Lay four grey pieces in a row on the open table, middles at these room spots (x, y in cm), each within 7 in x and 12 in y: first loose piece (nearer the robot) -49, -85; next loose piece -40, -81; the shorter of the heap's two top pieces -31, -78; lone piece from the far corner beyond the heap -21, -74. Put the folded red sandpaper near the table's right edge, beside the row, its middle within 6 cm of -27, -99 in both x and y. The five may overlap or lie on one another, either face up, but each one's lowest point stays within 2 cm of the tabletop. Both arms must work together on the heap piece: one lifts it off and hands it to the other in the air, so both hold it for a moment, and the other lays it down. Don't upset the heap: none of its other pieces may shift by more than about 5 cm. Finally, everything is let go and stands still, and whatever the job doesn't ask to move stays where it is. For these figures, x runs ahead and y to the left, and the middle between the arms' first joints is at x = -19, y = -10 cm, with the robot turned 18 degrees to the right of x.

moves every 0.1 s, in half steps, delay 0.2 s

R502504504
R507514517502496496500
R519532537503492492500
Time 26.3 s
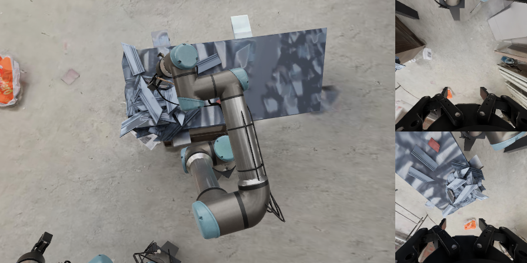C574 R458744372460588526451503413087 L364747215459588524449500414087

R531554560505488486500
R549576582506484479500
R565598601506478473500
R584620613505472467500
R600638620505466463500
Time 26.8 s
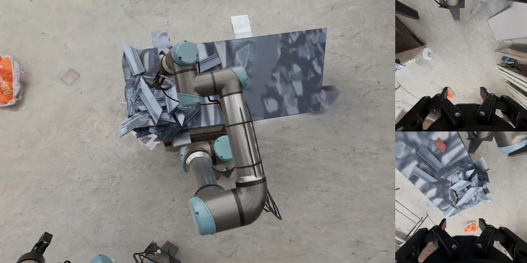C574 R461749379463589526455507411087 L364747215459588524449500414087

R618654621503462462500
R634668615501458460500
R647676606497456460500
R658682591495452460500
R665684575491450463500
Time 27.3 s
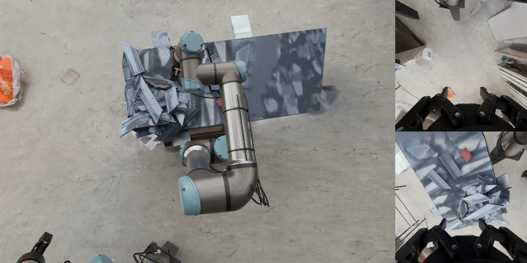C574 R476770396476594523474516405087 L364747215459588524449500414087

R665682557487448465500
R664678539485448469500
R656668521484450473500
R647658504482452477500
R634642493480456482500
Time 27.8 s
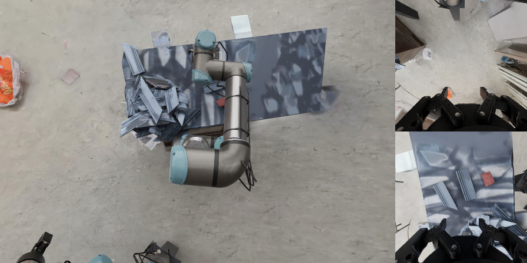C574 R500797408490598514502514401087 L364747215459588524449500414087

R617626484483460483500
R599606480483466487500
R579584479487472491500
R557560481490480495500
R537538487494486497500
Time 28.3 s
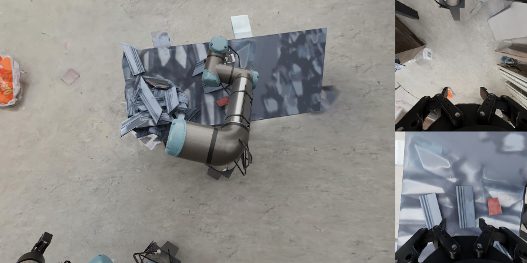C574 R519818407498600504525504403087 L364747215459588524449500414087

R521522492496492498500
R512512495
R506506498
R504504500
hold
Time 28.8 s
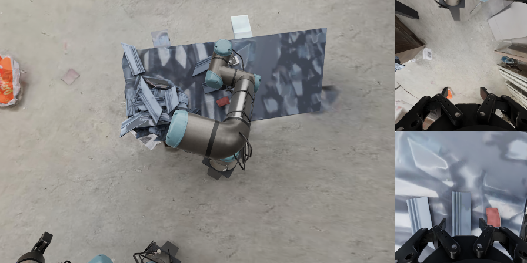C574 R525824405500600500532500405087 L364747215459588524449500414087

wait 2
R500508500
R500512500
R500518500
R500520500
R500520500
R500520500
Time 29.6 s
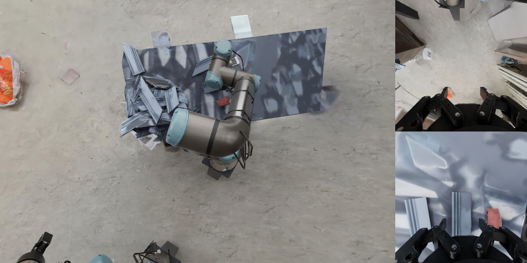C574 R525825405500600500532500405087 L364747215459588524449500414087

R500518500
R500516500
R500514500
R500512500
R500512500
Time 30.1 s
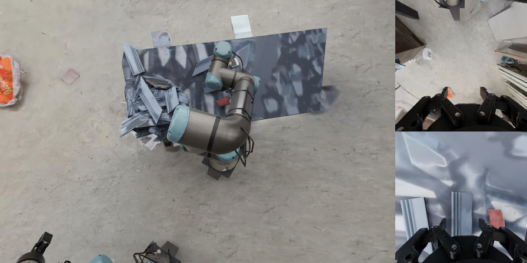C574 R525828406500600500532500405087 L364747215459588524449500414087

R500510500
R498510500
R498510500
R498510500
R498510500
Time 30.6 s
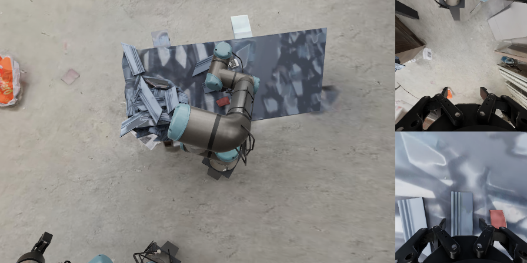C574 R525830406500600500532500405087 L364747215459588524449500414087

R498508500
R498508500
R500508500
R500508500
R500508500
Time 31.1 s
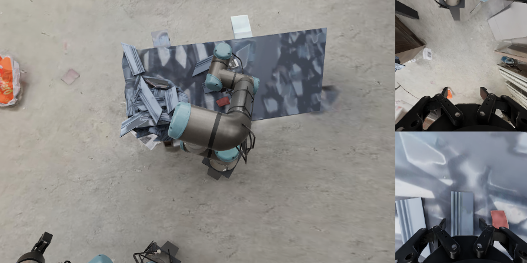C574 R525831406500600500532500405087 L364747215459588524449500414087

R498508498
R498506498
hold
hold
hold
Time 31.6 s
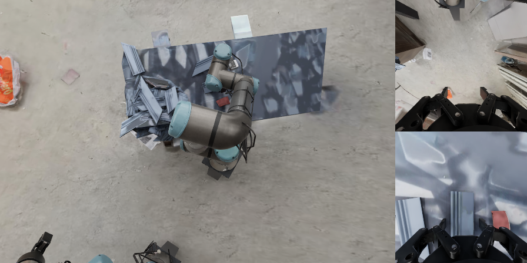C574 R525832406500600500532500405087 L364747215459588524449500414087

hold
hold
R500500500500500500460
R500498500500500500460
R500498502500500500460
R500498502
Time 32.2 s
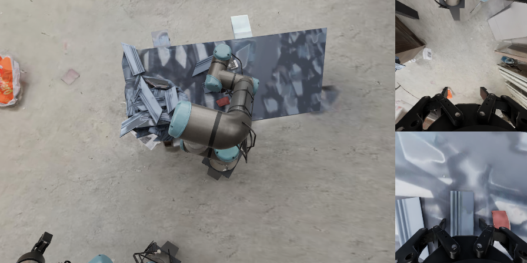C574 R525833406500600500532500405087 L364747215459588524449500414087

R500498502500500500460
R502498502500500500474
R502500502500500500474
R502500500500500500474
R502500500
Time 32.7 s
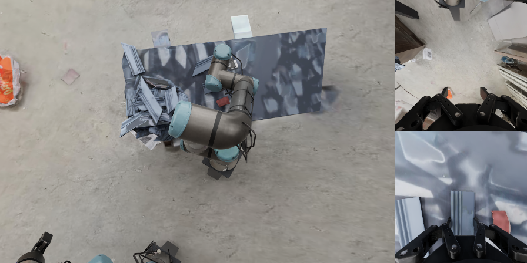C574 R525833406500600500532500405061 L364747215459588524449500414087

R500500500
hold
hold
R500498500
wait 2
R502500500
R502484500
R502470500
R532442503
R563420507
R565428507
R557440505
R538462503
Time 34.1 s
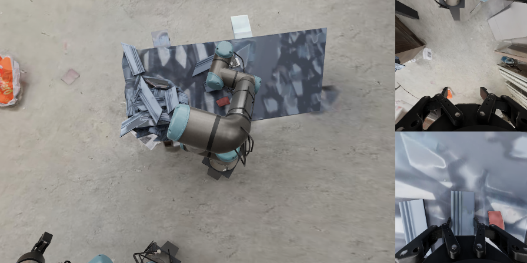C574 R528827406500600500532500405061 L364747215459588524449500414087

R522478502
R514488501
R508494501
R504496502
R504496502
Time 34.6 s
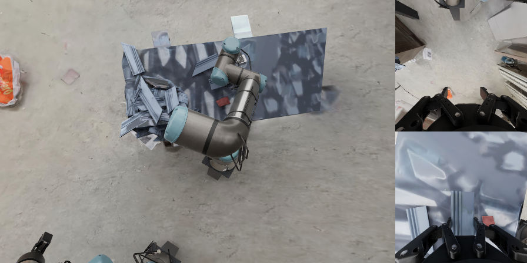C574 R533822406500600500532500405061 L364747215459588524449500414087

R502496502
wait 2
R506498503500504500490
R519498508500512500490
R535498515500528500490
R558500523500544500490
R583500529500562500490
R607502535500580500490
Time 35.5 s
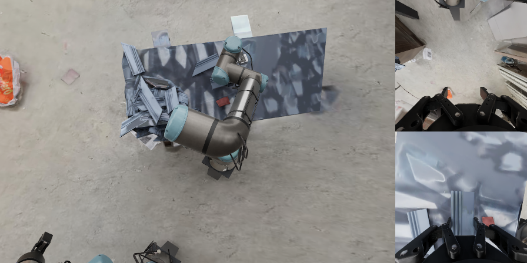C574 R535821407500600500528500404061 L364747215459588524449500414087

R630502539500596500490
R652504538500608500490
R667506534500618500490
R681510529500624500490
R690512520500628498490
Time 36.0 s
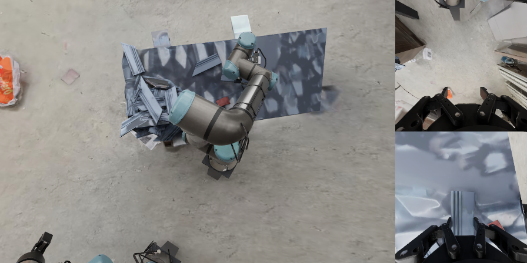C574 R552821412500600500486500401061 L364747215459588524449500414087

R693514510500628498490
R693516500500626498490
R688518490500622500490
R677520483500614500490
R663518478500604500490
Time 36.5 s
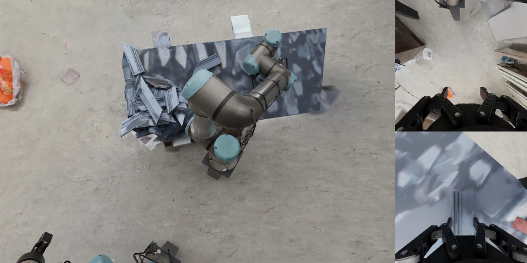C574 R579823415500600500428500430061 L364747215459588524449500414087

R641518476500590500490
R615514478500572500490
R585512481500552500490
R555508487500534500490
R532506493500520500490
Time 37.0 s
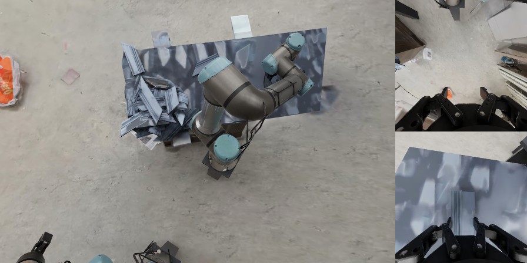C574 R602825412500600499403500475061 L364747215459588524449500414087

R518502497500510500490
R510502499
R506500500
hold
hold
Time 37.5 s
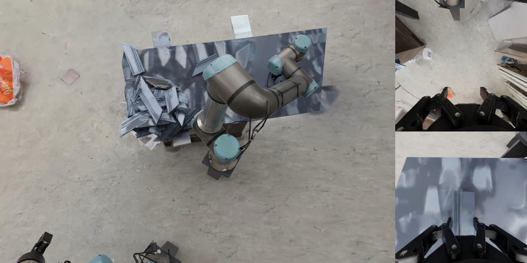C574 R607826411500600499401500486061 L364747215459588524449500414087

hold
R502514498
R502526498
R500536500
R500536498
R498530498
R498526498
R498518498500500500520
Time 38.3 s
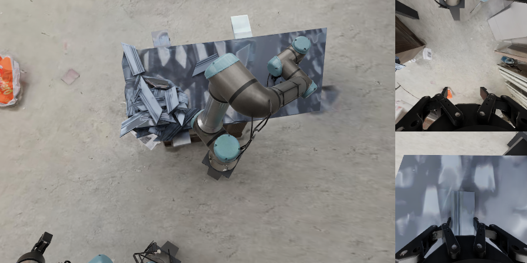C574 R608829411500600500401500486061 L364747215459588524449500414087

R500514500500500500520
R500510500500500500520
R500506500500500500520
R498484498500500500518
R498464498
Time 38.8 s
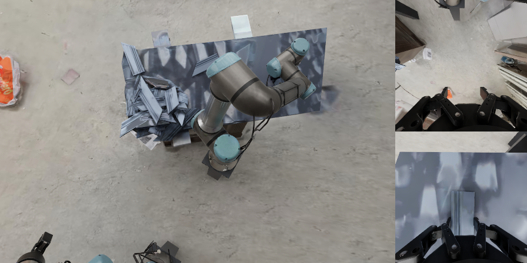C574 R608832411500600500401500486071 L364747215459588524449500414087

R465432485500500500507
R434404475502500500507
R432414476502500500507
R438434477500500500507
R457458486
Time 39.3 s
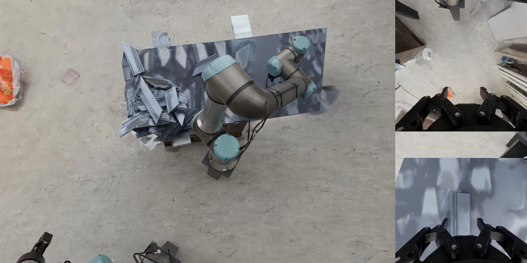C574 R605825410500600500401500486083 L364747215459588524449500414087

R475478492
R486488495
R492494497
R496498498
R496498498
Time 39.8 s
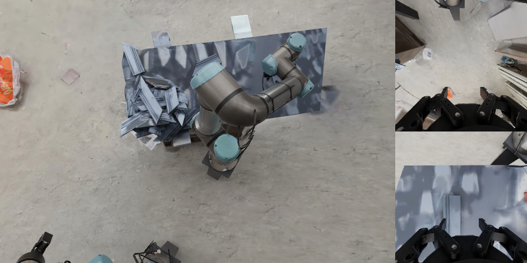C574 R599819408500600500401500487087 L364747215459588524449500414087

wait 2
R494498500
R486498499500504500500
R470498498500510500500
R453498496500518500500
R433496493500528500500
R417496489500536500500
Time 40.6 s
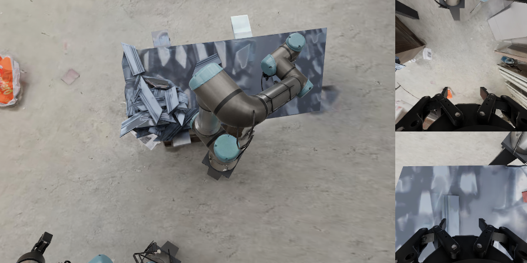C574 R597818407500600500401500488087 L364747215459588524449500414087

R400496484500542500500
R386498479500548500500
R375500474500554500500
R367502469500558500500
R360504463500562500500
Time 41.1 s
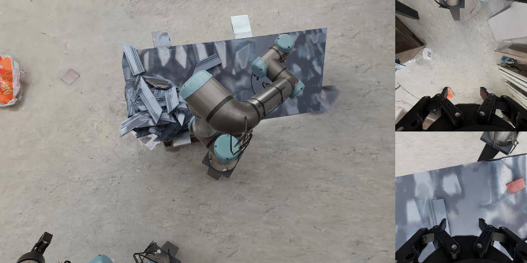C574 R585818406500600500400500507087 L364747215459588524449500414087

R358508456500564500500
R357512450500566500500
R359516445500566500500
R363520441500566500500
R368522439500566500500
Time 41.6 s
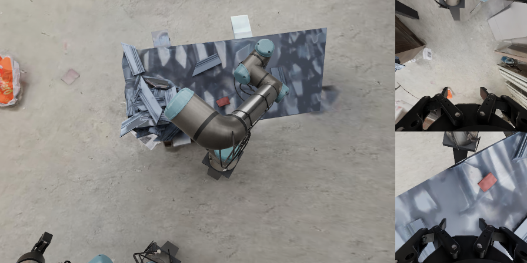C574 R564819400500600500408500539087 L364747215459588524449500414087

R376524436500564500500
R386526437500560500500
R397526438500556500500
R409526441500552500500
R421524446500546500500
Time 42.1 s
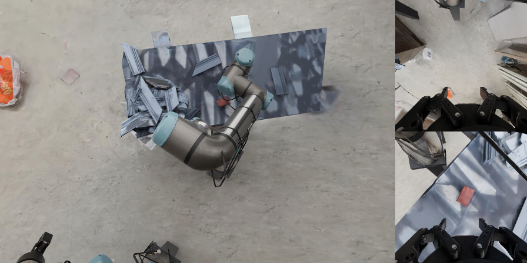C574 R545822391500600500426500567087 L364747215459588524449500414087

R434522453500538500500
R449518462500530500500
R464514473500522500500
R476510482500514500500
R485506489500508500500
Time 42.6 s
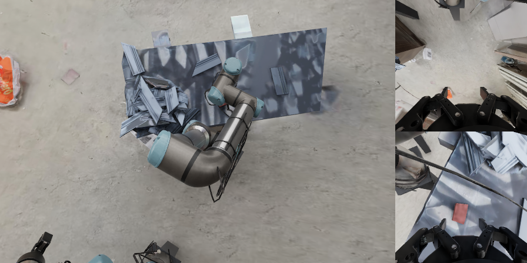C574 R533825383500600500443500582087 L364747215459588524449500414087

R492504495
R496502496
hold
hold
hold
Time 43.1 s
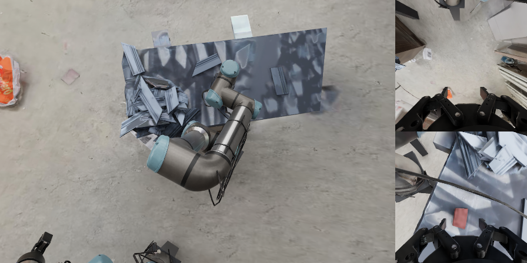C574 R531826382500600500447500585087 L364747215459588524449500414087

R502502498500510500482
R506504496500522500482
R506508496500522500482
R506510496500518500490
R504512498500512500494
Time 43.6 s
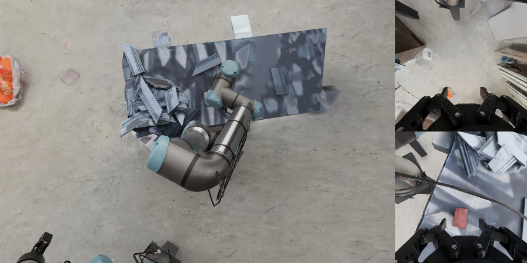C574 R531826381500600500450500587082 L364747215459588524449500414087

R504512498500508500500
R502512498
R502512500
R502512500
R502512500500504500500
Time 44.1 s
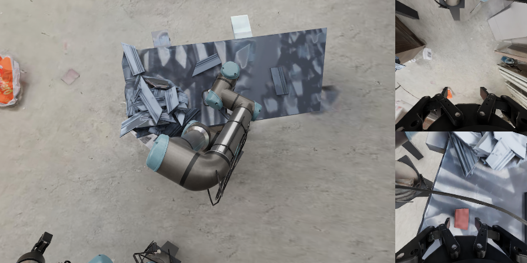C574 R532828381500600500456500590070 L364747215459588524449500414087

R502510500
R502510500
R502508500
R502508500
R502508500
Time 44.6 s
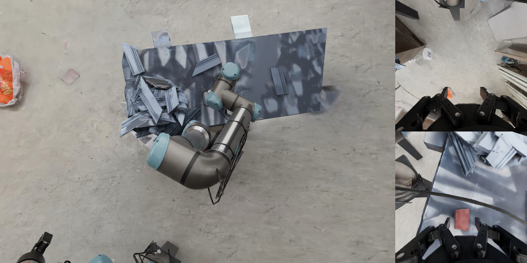C574 R532829381500600500457500590070 L364747215459588524449500414087

R502510500
R502510500
R502510500500502500500
R502508500
R502506500
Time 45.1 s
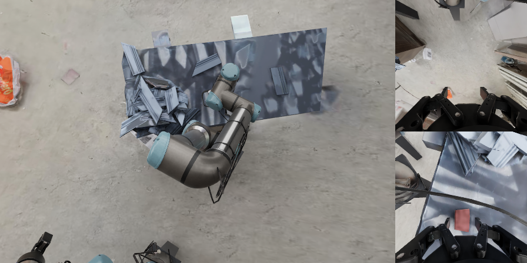C574 R532831380500600500458500591070 L364747215459588524449500414087

R502504500
hold
hold
hold
hold
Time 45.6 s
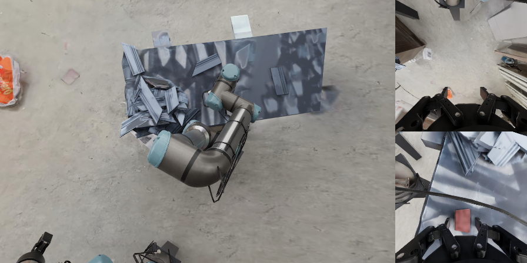C574 R532831380500600500458500591070 L364747215459588524449500414087

hold
R500500500500500500460
R500498500500500500460
R500498500500500500460
hold
R498498500500500500460
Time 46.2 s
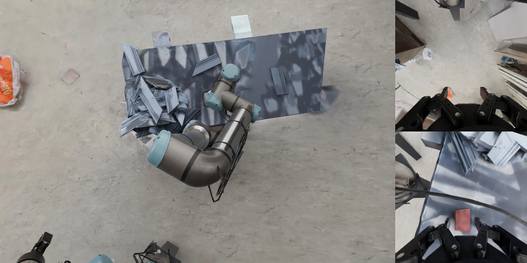C574 R532832380500600500459500591064 L364747215459588524449500414087

R500498500500500500466
R500498500500500500474
R500498502500500500474
R500484502502500500474
R500468502
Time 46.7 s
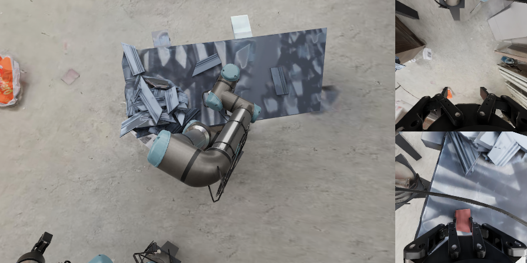C574 R532832380500600499459500591035 L364747215459588524449500414087

R510444529
R523422558
R523428560
R519442555
R511462535
R506478522
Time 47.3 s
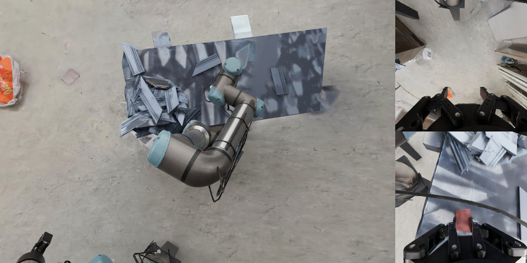C574 R534824385500600500459500591035 L364747215459588524449500414087

R503488512
R500494506
R500496504
hold
hold
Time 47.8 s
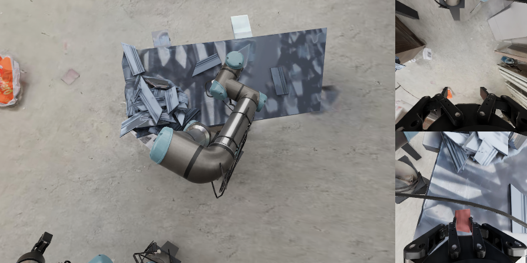C574 R536820388500600500459500591035 L364747215459588524449500414087

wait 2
R503496510
R515486537500504500490
R535476579500510500490
R557466628500518500490
R577466678500524500490
R592476719500528500490
R601494751500530500490
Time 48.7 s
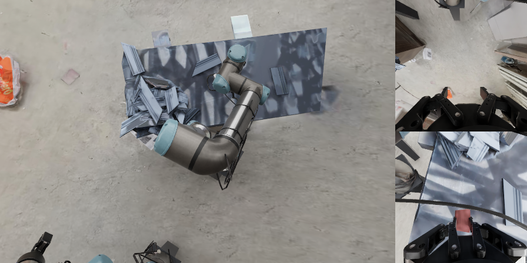C574 R539817397500600500462500592035 L364747215459588524449500414087

R581504700500524500490
R579524706500524500490
R575542702500524500490
R573556703500524500490
R564562687500522500490
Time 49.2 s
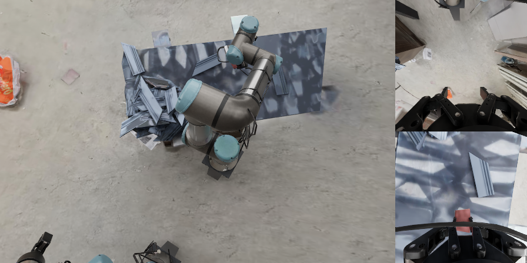C574 R552816429500600500475500597035 L364747215459588524449500414087

R550556646500518500490
R532542598500512500490
R519526557500508500490
R510514529
R505508514
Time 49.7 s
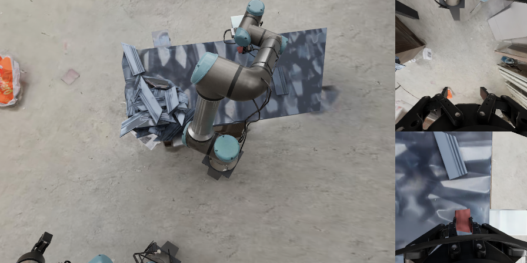C574 R561823454500600500485500599035 L364747215459588524449500414087

R502504506
R500502504
hold
hold
hold
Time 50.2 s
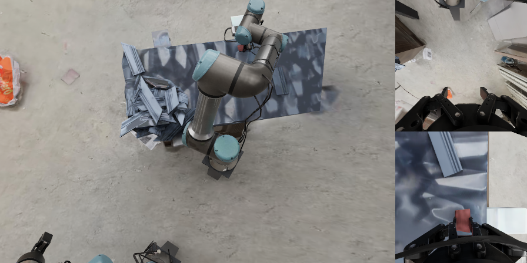C574 R562825456500600500487500599035 L364747215459588524449500414087

R500514500
R500526500
R500536500
R500536498
R500530498
R500526498
R500518498500500500527
R500514498500500500527
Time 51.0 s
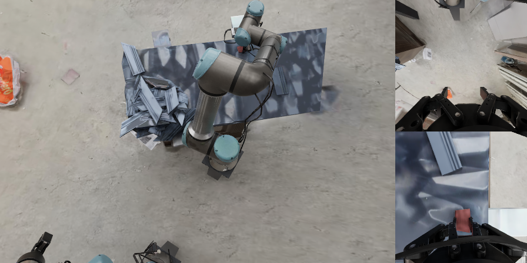C574 R562829457500600500487500599035 L364747215459588524449500414087

R500510496500500500527
R500506496500500500527
R500484496500500500523
R500464498498500500507
R467432485498500500526
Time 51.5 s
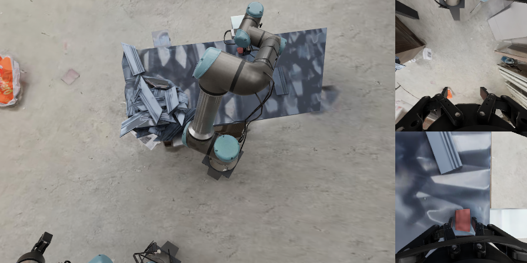C574 R562830457500600500487500599058 L364747215459588524449500414087

R436404473500500500526
R433414471500500500526
R442432475500500500526
R460458481500500500515
R477476488
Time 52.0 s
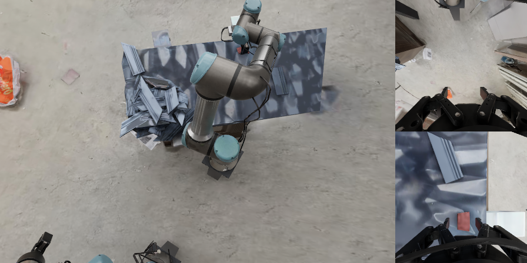C574 R557821455500600500487500599080 L364747215459588524449500414087

R487488491
R494494495
R498496496
R498498496
hold
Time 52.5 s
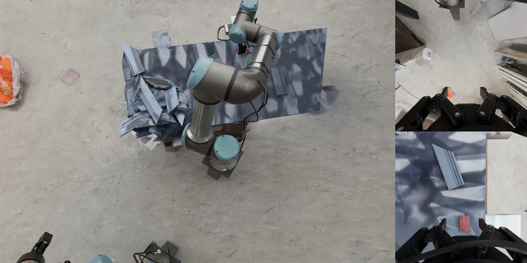C574 R553817453500600500487500599087 L364747215459588524449500414087

hold
R443512485500488500500
R323540444500460500500
R214566391500434500500
R243560397500440500500
R306544416500454500500
R340538415500460500500
R397526440500474500500
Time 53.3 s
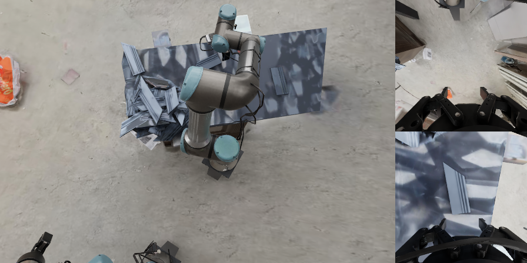C574 R527823444500600499467500595087 L364747215459588524449500414087

R430518458500482500500
R460510475502488500500
R481504488502494500500
R491502493
R496500496
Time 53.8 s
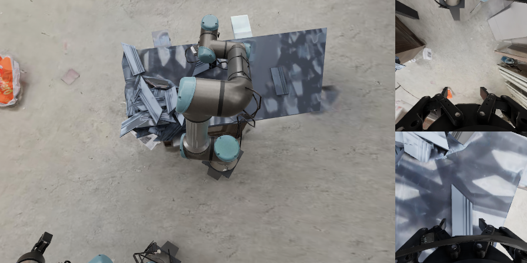C574 R511827436500600499455500589087 L364747215459588524449500414087

hold
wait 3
R502504500
R502508500
R502512500
R500514500
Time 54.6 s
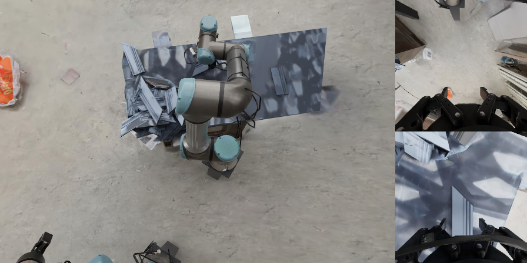C574 R511827435500600500454500589087 L364747215459588524449500414087

R500516500
R500516500
R500514500
R500514500
R500512500
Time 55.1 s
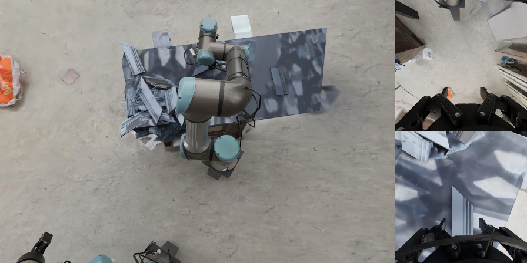C574 R511828435500600501454499589087 L364747215459588524449500414087

R500512500
R500512500
R500512500
R500512500
R500510500
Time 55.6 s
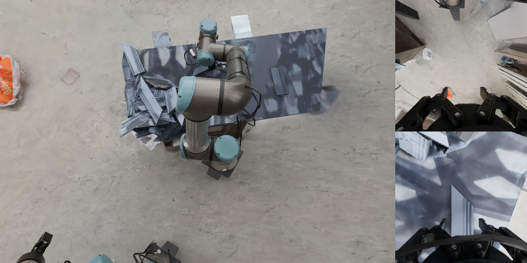C574 R511830436500600501454499589087 L364747215459588524449500414087

R500510500
R500510500
R500512498
R500510498
R502508498
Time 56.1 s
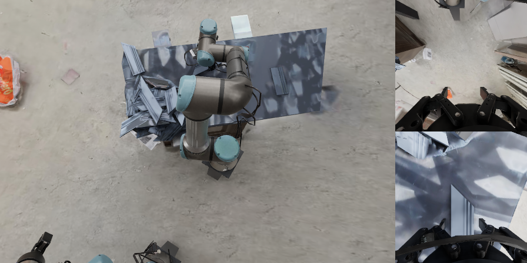C574 R510831436500600501454499589087 L364747215459588524449500414087

R502506500
R502504500
hold
hold
hold
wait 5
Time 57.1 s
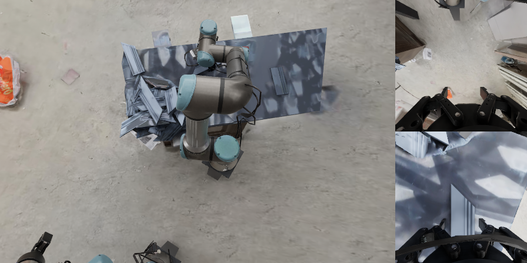C574 R511832435500600500454500589087 L364747215459588524449500414087

hold
R498500500500502500460
R498498500500502500460
R498498500500502500460
hold
R498498500500500500460
R498496500500500500474
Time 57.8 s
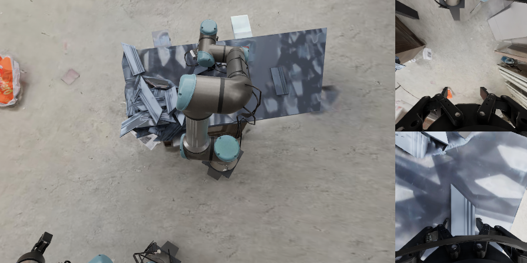C574 R511832435500600500454500589068 L364747215459588524449500414087

R498478500500500500474
R498464502500500500474
R527438490
R556418479
R558424477
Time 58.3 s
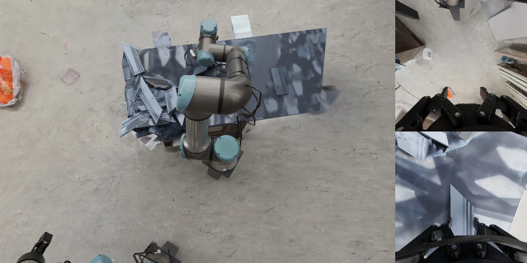C574 R511831435500600500455500589061 L364747215459588524449500414087

R552438480
R533460487
R519476492
R510486497
R504492500
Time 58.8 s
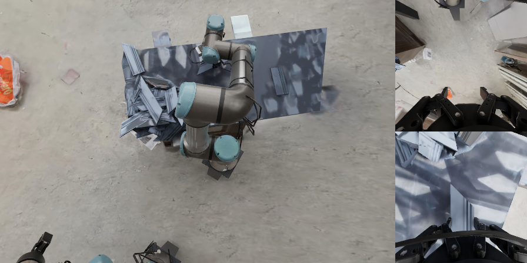C574 R518821432500600499455500589061 L364747215459588524449500414087

R502494500
R502496500
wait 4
R504498500500502500490
R518500499500512500490
R540502497500528500490
R566506493500548500490
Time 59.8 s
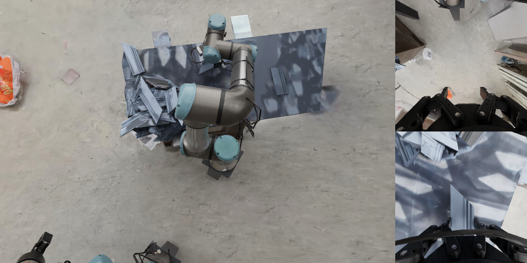C574 R519820432500600500455500589061 L364747215459588524449500414087

R591508486500568500490
R617510480500586500490
R636512473500604500490
R651514463500616500490
R663516452500628500490
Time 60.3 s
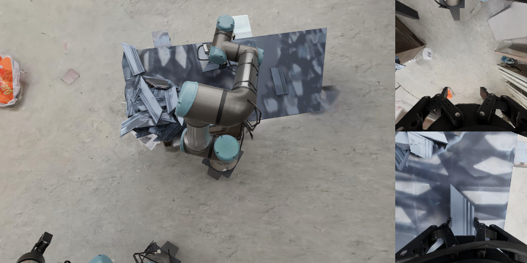C574 R530821431500600500480500598061 L364747215459588524449500414087

R668516442500634500490
R667516434500638500490
R664516426500638500490
R656516421500636500490
R646516418500632500490
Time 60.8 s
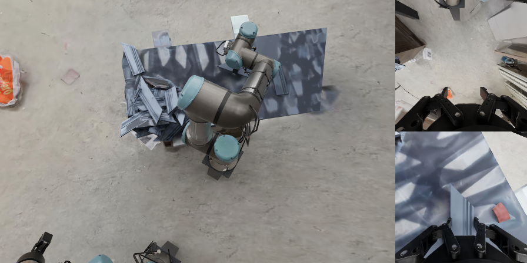C574 R554823424500600500544500590061 L364747215459588524449500414087

R632516417500624500490
R616514422500612500490
R597512430500596500490
R577510439500578500490
R554508455500558500490
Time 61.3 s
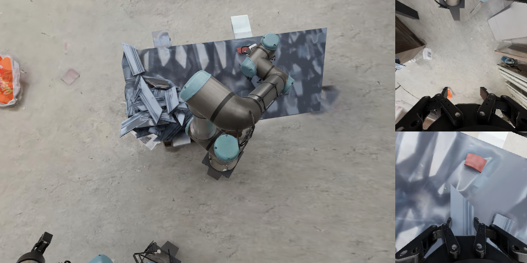C574 R575825412500600500590500543061 L364747215459588524449500414087

R534506471500538500490
R519504482500522500490
R509504491500512500490
R504502496
hold
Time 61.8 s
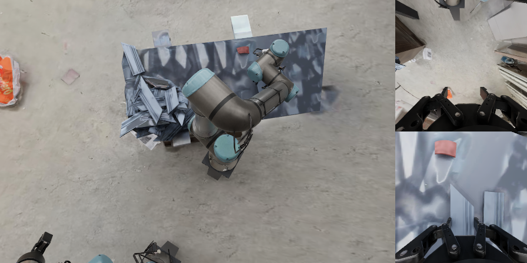C574 R583826406500600500599500515061 L364747215459588524449500414087

hold
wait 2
R500514500
R500526500
R500536500
R500534500
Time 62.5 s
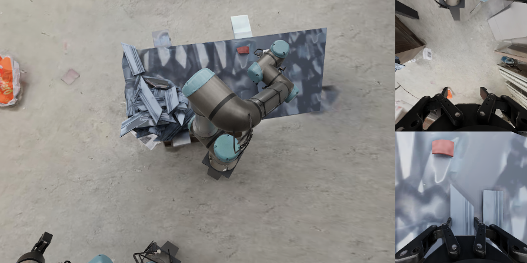C574 R584826405500600500599500513061 L364747215459588524449500414087

R500530500
R500526500
R500518500500498500519
R500514498500498500519
R500508498500498500519
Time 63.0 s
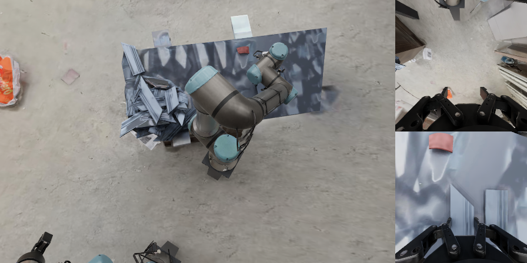C574 R584831405500600500599500513061 L364747215459588524449500414087

R500506498498500500519
R500484500498500502517
R500464500
R535438507497514506500
R572416516493526511500
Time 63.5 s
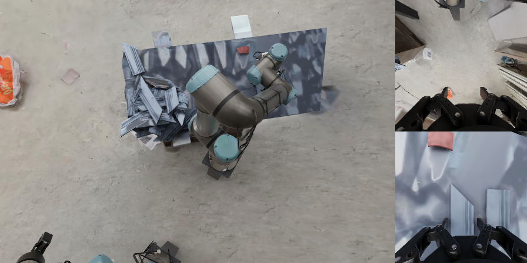C574 R584831405500600500599500513080 L364747215459588524449500414087

R604404521489538517500
R625398526488546521500
R635396527486550523500
R641394528486552523500
R643394528486554523505
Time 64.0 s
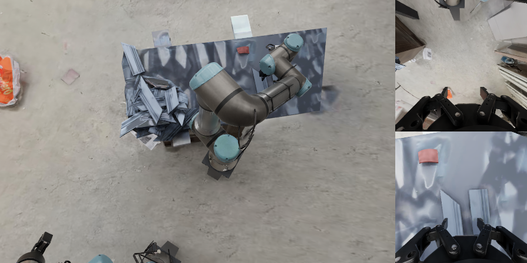C574 R595819408494600497600506499080 L364747215459588524449500414087

R645394528486554523505
R645394528486556525506
R645394528486556525506
R645394528484554525500
R645394528484554525500
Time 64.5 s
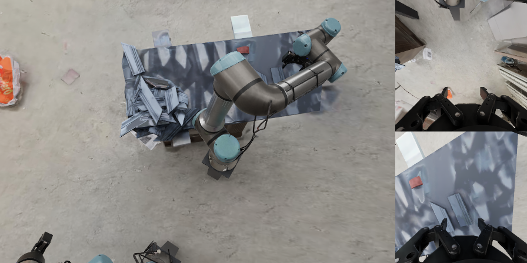C574 R616803412480598493594517471085 L364747215459588524449500414087

R614416523488540519500
R584440517493528513500
R551464510497516506500
R529482506498508504500
R514492503
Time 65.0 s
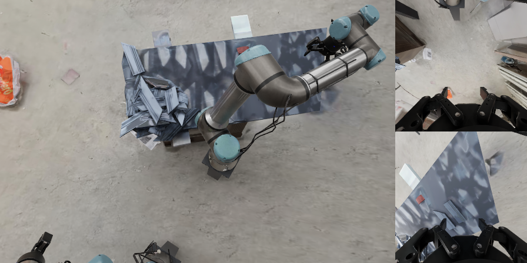C574 R635789416468594493582524448086 L364747215459588524449500414087

R508496501
R504500502
hold
hold
hold
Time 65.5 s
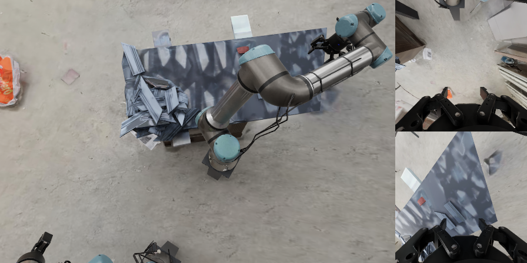C574 R638788416466594493580525446086 L364747215459588524449500414087

hold
L499498508500502500500
L496494530498506498500
L492490569494514495500
L488484617489526491500
L490484669483536487500
L494486721479546484500
L509494772474554482500
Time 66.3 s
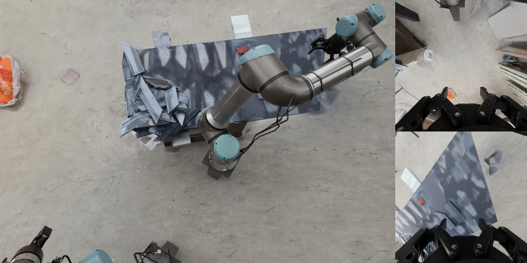C574 R638788416466594493580525446086 L363746222462589524445499417087

L513498724479544486500
L531510756475550484500
L558528790473556484500
L554528736477546488500
L585548778473554486500
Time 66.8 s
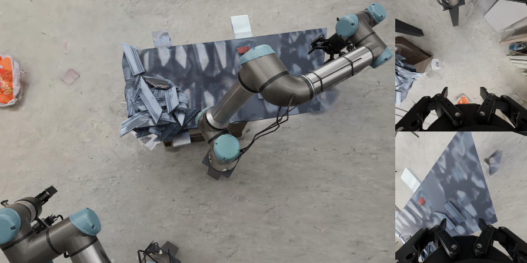C574 R638788416466594493580525446086 L363745257475594521426496433087

L571540705479540490500
L609564750475548488500
L590552689481536492500
L634580736475546490500
L607566678479536494500
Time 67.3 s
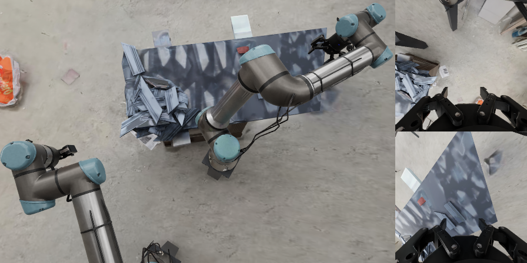C574 R638788416466594493580525446086 L374751294486598514411494454087

L657598720473546492500
L626580666479536494500
L677612698475546494500
L641588649482536496500
L691622673475544494500
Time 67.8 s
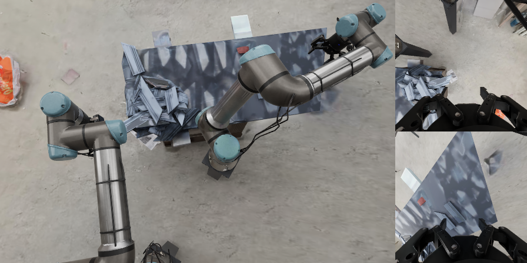C574 R638788416466594493580525446086 L393762325492600505404494475087

L651596628482534496500
L697626644476540496500
L653600606482530498500
L692628615478538498500
L718646610476542498500
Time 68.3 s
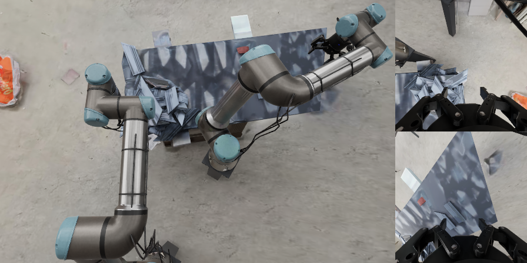C574 R638788416466594493580525446086 L417778348495600495400494495087

L680622583480534498500
L691630576480534498500
L684628559480532498500
L669618548482530499500
L637598535486524499500
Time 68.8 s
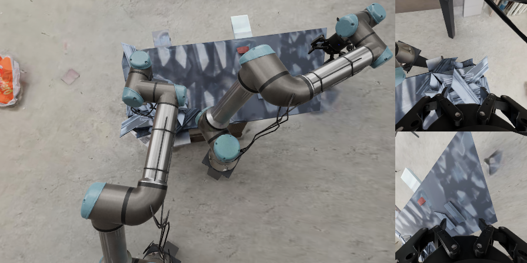C574 R638788416466594493580525446086 L446797364494599486401496514087

L592568520490516501500
L555540511494510500500
L528522504496504500500
L514512501
L508506499
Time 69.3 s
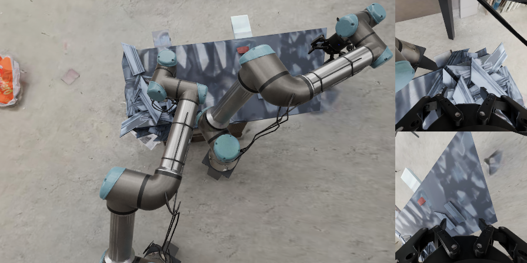C574 R638788416466594493580525446086 L464810369492598480403498525087

L504504500
L502504500
hold
hold
L502508498500500500466
L500516498500500500466
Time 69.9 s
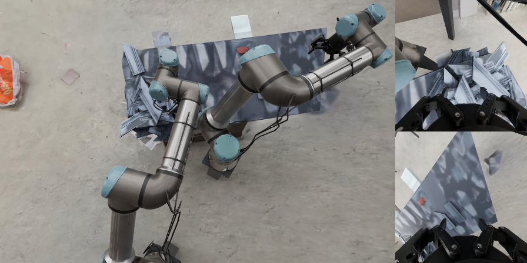C574 R638788416466594493580525446086 L465810369492598479403498526087

L500526496496500500466
L498536496494500500490
L498542496492498501479
L498540496492498501494
L495542492494498500500
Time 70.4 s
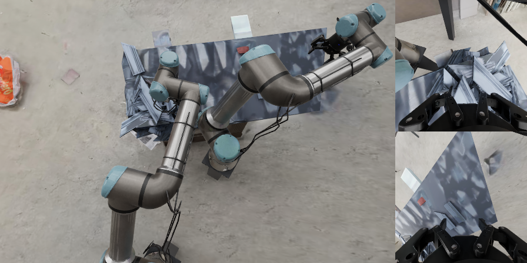C574 R638788416466594493580525446086 L465813369492597478403498526057

L495542490
L495538490
L495536492
L498530494
L498522496
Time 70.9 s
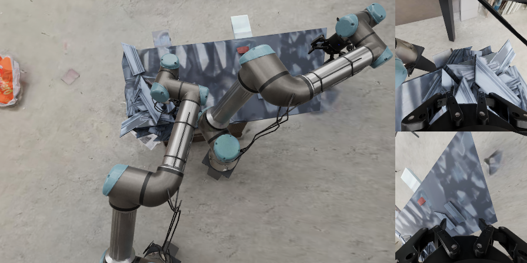C574 R638788416466594493580525446086 L465819367492597475403498525054

L498514498
L498506500500500498463
L498502500500500498463
L498498500500500498463
hold
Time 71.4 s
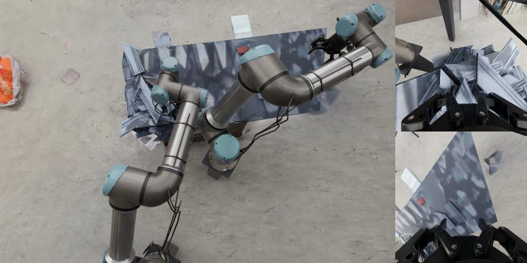C574 R638788416466594493580525446086 L464823366492596475403499525054

L500498500500500500475
L500498500500500500475
L496488504500500500475
L493476509
L481464514
L473456518
L456448522510512497490
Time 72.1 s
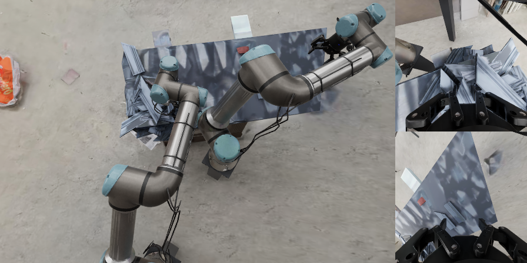C574 R638788416466594493580525446086 L464821367493596475403499525042

L440442523520524494490
L428438524527534492490
L420428529535540487490
L416426527537544487490
L414426527539546487490
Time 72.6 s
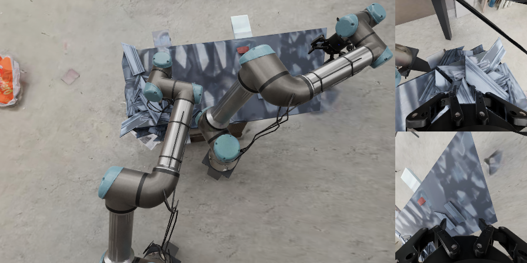C574 R638788416466594493580525446086 L457814370493598481406500533042

L414426527539548487490
L414426527541548487490
L414426527541548487490
L414424525541548487490
L429438520531536489490
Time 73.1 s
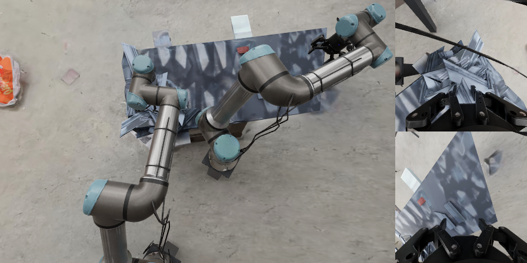C574 R638788416466594493580525446086 L445804374498600501416498554042

L445450515521524492490
L465466511512514497490
L480480506506506498490
L490486505
L494490504
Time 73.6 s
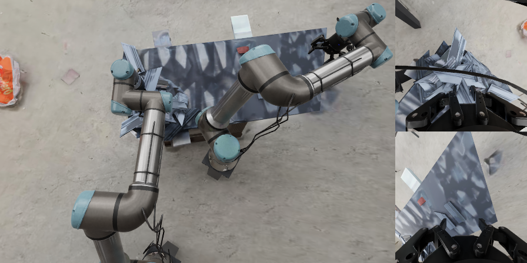C574 R638788416466594493580525446086 L435796377505599515426494567042

L496492502
L498494502
hold
hold
hold
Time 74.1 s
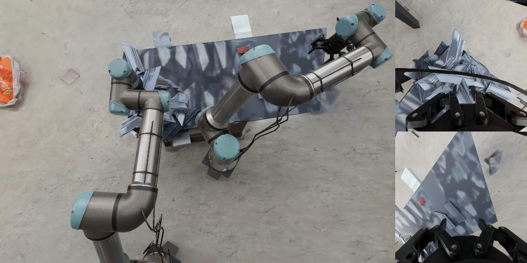C574 R638788416466594493580525446086 L434795377506599516427493568042

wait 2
R491498507
R464496527498498498500
R422494557
R369490589494494499500
R309488618492492497500
R248484637490490497500
R290488610492492497500
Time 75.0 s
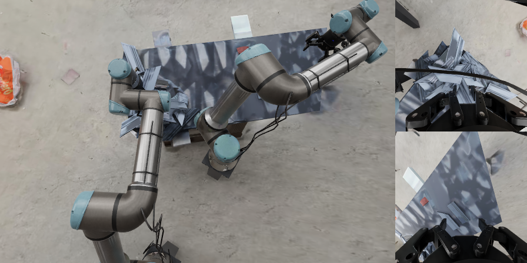C574 R630787422467594492581524446086 L434794378506599516427493568042

R246486609492490495500
R310490576494492497500
R251488577494490495500
R308490554496492496500
R240488554494490495500
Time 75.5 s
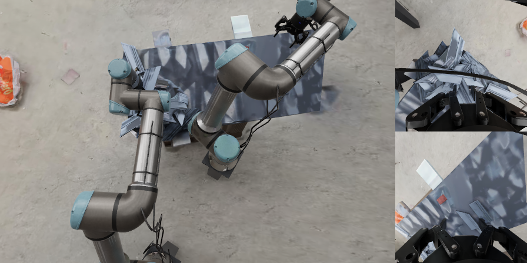C574 R596785439469594486584520449086 L434794378506599516427493568042

R296492537494492497500
R227490527492490495500
R289492516494492497500
R223490497492490495500
R285492492494492497500
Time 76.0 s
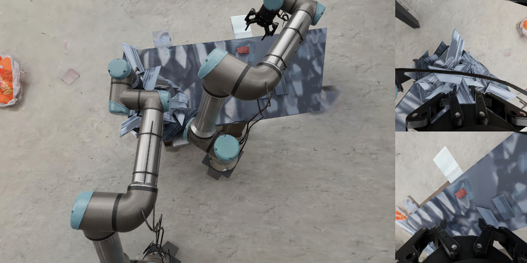C574 R562784447472594481587516453086 L434794377506599516427493568042

R224490467494490495500
R287494470496492494500
R232492438493490493500
R297494447496492494500
R250494412493490493500
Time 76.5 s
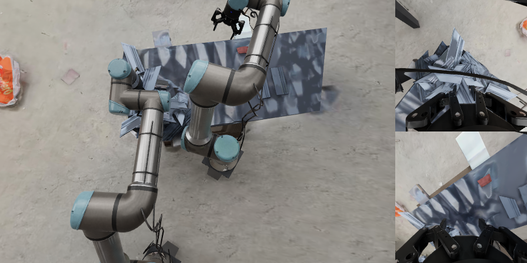C574 R525782445475594476589512456086 L434794377506599516427493568042

R311496427496492494500
R270494393493490493500
R249494358493488491500
R297496378495490492500
R289496353495488492500
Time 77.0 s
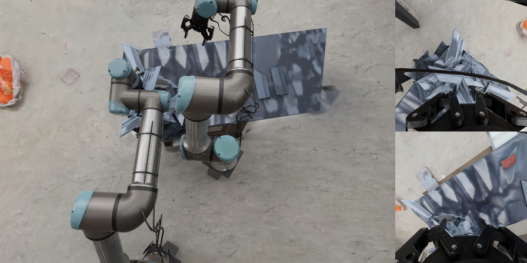C574 R491782434480594472592508460086 L434794377506599516427493568042

R302498338495488492500
R347498368496492494500
R356498359496492494500
R374500364498492494500
R391500371498492494500
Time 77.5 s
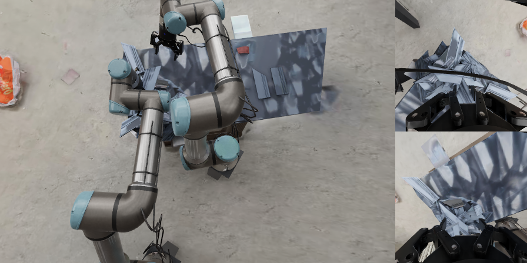C574 R460781413486594469594503466086 L434794377506599516427493568042

R415500395498494494500
R444500428
R466500457
R482500477
R491500489
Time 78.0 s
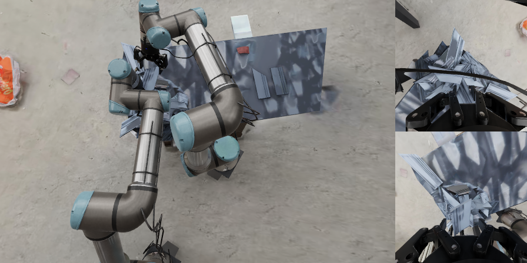C574 R445781396489594467595500469086 L434794377506599516427493568042

R496500494
hold
hold
hold
hold
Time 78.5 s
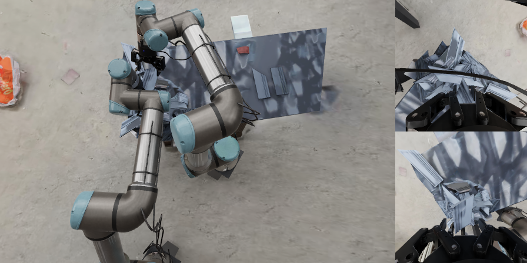C574 R443781394490594467595499469086 L434794377506599516427493568042

hold
R502508498
R500516496
R500522494
R498526494498498500500
R497526492
R495526492
R495524492
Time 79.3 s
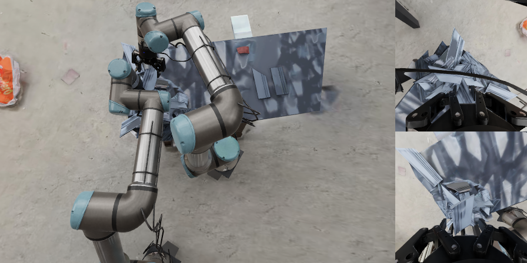C574 R444783393490594466595499469086 L434794377506599516427493568042

R496524494
R498520494
R498520496
R498518496498498500500
R498516496
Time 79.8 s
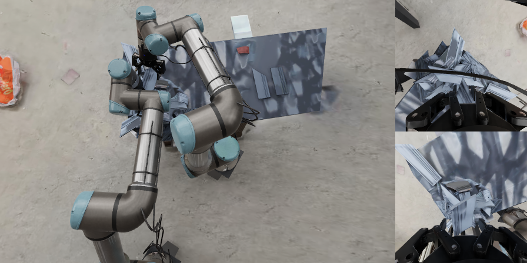C574 R443786392490593466595499470086 L434794377506599516427493568042

R498514496
R498514496
R498512498
R498512498
R498510498
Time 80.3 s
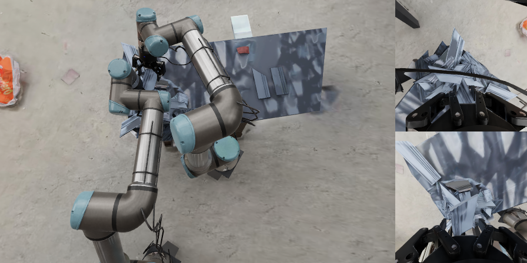C574 R443788391490593465596499470086 L434794377506599516427493568042

R498508498
R498508498
R498508498
R498510498
R498510498
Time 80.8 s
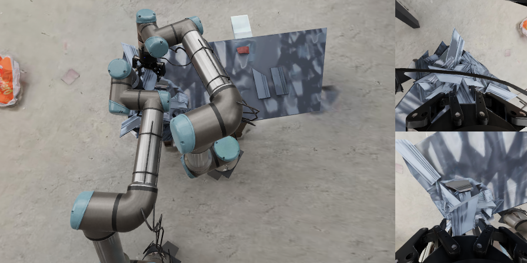C574 R443790391490593465596499471086 L434794377506599516427493568042

R498510498
R498510498
R498508498500500500460
R498508498500500500460
R498506498500500500460
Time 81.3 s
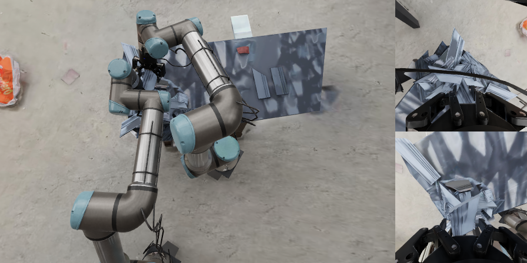C574 R443791391490593465596499471086 L434794377506599516427493568042

R498504500
R500504500500500500461
R500502500498500500472
R500502500498500500472
R500502500498500500472 L500500500500500500537
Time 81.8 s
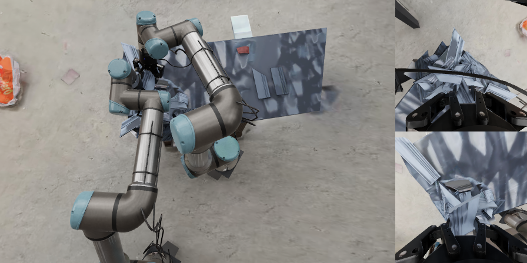C574 R443791390490593465596499471063 L434794377506599516427493568042

L500500500500500500537
L500498500500500500537
L500498498500500500537
L497480490500500500530
L494460480500500500516
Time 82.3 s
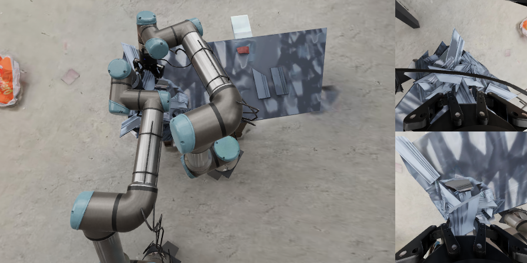C574 R443791390490593464596499471063 L434794377506599516427493568056

L466438457
L436420433
L411410415
L394404404
L383402397500500500505
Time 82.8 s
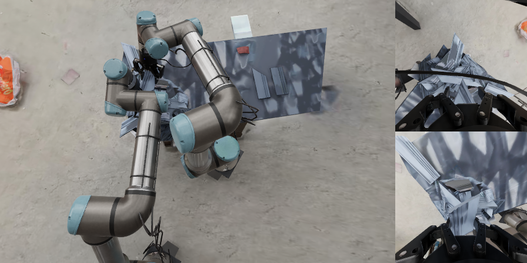C574 R442792390490593464596499471063 L431788374506598516427493568079

L409424419500500500505
L407424419500500500505
L405422418500500500507
L396414408
L387406401
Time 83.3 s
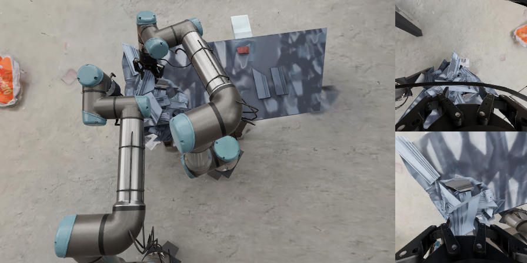C574 R443792390490593464596499471063 L415775361506598517427493568083

L383402395
L409422419
L433442441
L457462459
L474478476
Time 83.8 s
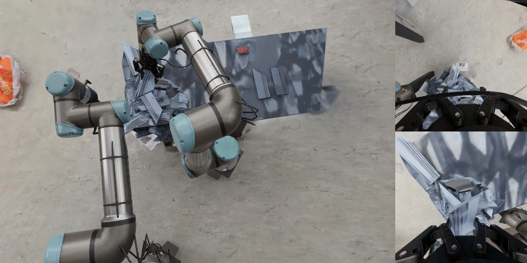C574 R443792390490593464596499471063 L400762347506598517427493568086

L485486485
L493492491
L496494494
L498496496
L498498496
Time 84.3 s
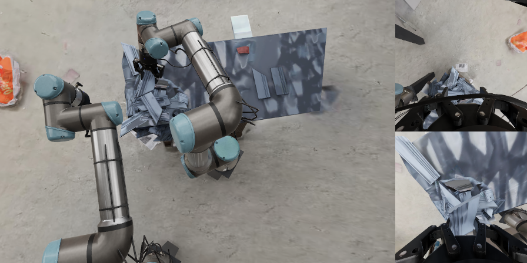C574 R443792390490593464596499471063 L396758344506598517427493568086

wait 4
R506504505
R528512522502496500490
R562526545504492498490
R604542572504488498490
R648558594504484496490
R694574608504480496490
R736584613501476494490
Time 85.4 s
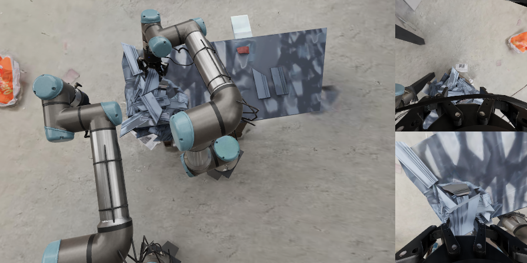C574 R449794395492593465596499473063 L395758343506598517427493568086

R692568584500480496490
R719572576498478494490
R742574562494474497490
R696560546494480497490
R726566535490476497490
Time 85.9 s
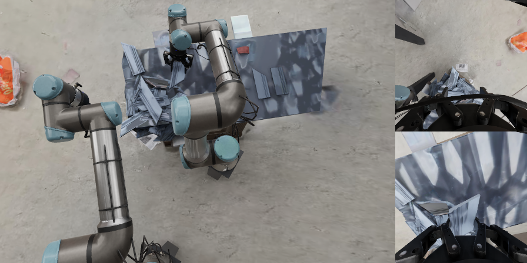C574 R479805410498594466599497484063 L395758343506598517427493568086

R746568518488474499490
R697554510490480499490
R718558494486478501490
R725558475484476503490
R736558460480476506490
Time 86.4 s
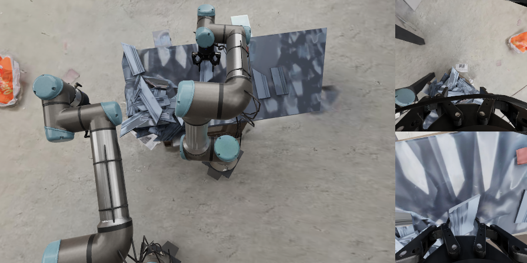C574 R513814416503592462600495496063 L395758343506598517427493568086

R730556447480476506490
R708550441481478508490
R670540442483482507490
R624530452487486507490
R580520467490492505490
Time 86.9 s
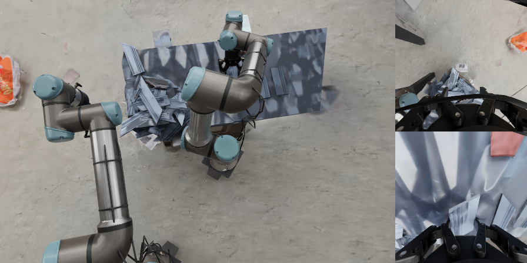C574 R546822410507589455600497509063 L395758343506598517427493568086

R545512480494494502490
R523508490
R512504495
R506504498
hold
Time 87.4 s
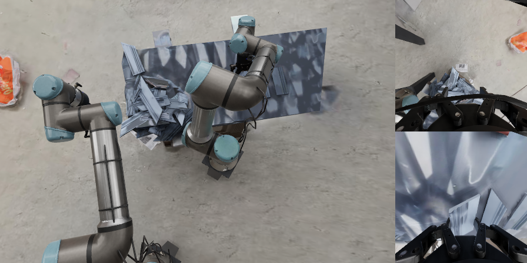C574 R559825406507587451599500513063 L395758343506598517427493568086

hold
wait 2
R500514498
R500524498
R500536500
R500532500
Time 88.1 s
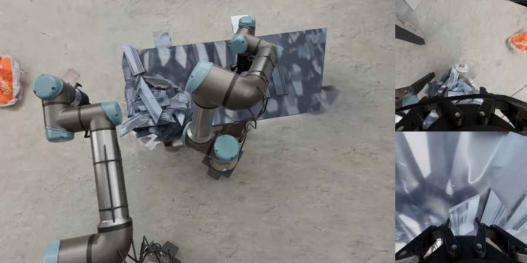C574 R559825405507587451599500514063 L395758343506598517427493568086

R500528500
R500522500
R500516500500500500517
R500512500500500500517
R500506500500500500517
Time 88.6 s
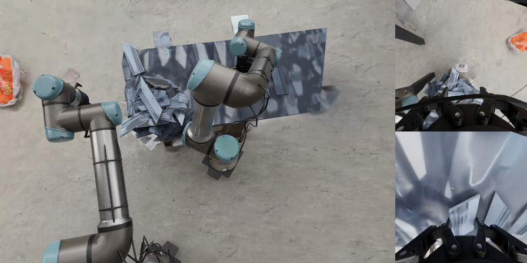C574 R559830405507587450599500514063 L395758343506598517427493568086

R500504500500500500517
R500482500500500500516
R500462500
R465430509500500500507
R432404522502500500507
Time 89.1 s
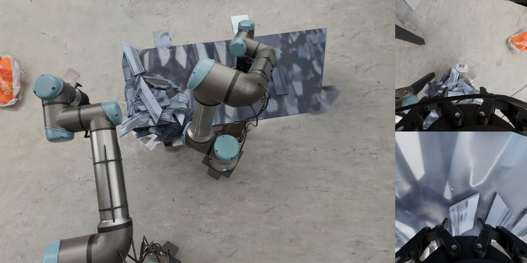C574 R559831405507586450599500514080 L395758343506598517427493568086

R428414522502500500507
R435430519502500500507
R457454512
R474472506
R486484505
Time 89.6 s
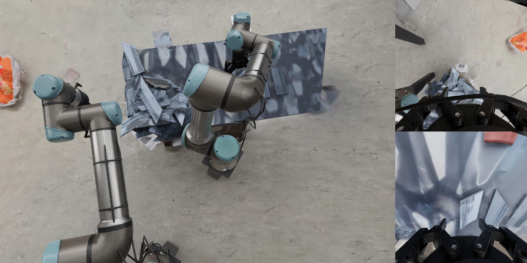C574 R552820407507587450599500514087 L395758343506598517427493568086

R492490503
R496494502
R498494502
R498496502
R498496502
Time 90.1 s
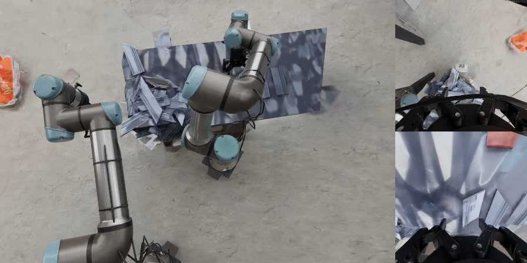C574 R550818408507587450599500514087 L395758343506598517427493568086

R498496502
R498496502
R498496502
R498496502
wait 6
R493502509
R469506537506498498500
R432510578512494495500
R380516622521490492500
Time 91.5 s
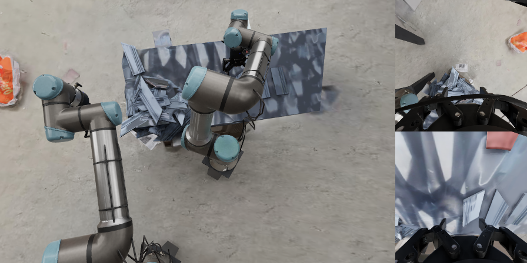C574 R549817408507587451599500514087 L395758343506598517427493568086

R319520662529486492500
R343518635526488494500
R290520650532486497500
R232524653536484501500
R273520621530486502500
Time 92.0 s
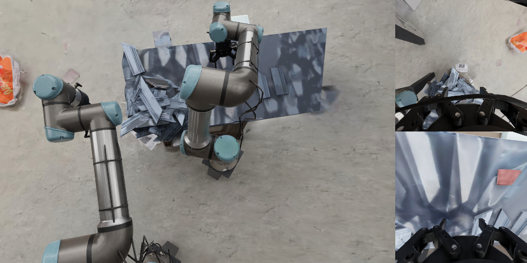C574 R531819426512591461598494518087 L395758343506598517427493568086

R211524618533484505500
R278518581524488504500
R215522574529484508500
R279516548521488508500
R216520538525486512500
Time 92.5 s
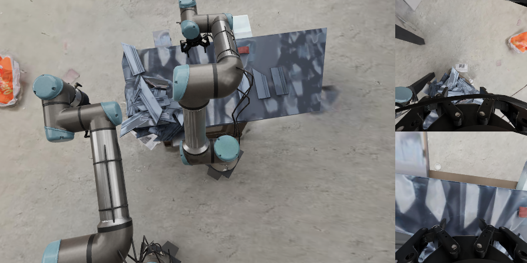C574 R495822444514596478597492525087 L395758343506598517427493568086

R281516522519490510500
R224518507521486514500
R289514499515490511500
R248516483517488515500
R234518464515486517500
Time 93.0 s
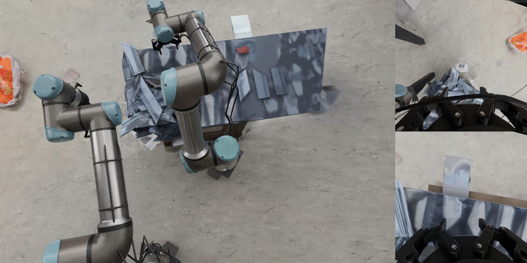C574 R457824450510599490595494530087 L395758343506598517427493568086

R286514466513490513500
R298514459511490513500
R344512463507492511500
R391510473505494508500
R432508482502496506500
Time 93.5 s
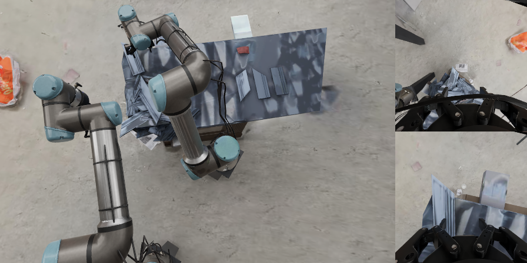C574 R423826446503600498593498536087 L395758343506598517427493568086

R463506489
R484504495
R492504499
R496504498
R498504500
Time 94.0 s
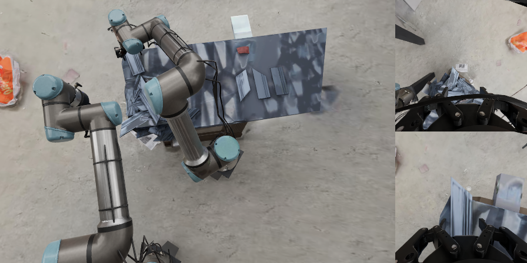C574 R412826443500600500593500537087 L395758343506598517427493568086

R500504500
R500504500
R500504500
R500504500
R500504500
R500504500
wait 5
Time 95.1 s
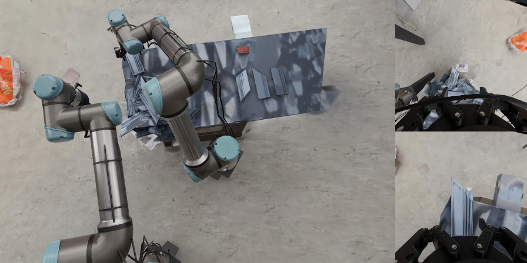C574 R412827443500600500593500538087 L395758343506598517427493568086

hold
R500504500
R500508500
R500512500
R500514500
R500514500
R500514500
R500512500500502500500
R500512498
R500512498
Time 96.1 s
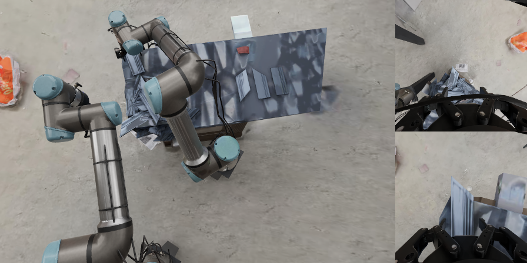C574 R412829444500600500593500538087 L395758343506598517427493568086

R500510498
R500510498
R500510500
R500510500
R500510500
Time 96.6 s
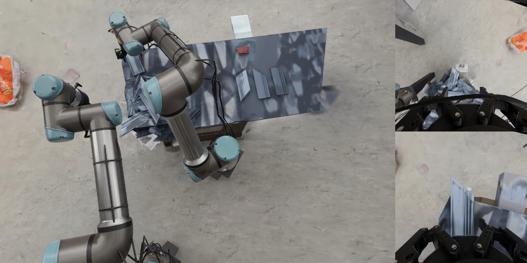C574 R412830444500600500593500537087 L395758343506598517427493568086

R500510500
R500510498
R500510498
R500508498
R500506498
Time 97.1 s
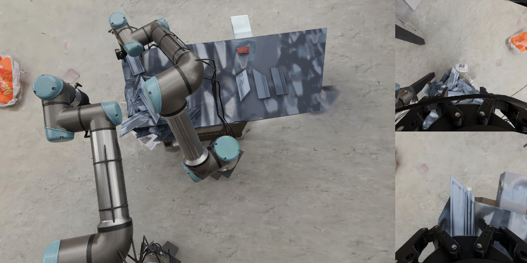C574 R411831444500600500593500537087 L395758343506598517427493568086

R500504500
hold
hold
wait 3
R500500500500502500460
R500500500500502500460
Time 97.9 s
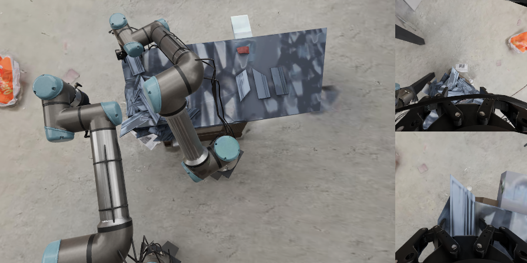C574 R411832444500600500593500537087 L395758343506598517427493568086

R500498500500502500460
hold
R500498500500500500460
R500500500500500500471
R500484500500500500471
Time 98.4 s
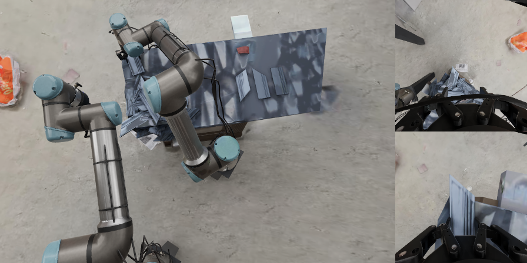C574 R411832444500600500593500536064 L395758343506598517427493568086

R500470500500500500471
R516446495
R529426490
R543412486
R555406483
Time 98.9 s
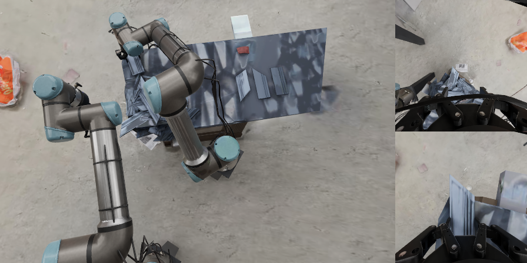C574 R412830443500600500593500536064 L395758343506598517427493568086

R549422484
R539438487
R525460492
R516476495
R510486497
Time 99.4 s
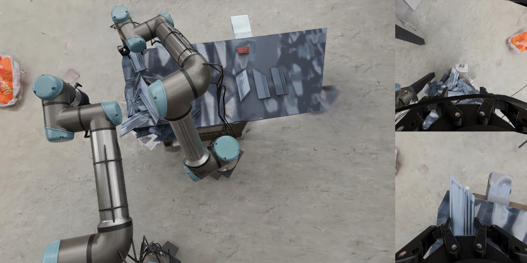C574 R418818441500600500593500536064 L395758343506598517427493568086

R506492500
R504494500
R502494500
R502494500
R502496500
R502496500
R502496500
R502496500
R502496500
R502496500
R502496502
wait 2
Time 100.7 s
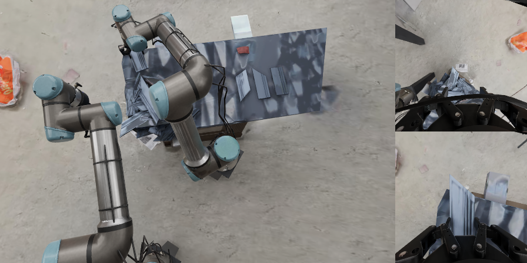C574 R420816440500600500593500536064 L395758343506598517427493568086

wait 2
R514498505
R559494513500502500490
R628488521500506500490
R709484523500508500490
R786484512500512500490
R741488506500510500490
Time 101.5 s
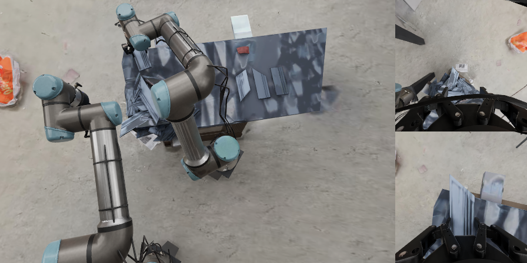C574 R426815442500600500594500535064 L395758343506598517427493568086

R784492483500512500490
R707496479500510500490
R753502449500512500490
R786512414500516500490
R734514420500512500490
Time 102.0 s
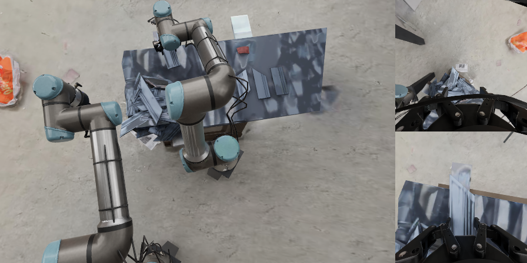C574 R465813443500600500595500530064 L395758343506598517427493568086

R754524387500514500490
R679522409500510500490
R693534378500512500490
R692546352500514500490
R689556330500516500490
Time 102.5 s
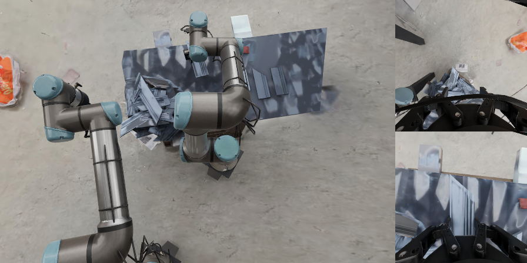C574 R502815430500600500597500523064 L395758343506598517427493568086

R643548360500512500490
R617552364500512500490
R589548382500510500490
R564540404500508500490
R543530432
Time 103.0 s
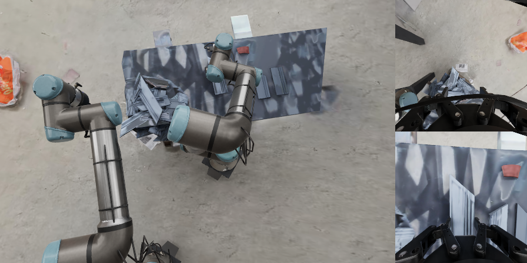C574 R527822409500600500599500517064 L395758343506598517427493568086

R525518460
R512510479
R505506490
R502504496
hold
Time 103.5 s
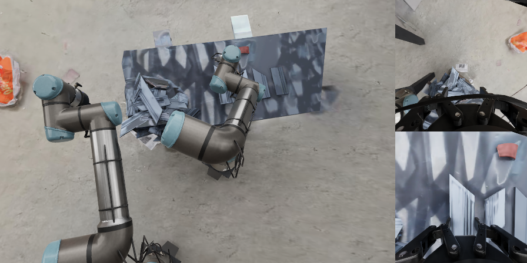C574 R533826399500600501599500514064 L395758343506598517427493568086

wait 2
R500514498
R500526498
R500536498
R500534500
R500530500
R500524500
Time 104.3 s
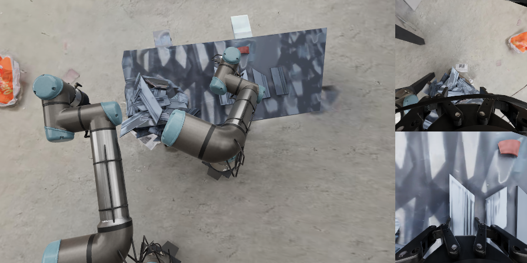C574 R534828399500600501599500514064 L395758343506598517427493568086

R500518500498500500516
R500512500498500500516
R500508500498500500516
R500504498500500500516
R500482498500500500515
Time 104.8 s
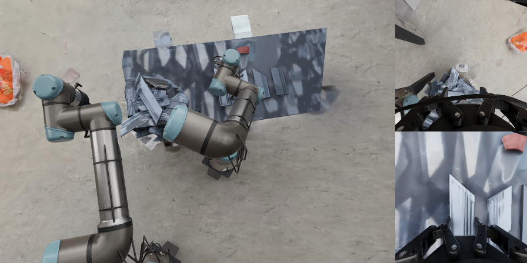C574 R534832399500600500599500514065 L395758343506598517427493568086

R498462498
R503426486
R508394477
R513372465500500500505
R516360456500500500505
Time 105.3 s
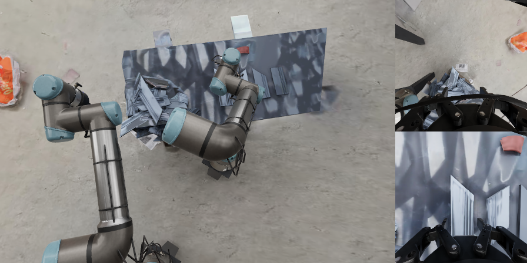C574 R534828398500600500599501514080 L395758343506598517427493568086

R518352452500500500507
R518350450500500500507
R515378459
R509408469
R506442479
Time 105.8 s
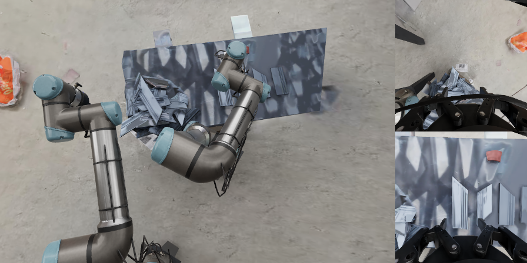C574 R536808392499600500599501514086 L395758343506598517427493568086

R503468488
R501482494
R502490498
R502494500
R502496500
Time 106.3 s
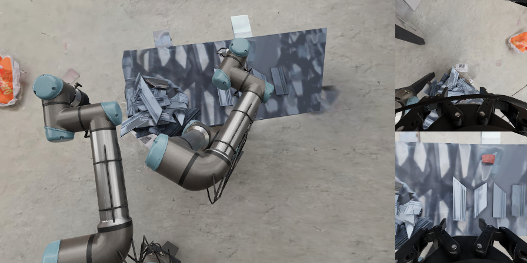C574 R537799389499600500599501514087 L395758343506598517427493568086

hold
hold
hold
hold
hold
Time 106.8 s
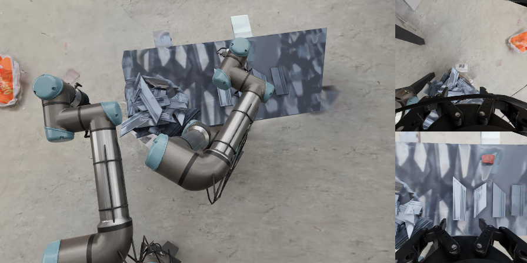C574 R537799389499600500599501514087 L395758343506598517427493568086

hold
hold
hold
hold
hold
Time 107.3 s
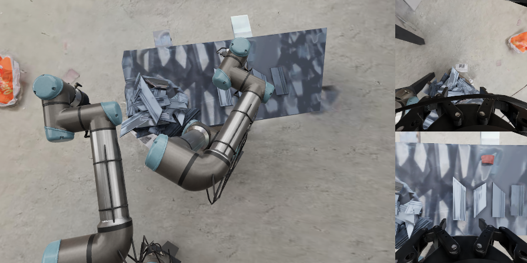C574 R537799389499600500599501514087 L395758343506598517427493568086

hold
hold
hold
hold
hold
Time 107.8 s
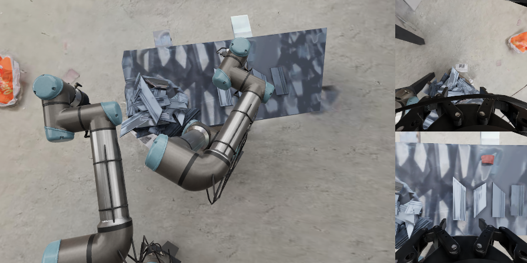C574 R537799389499600500599501514087 L395758343506598517427493568086

done
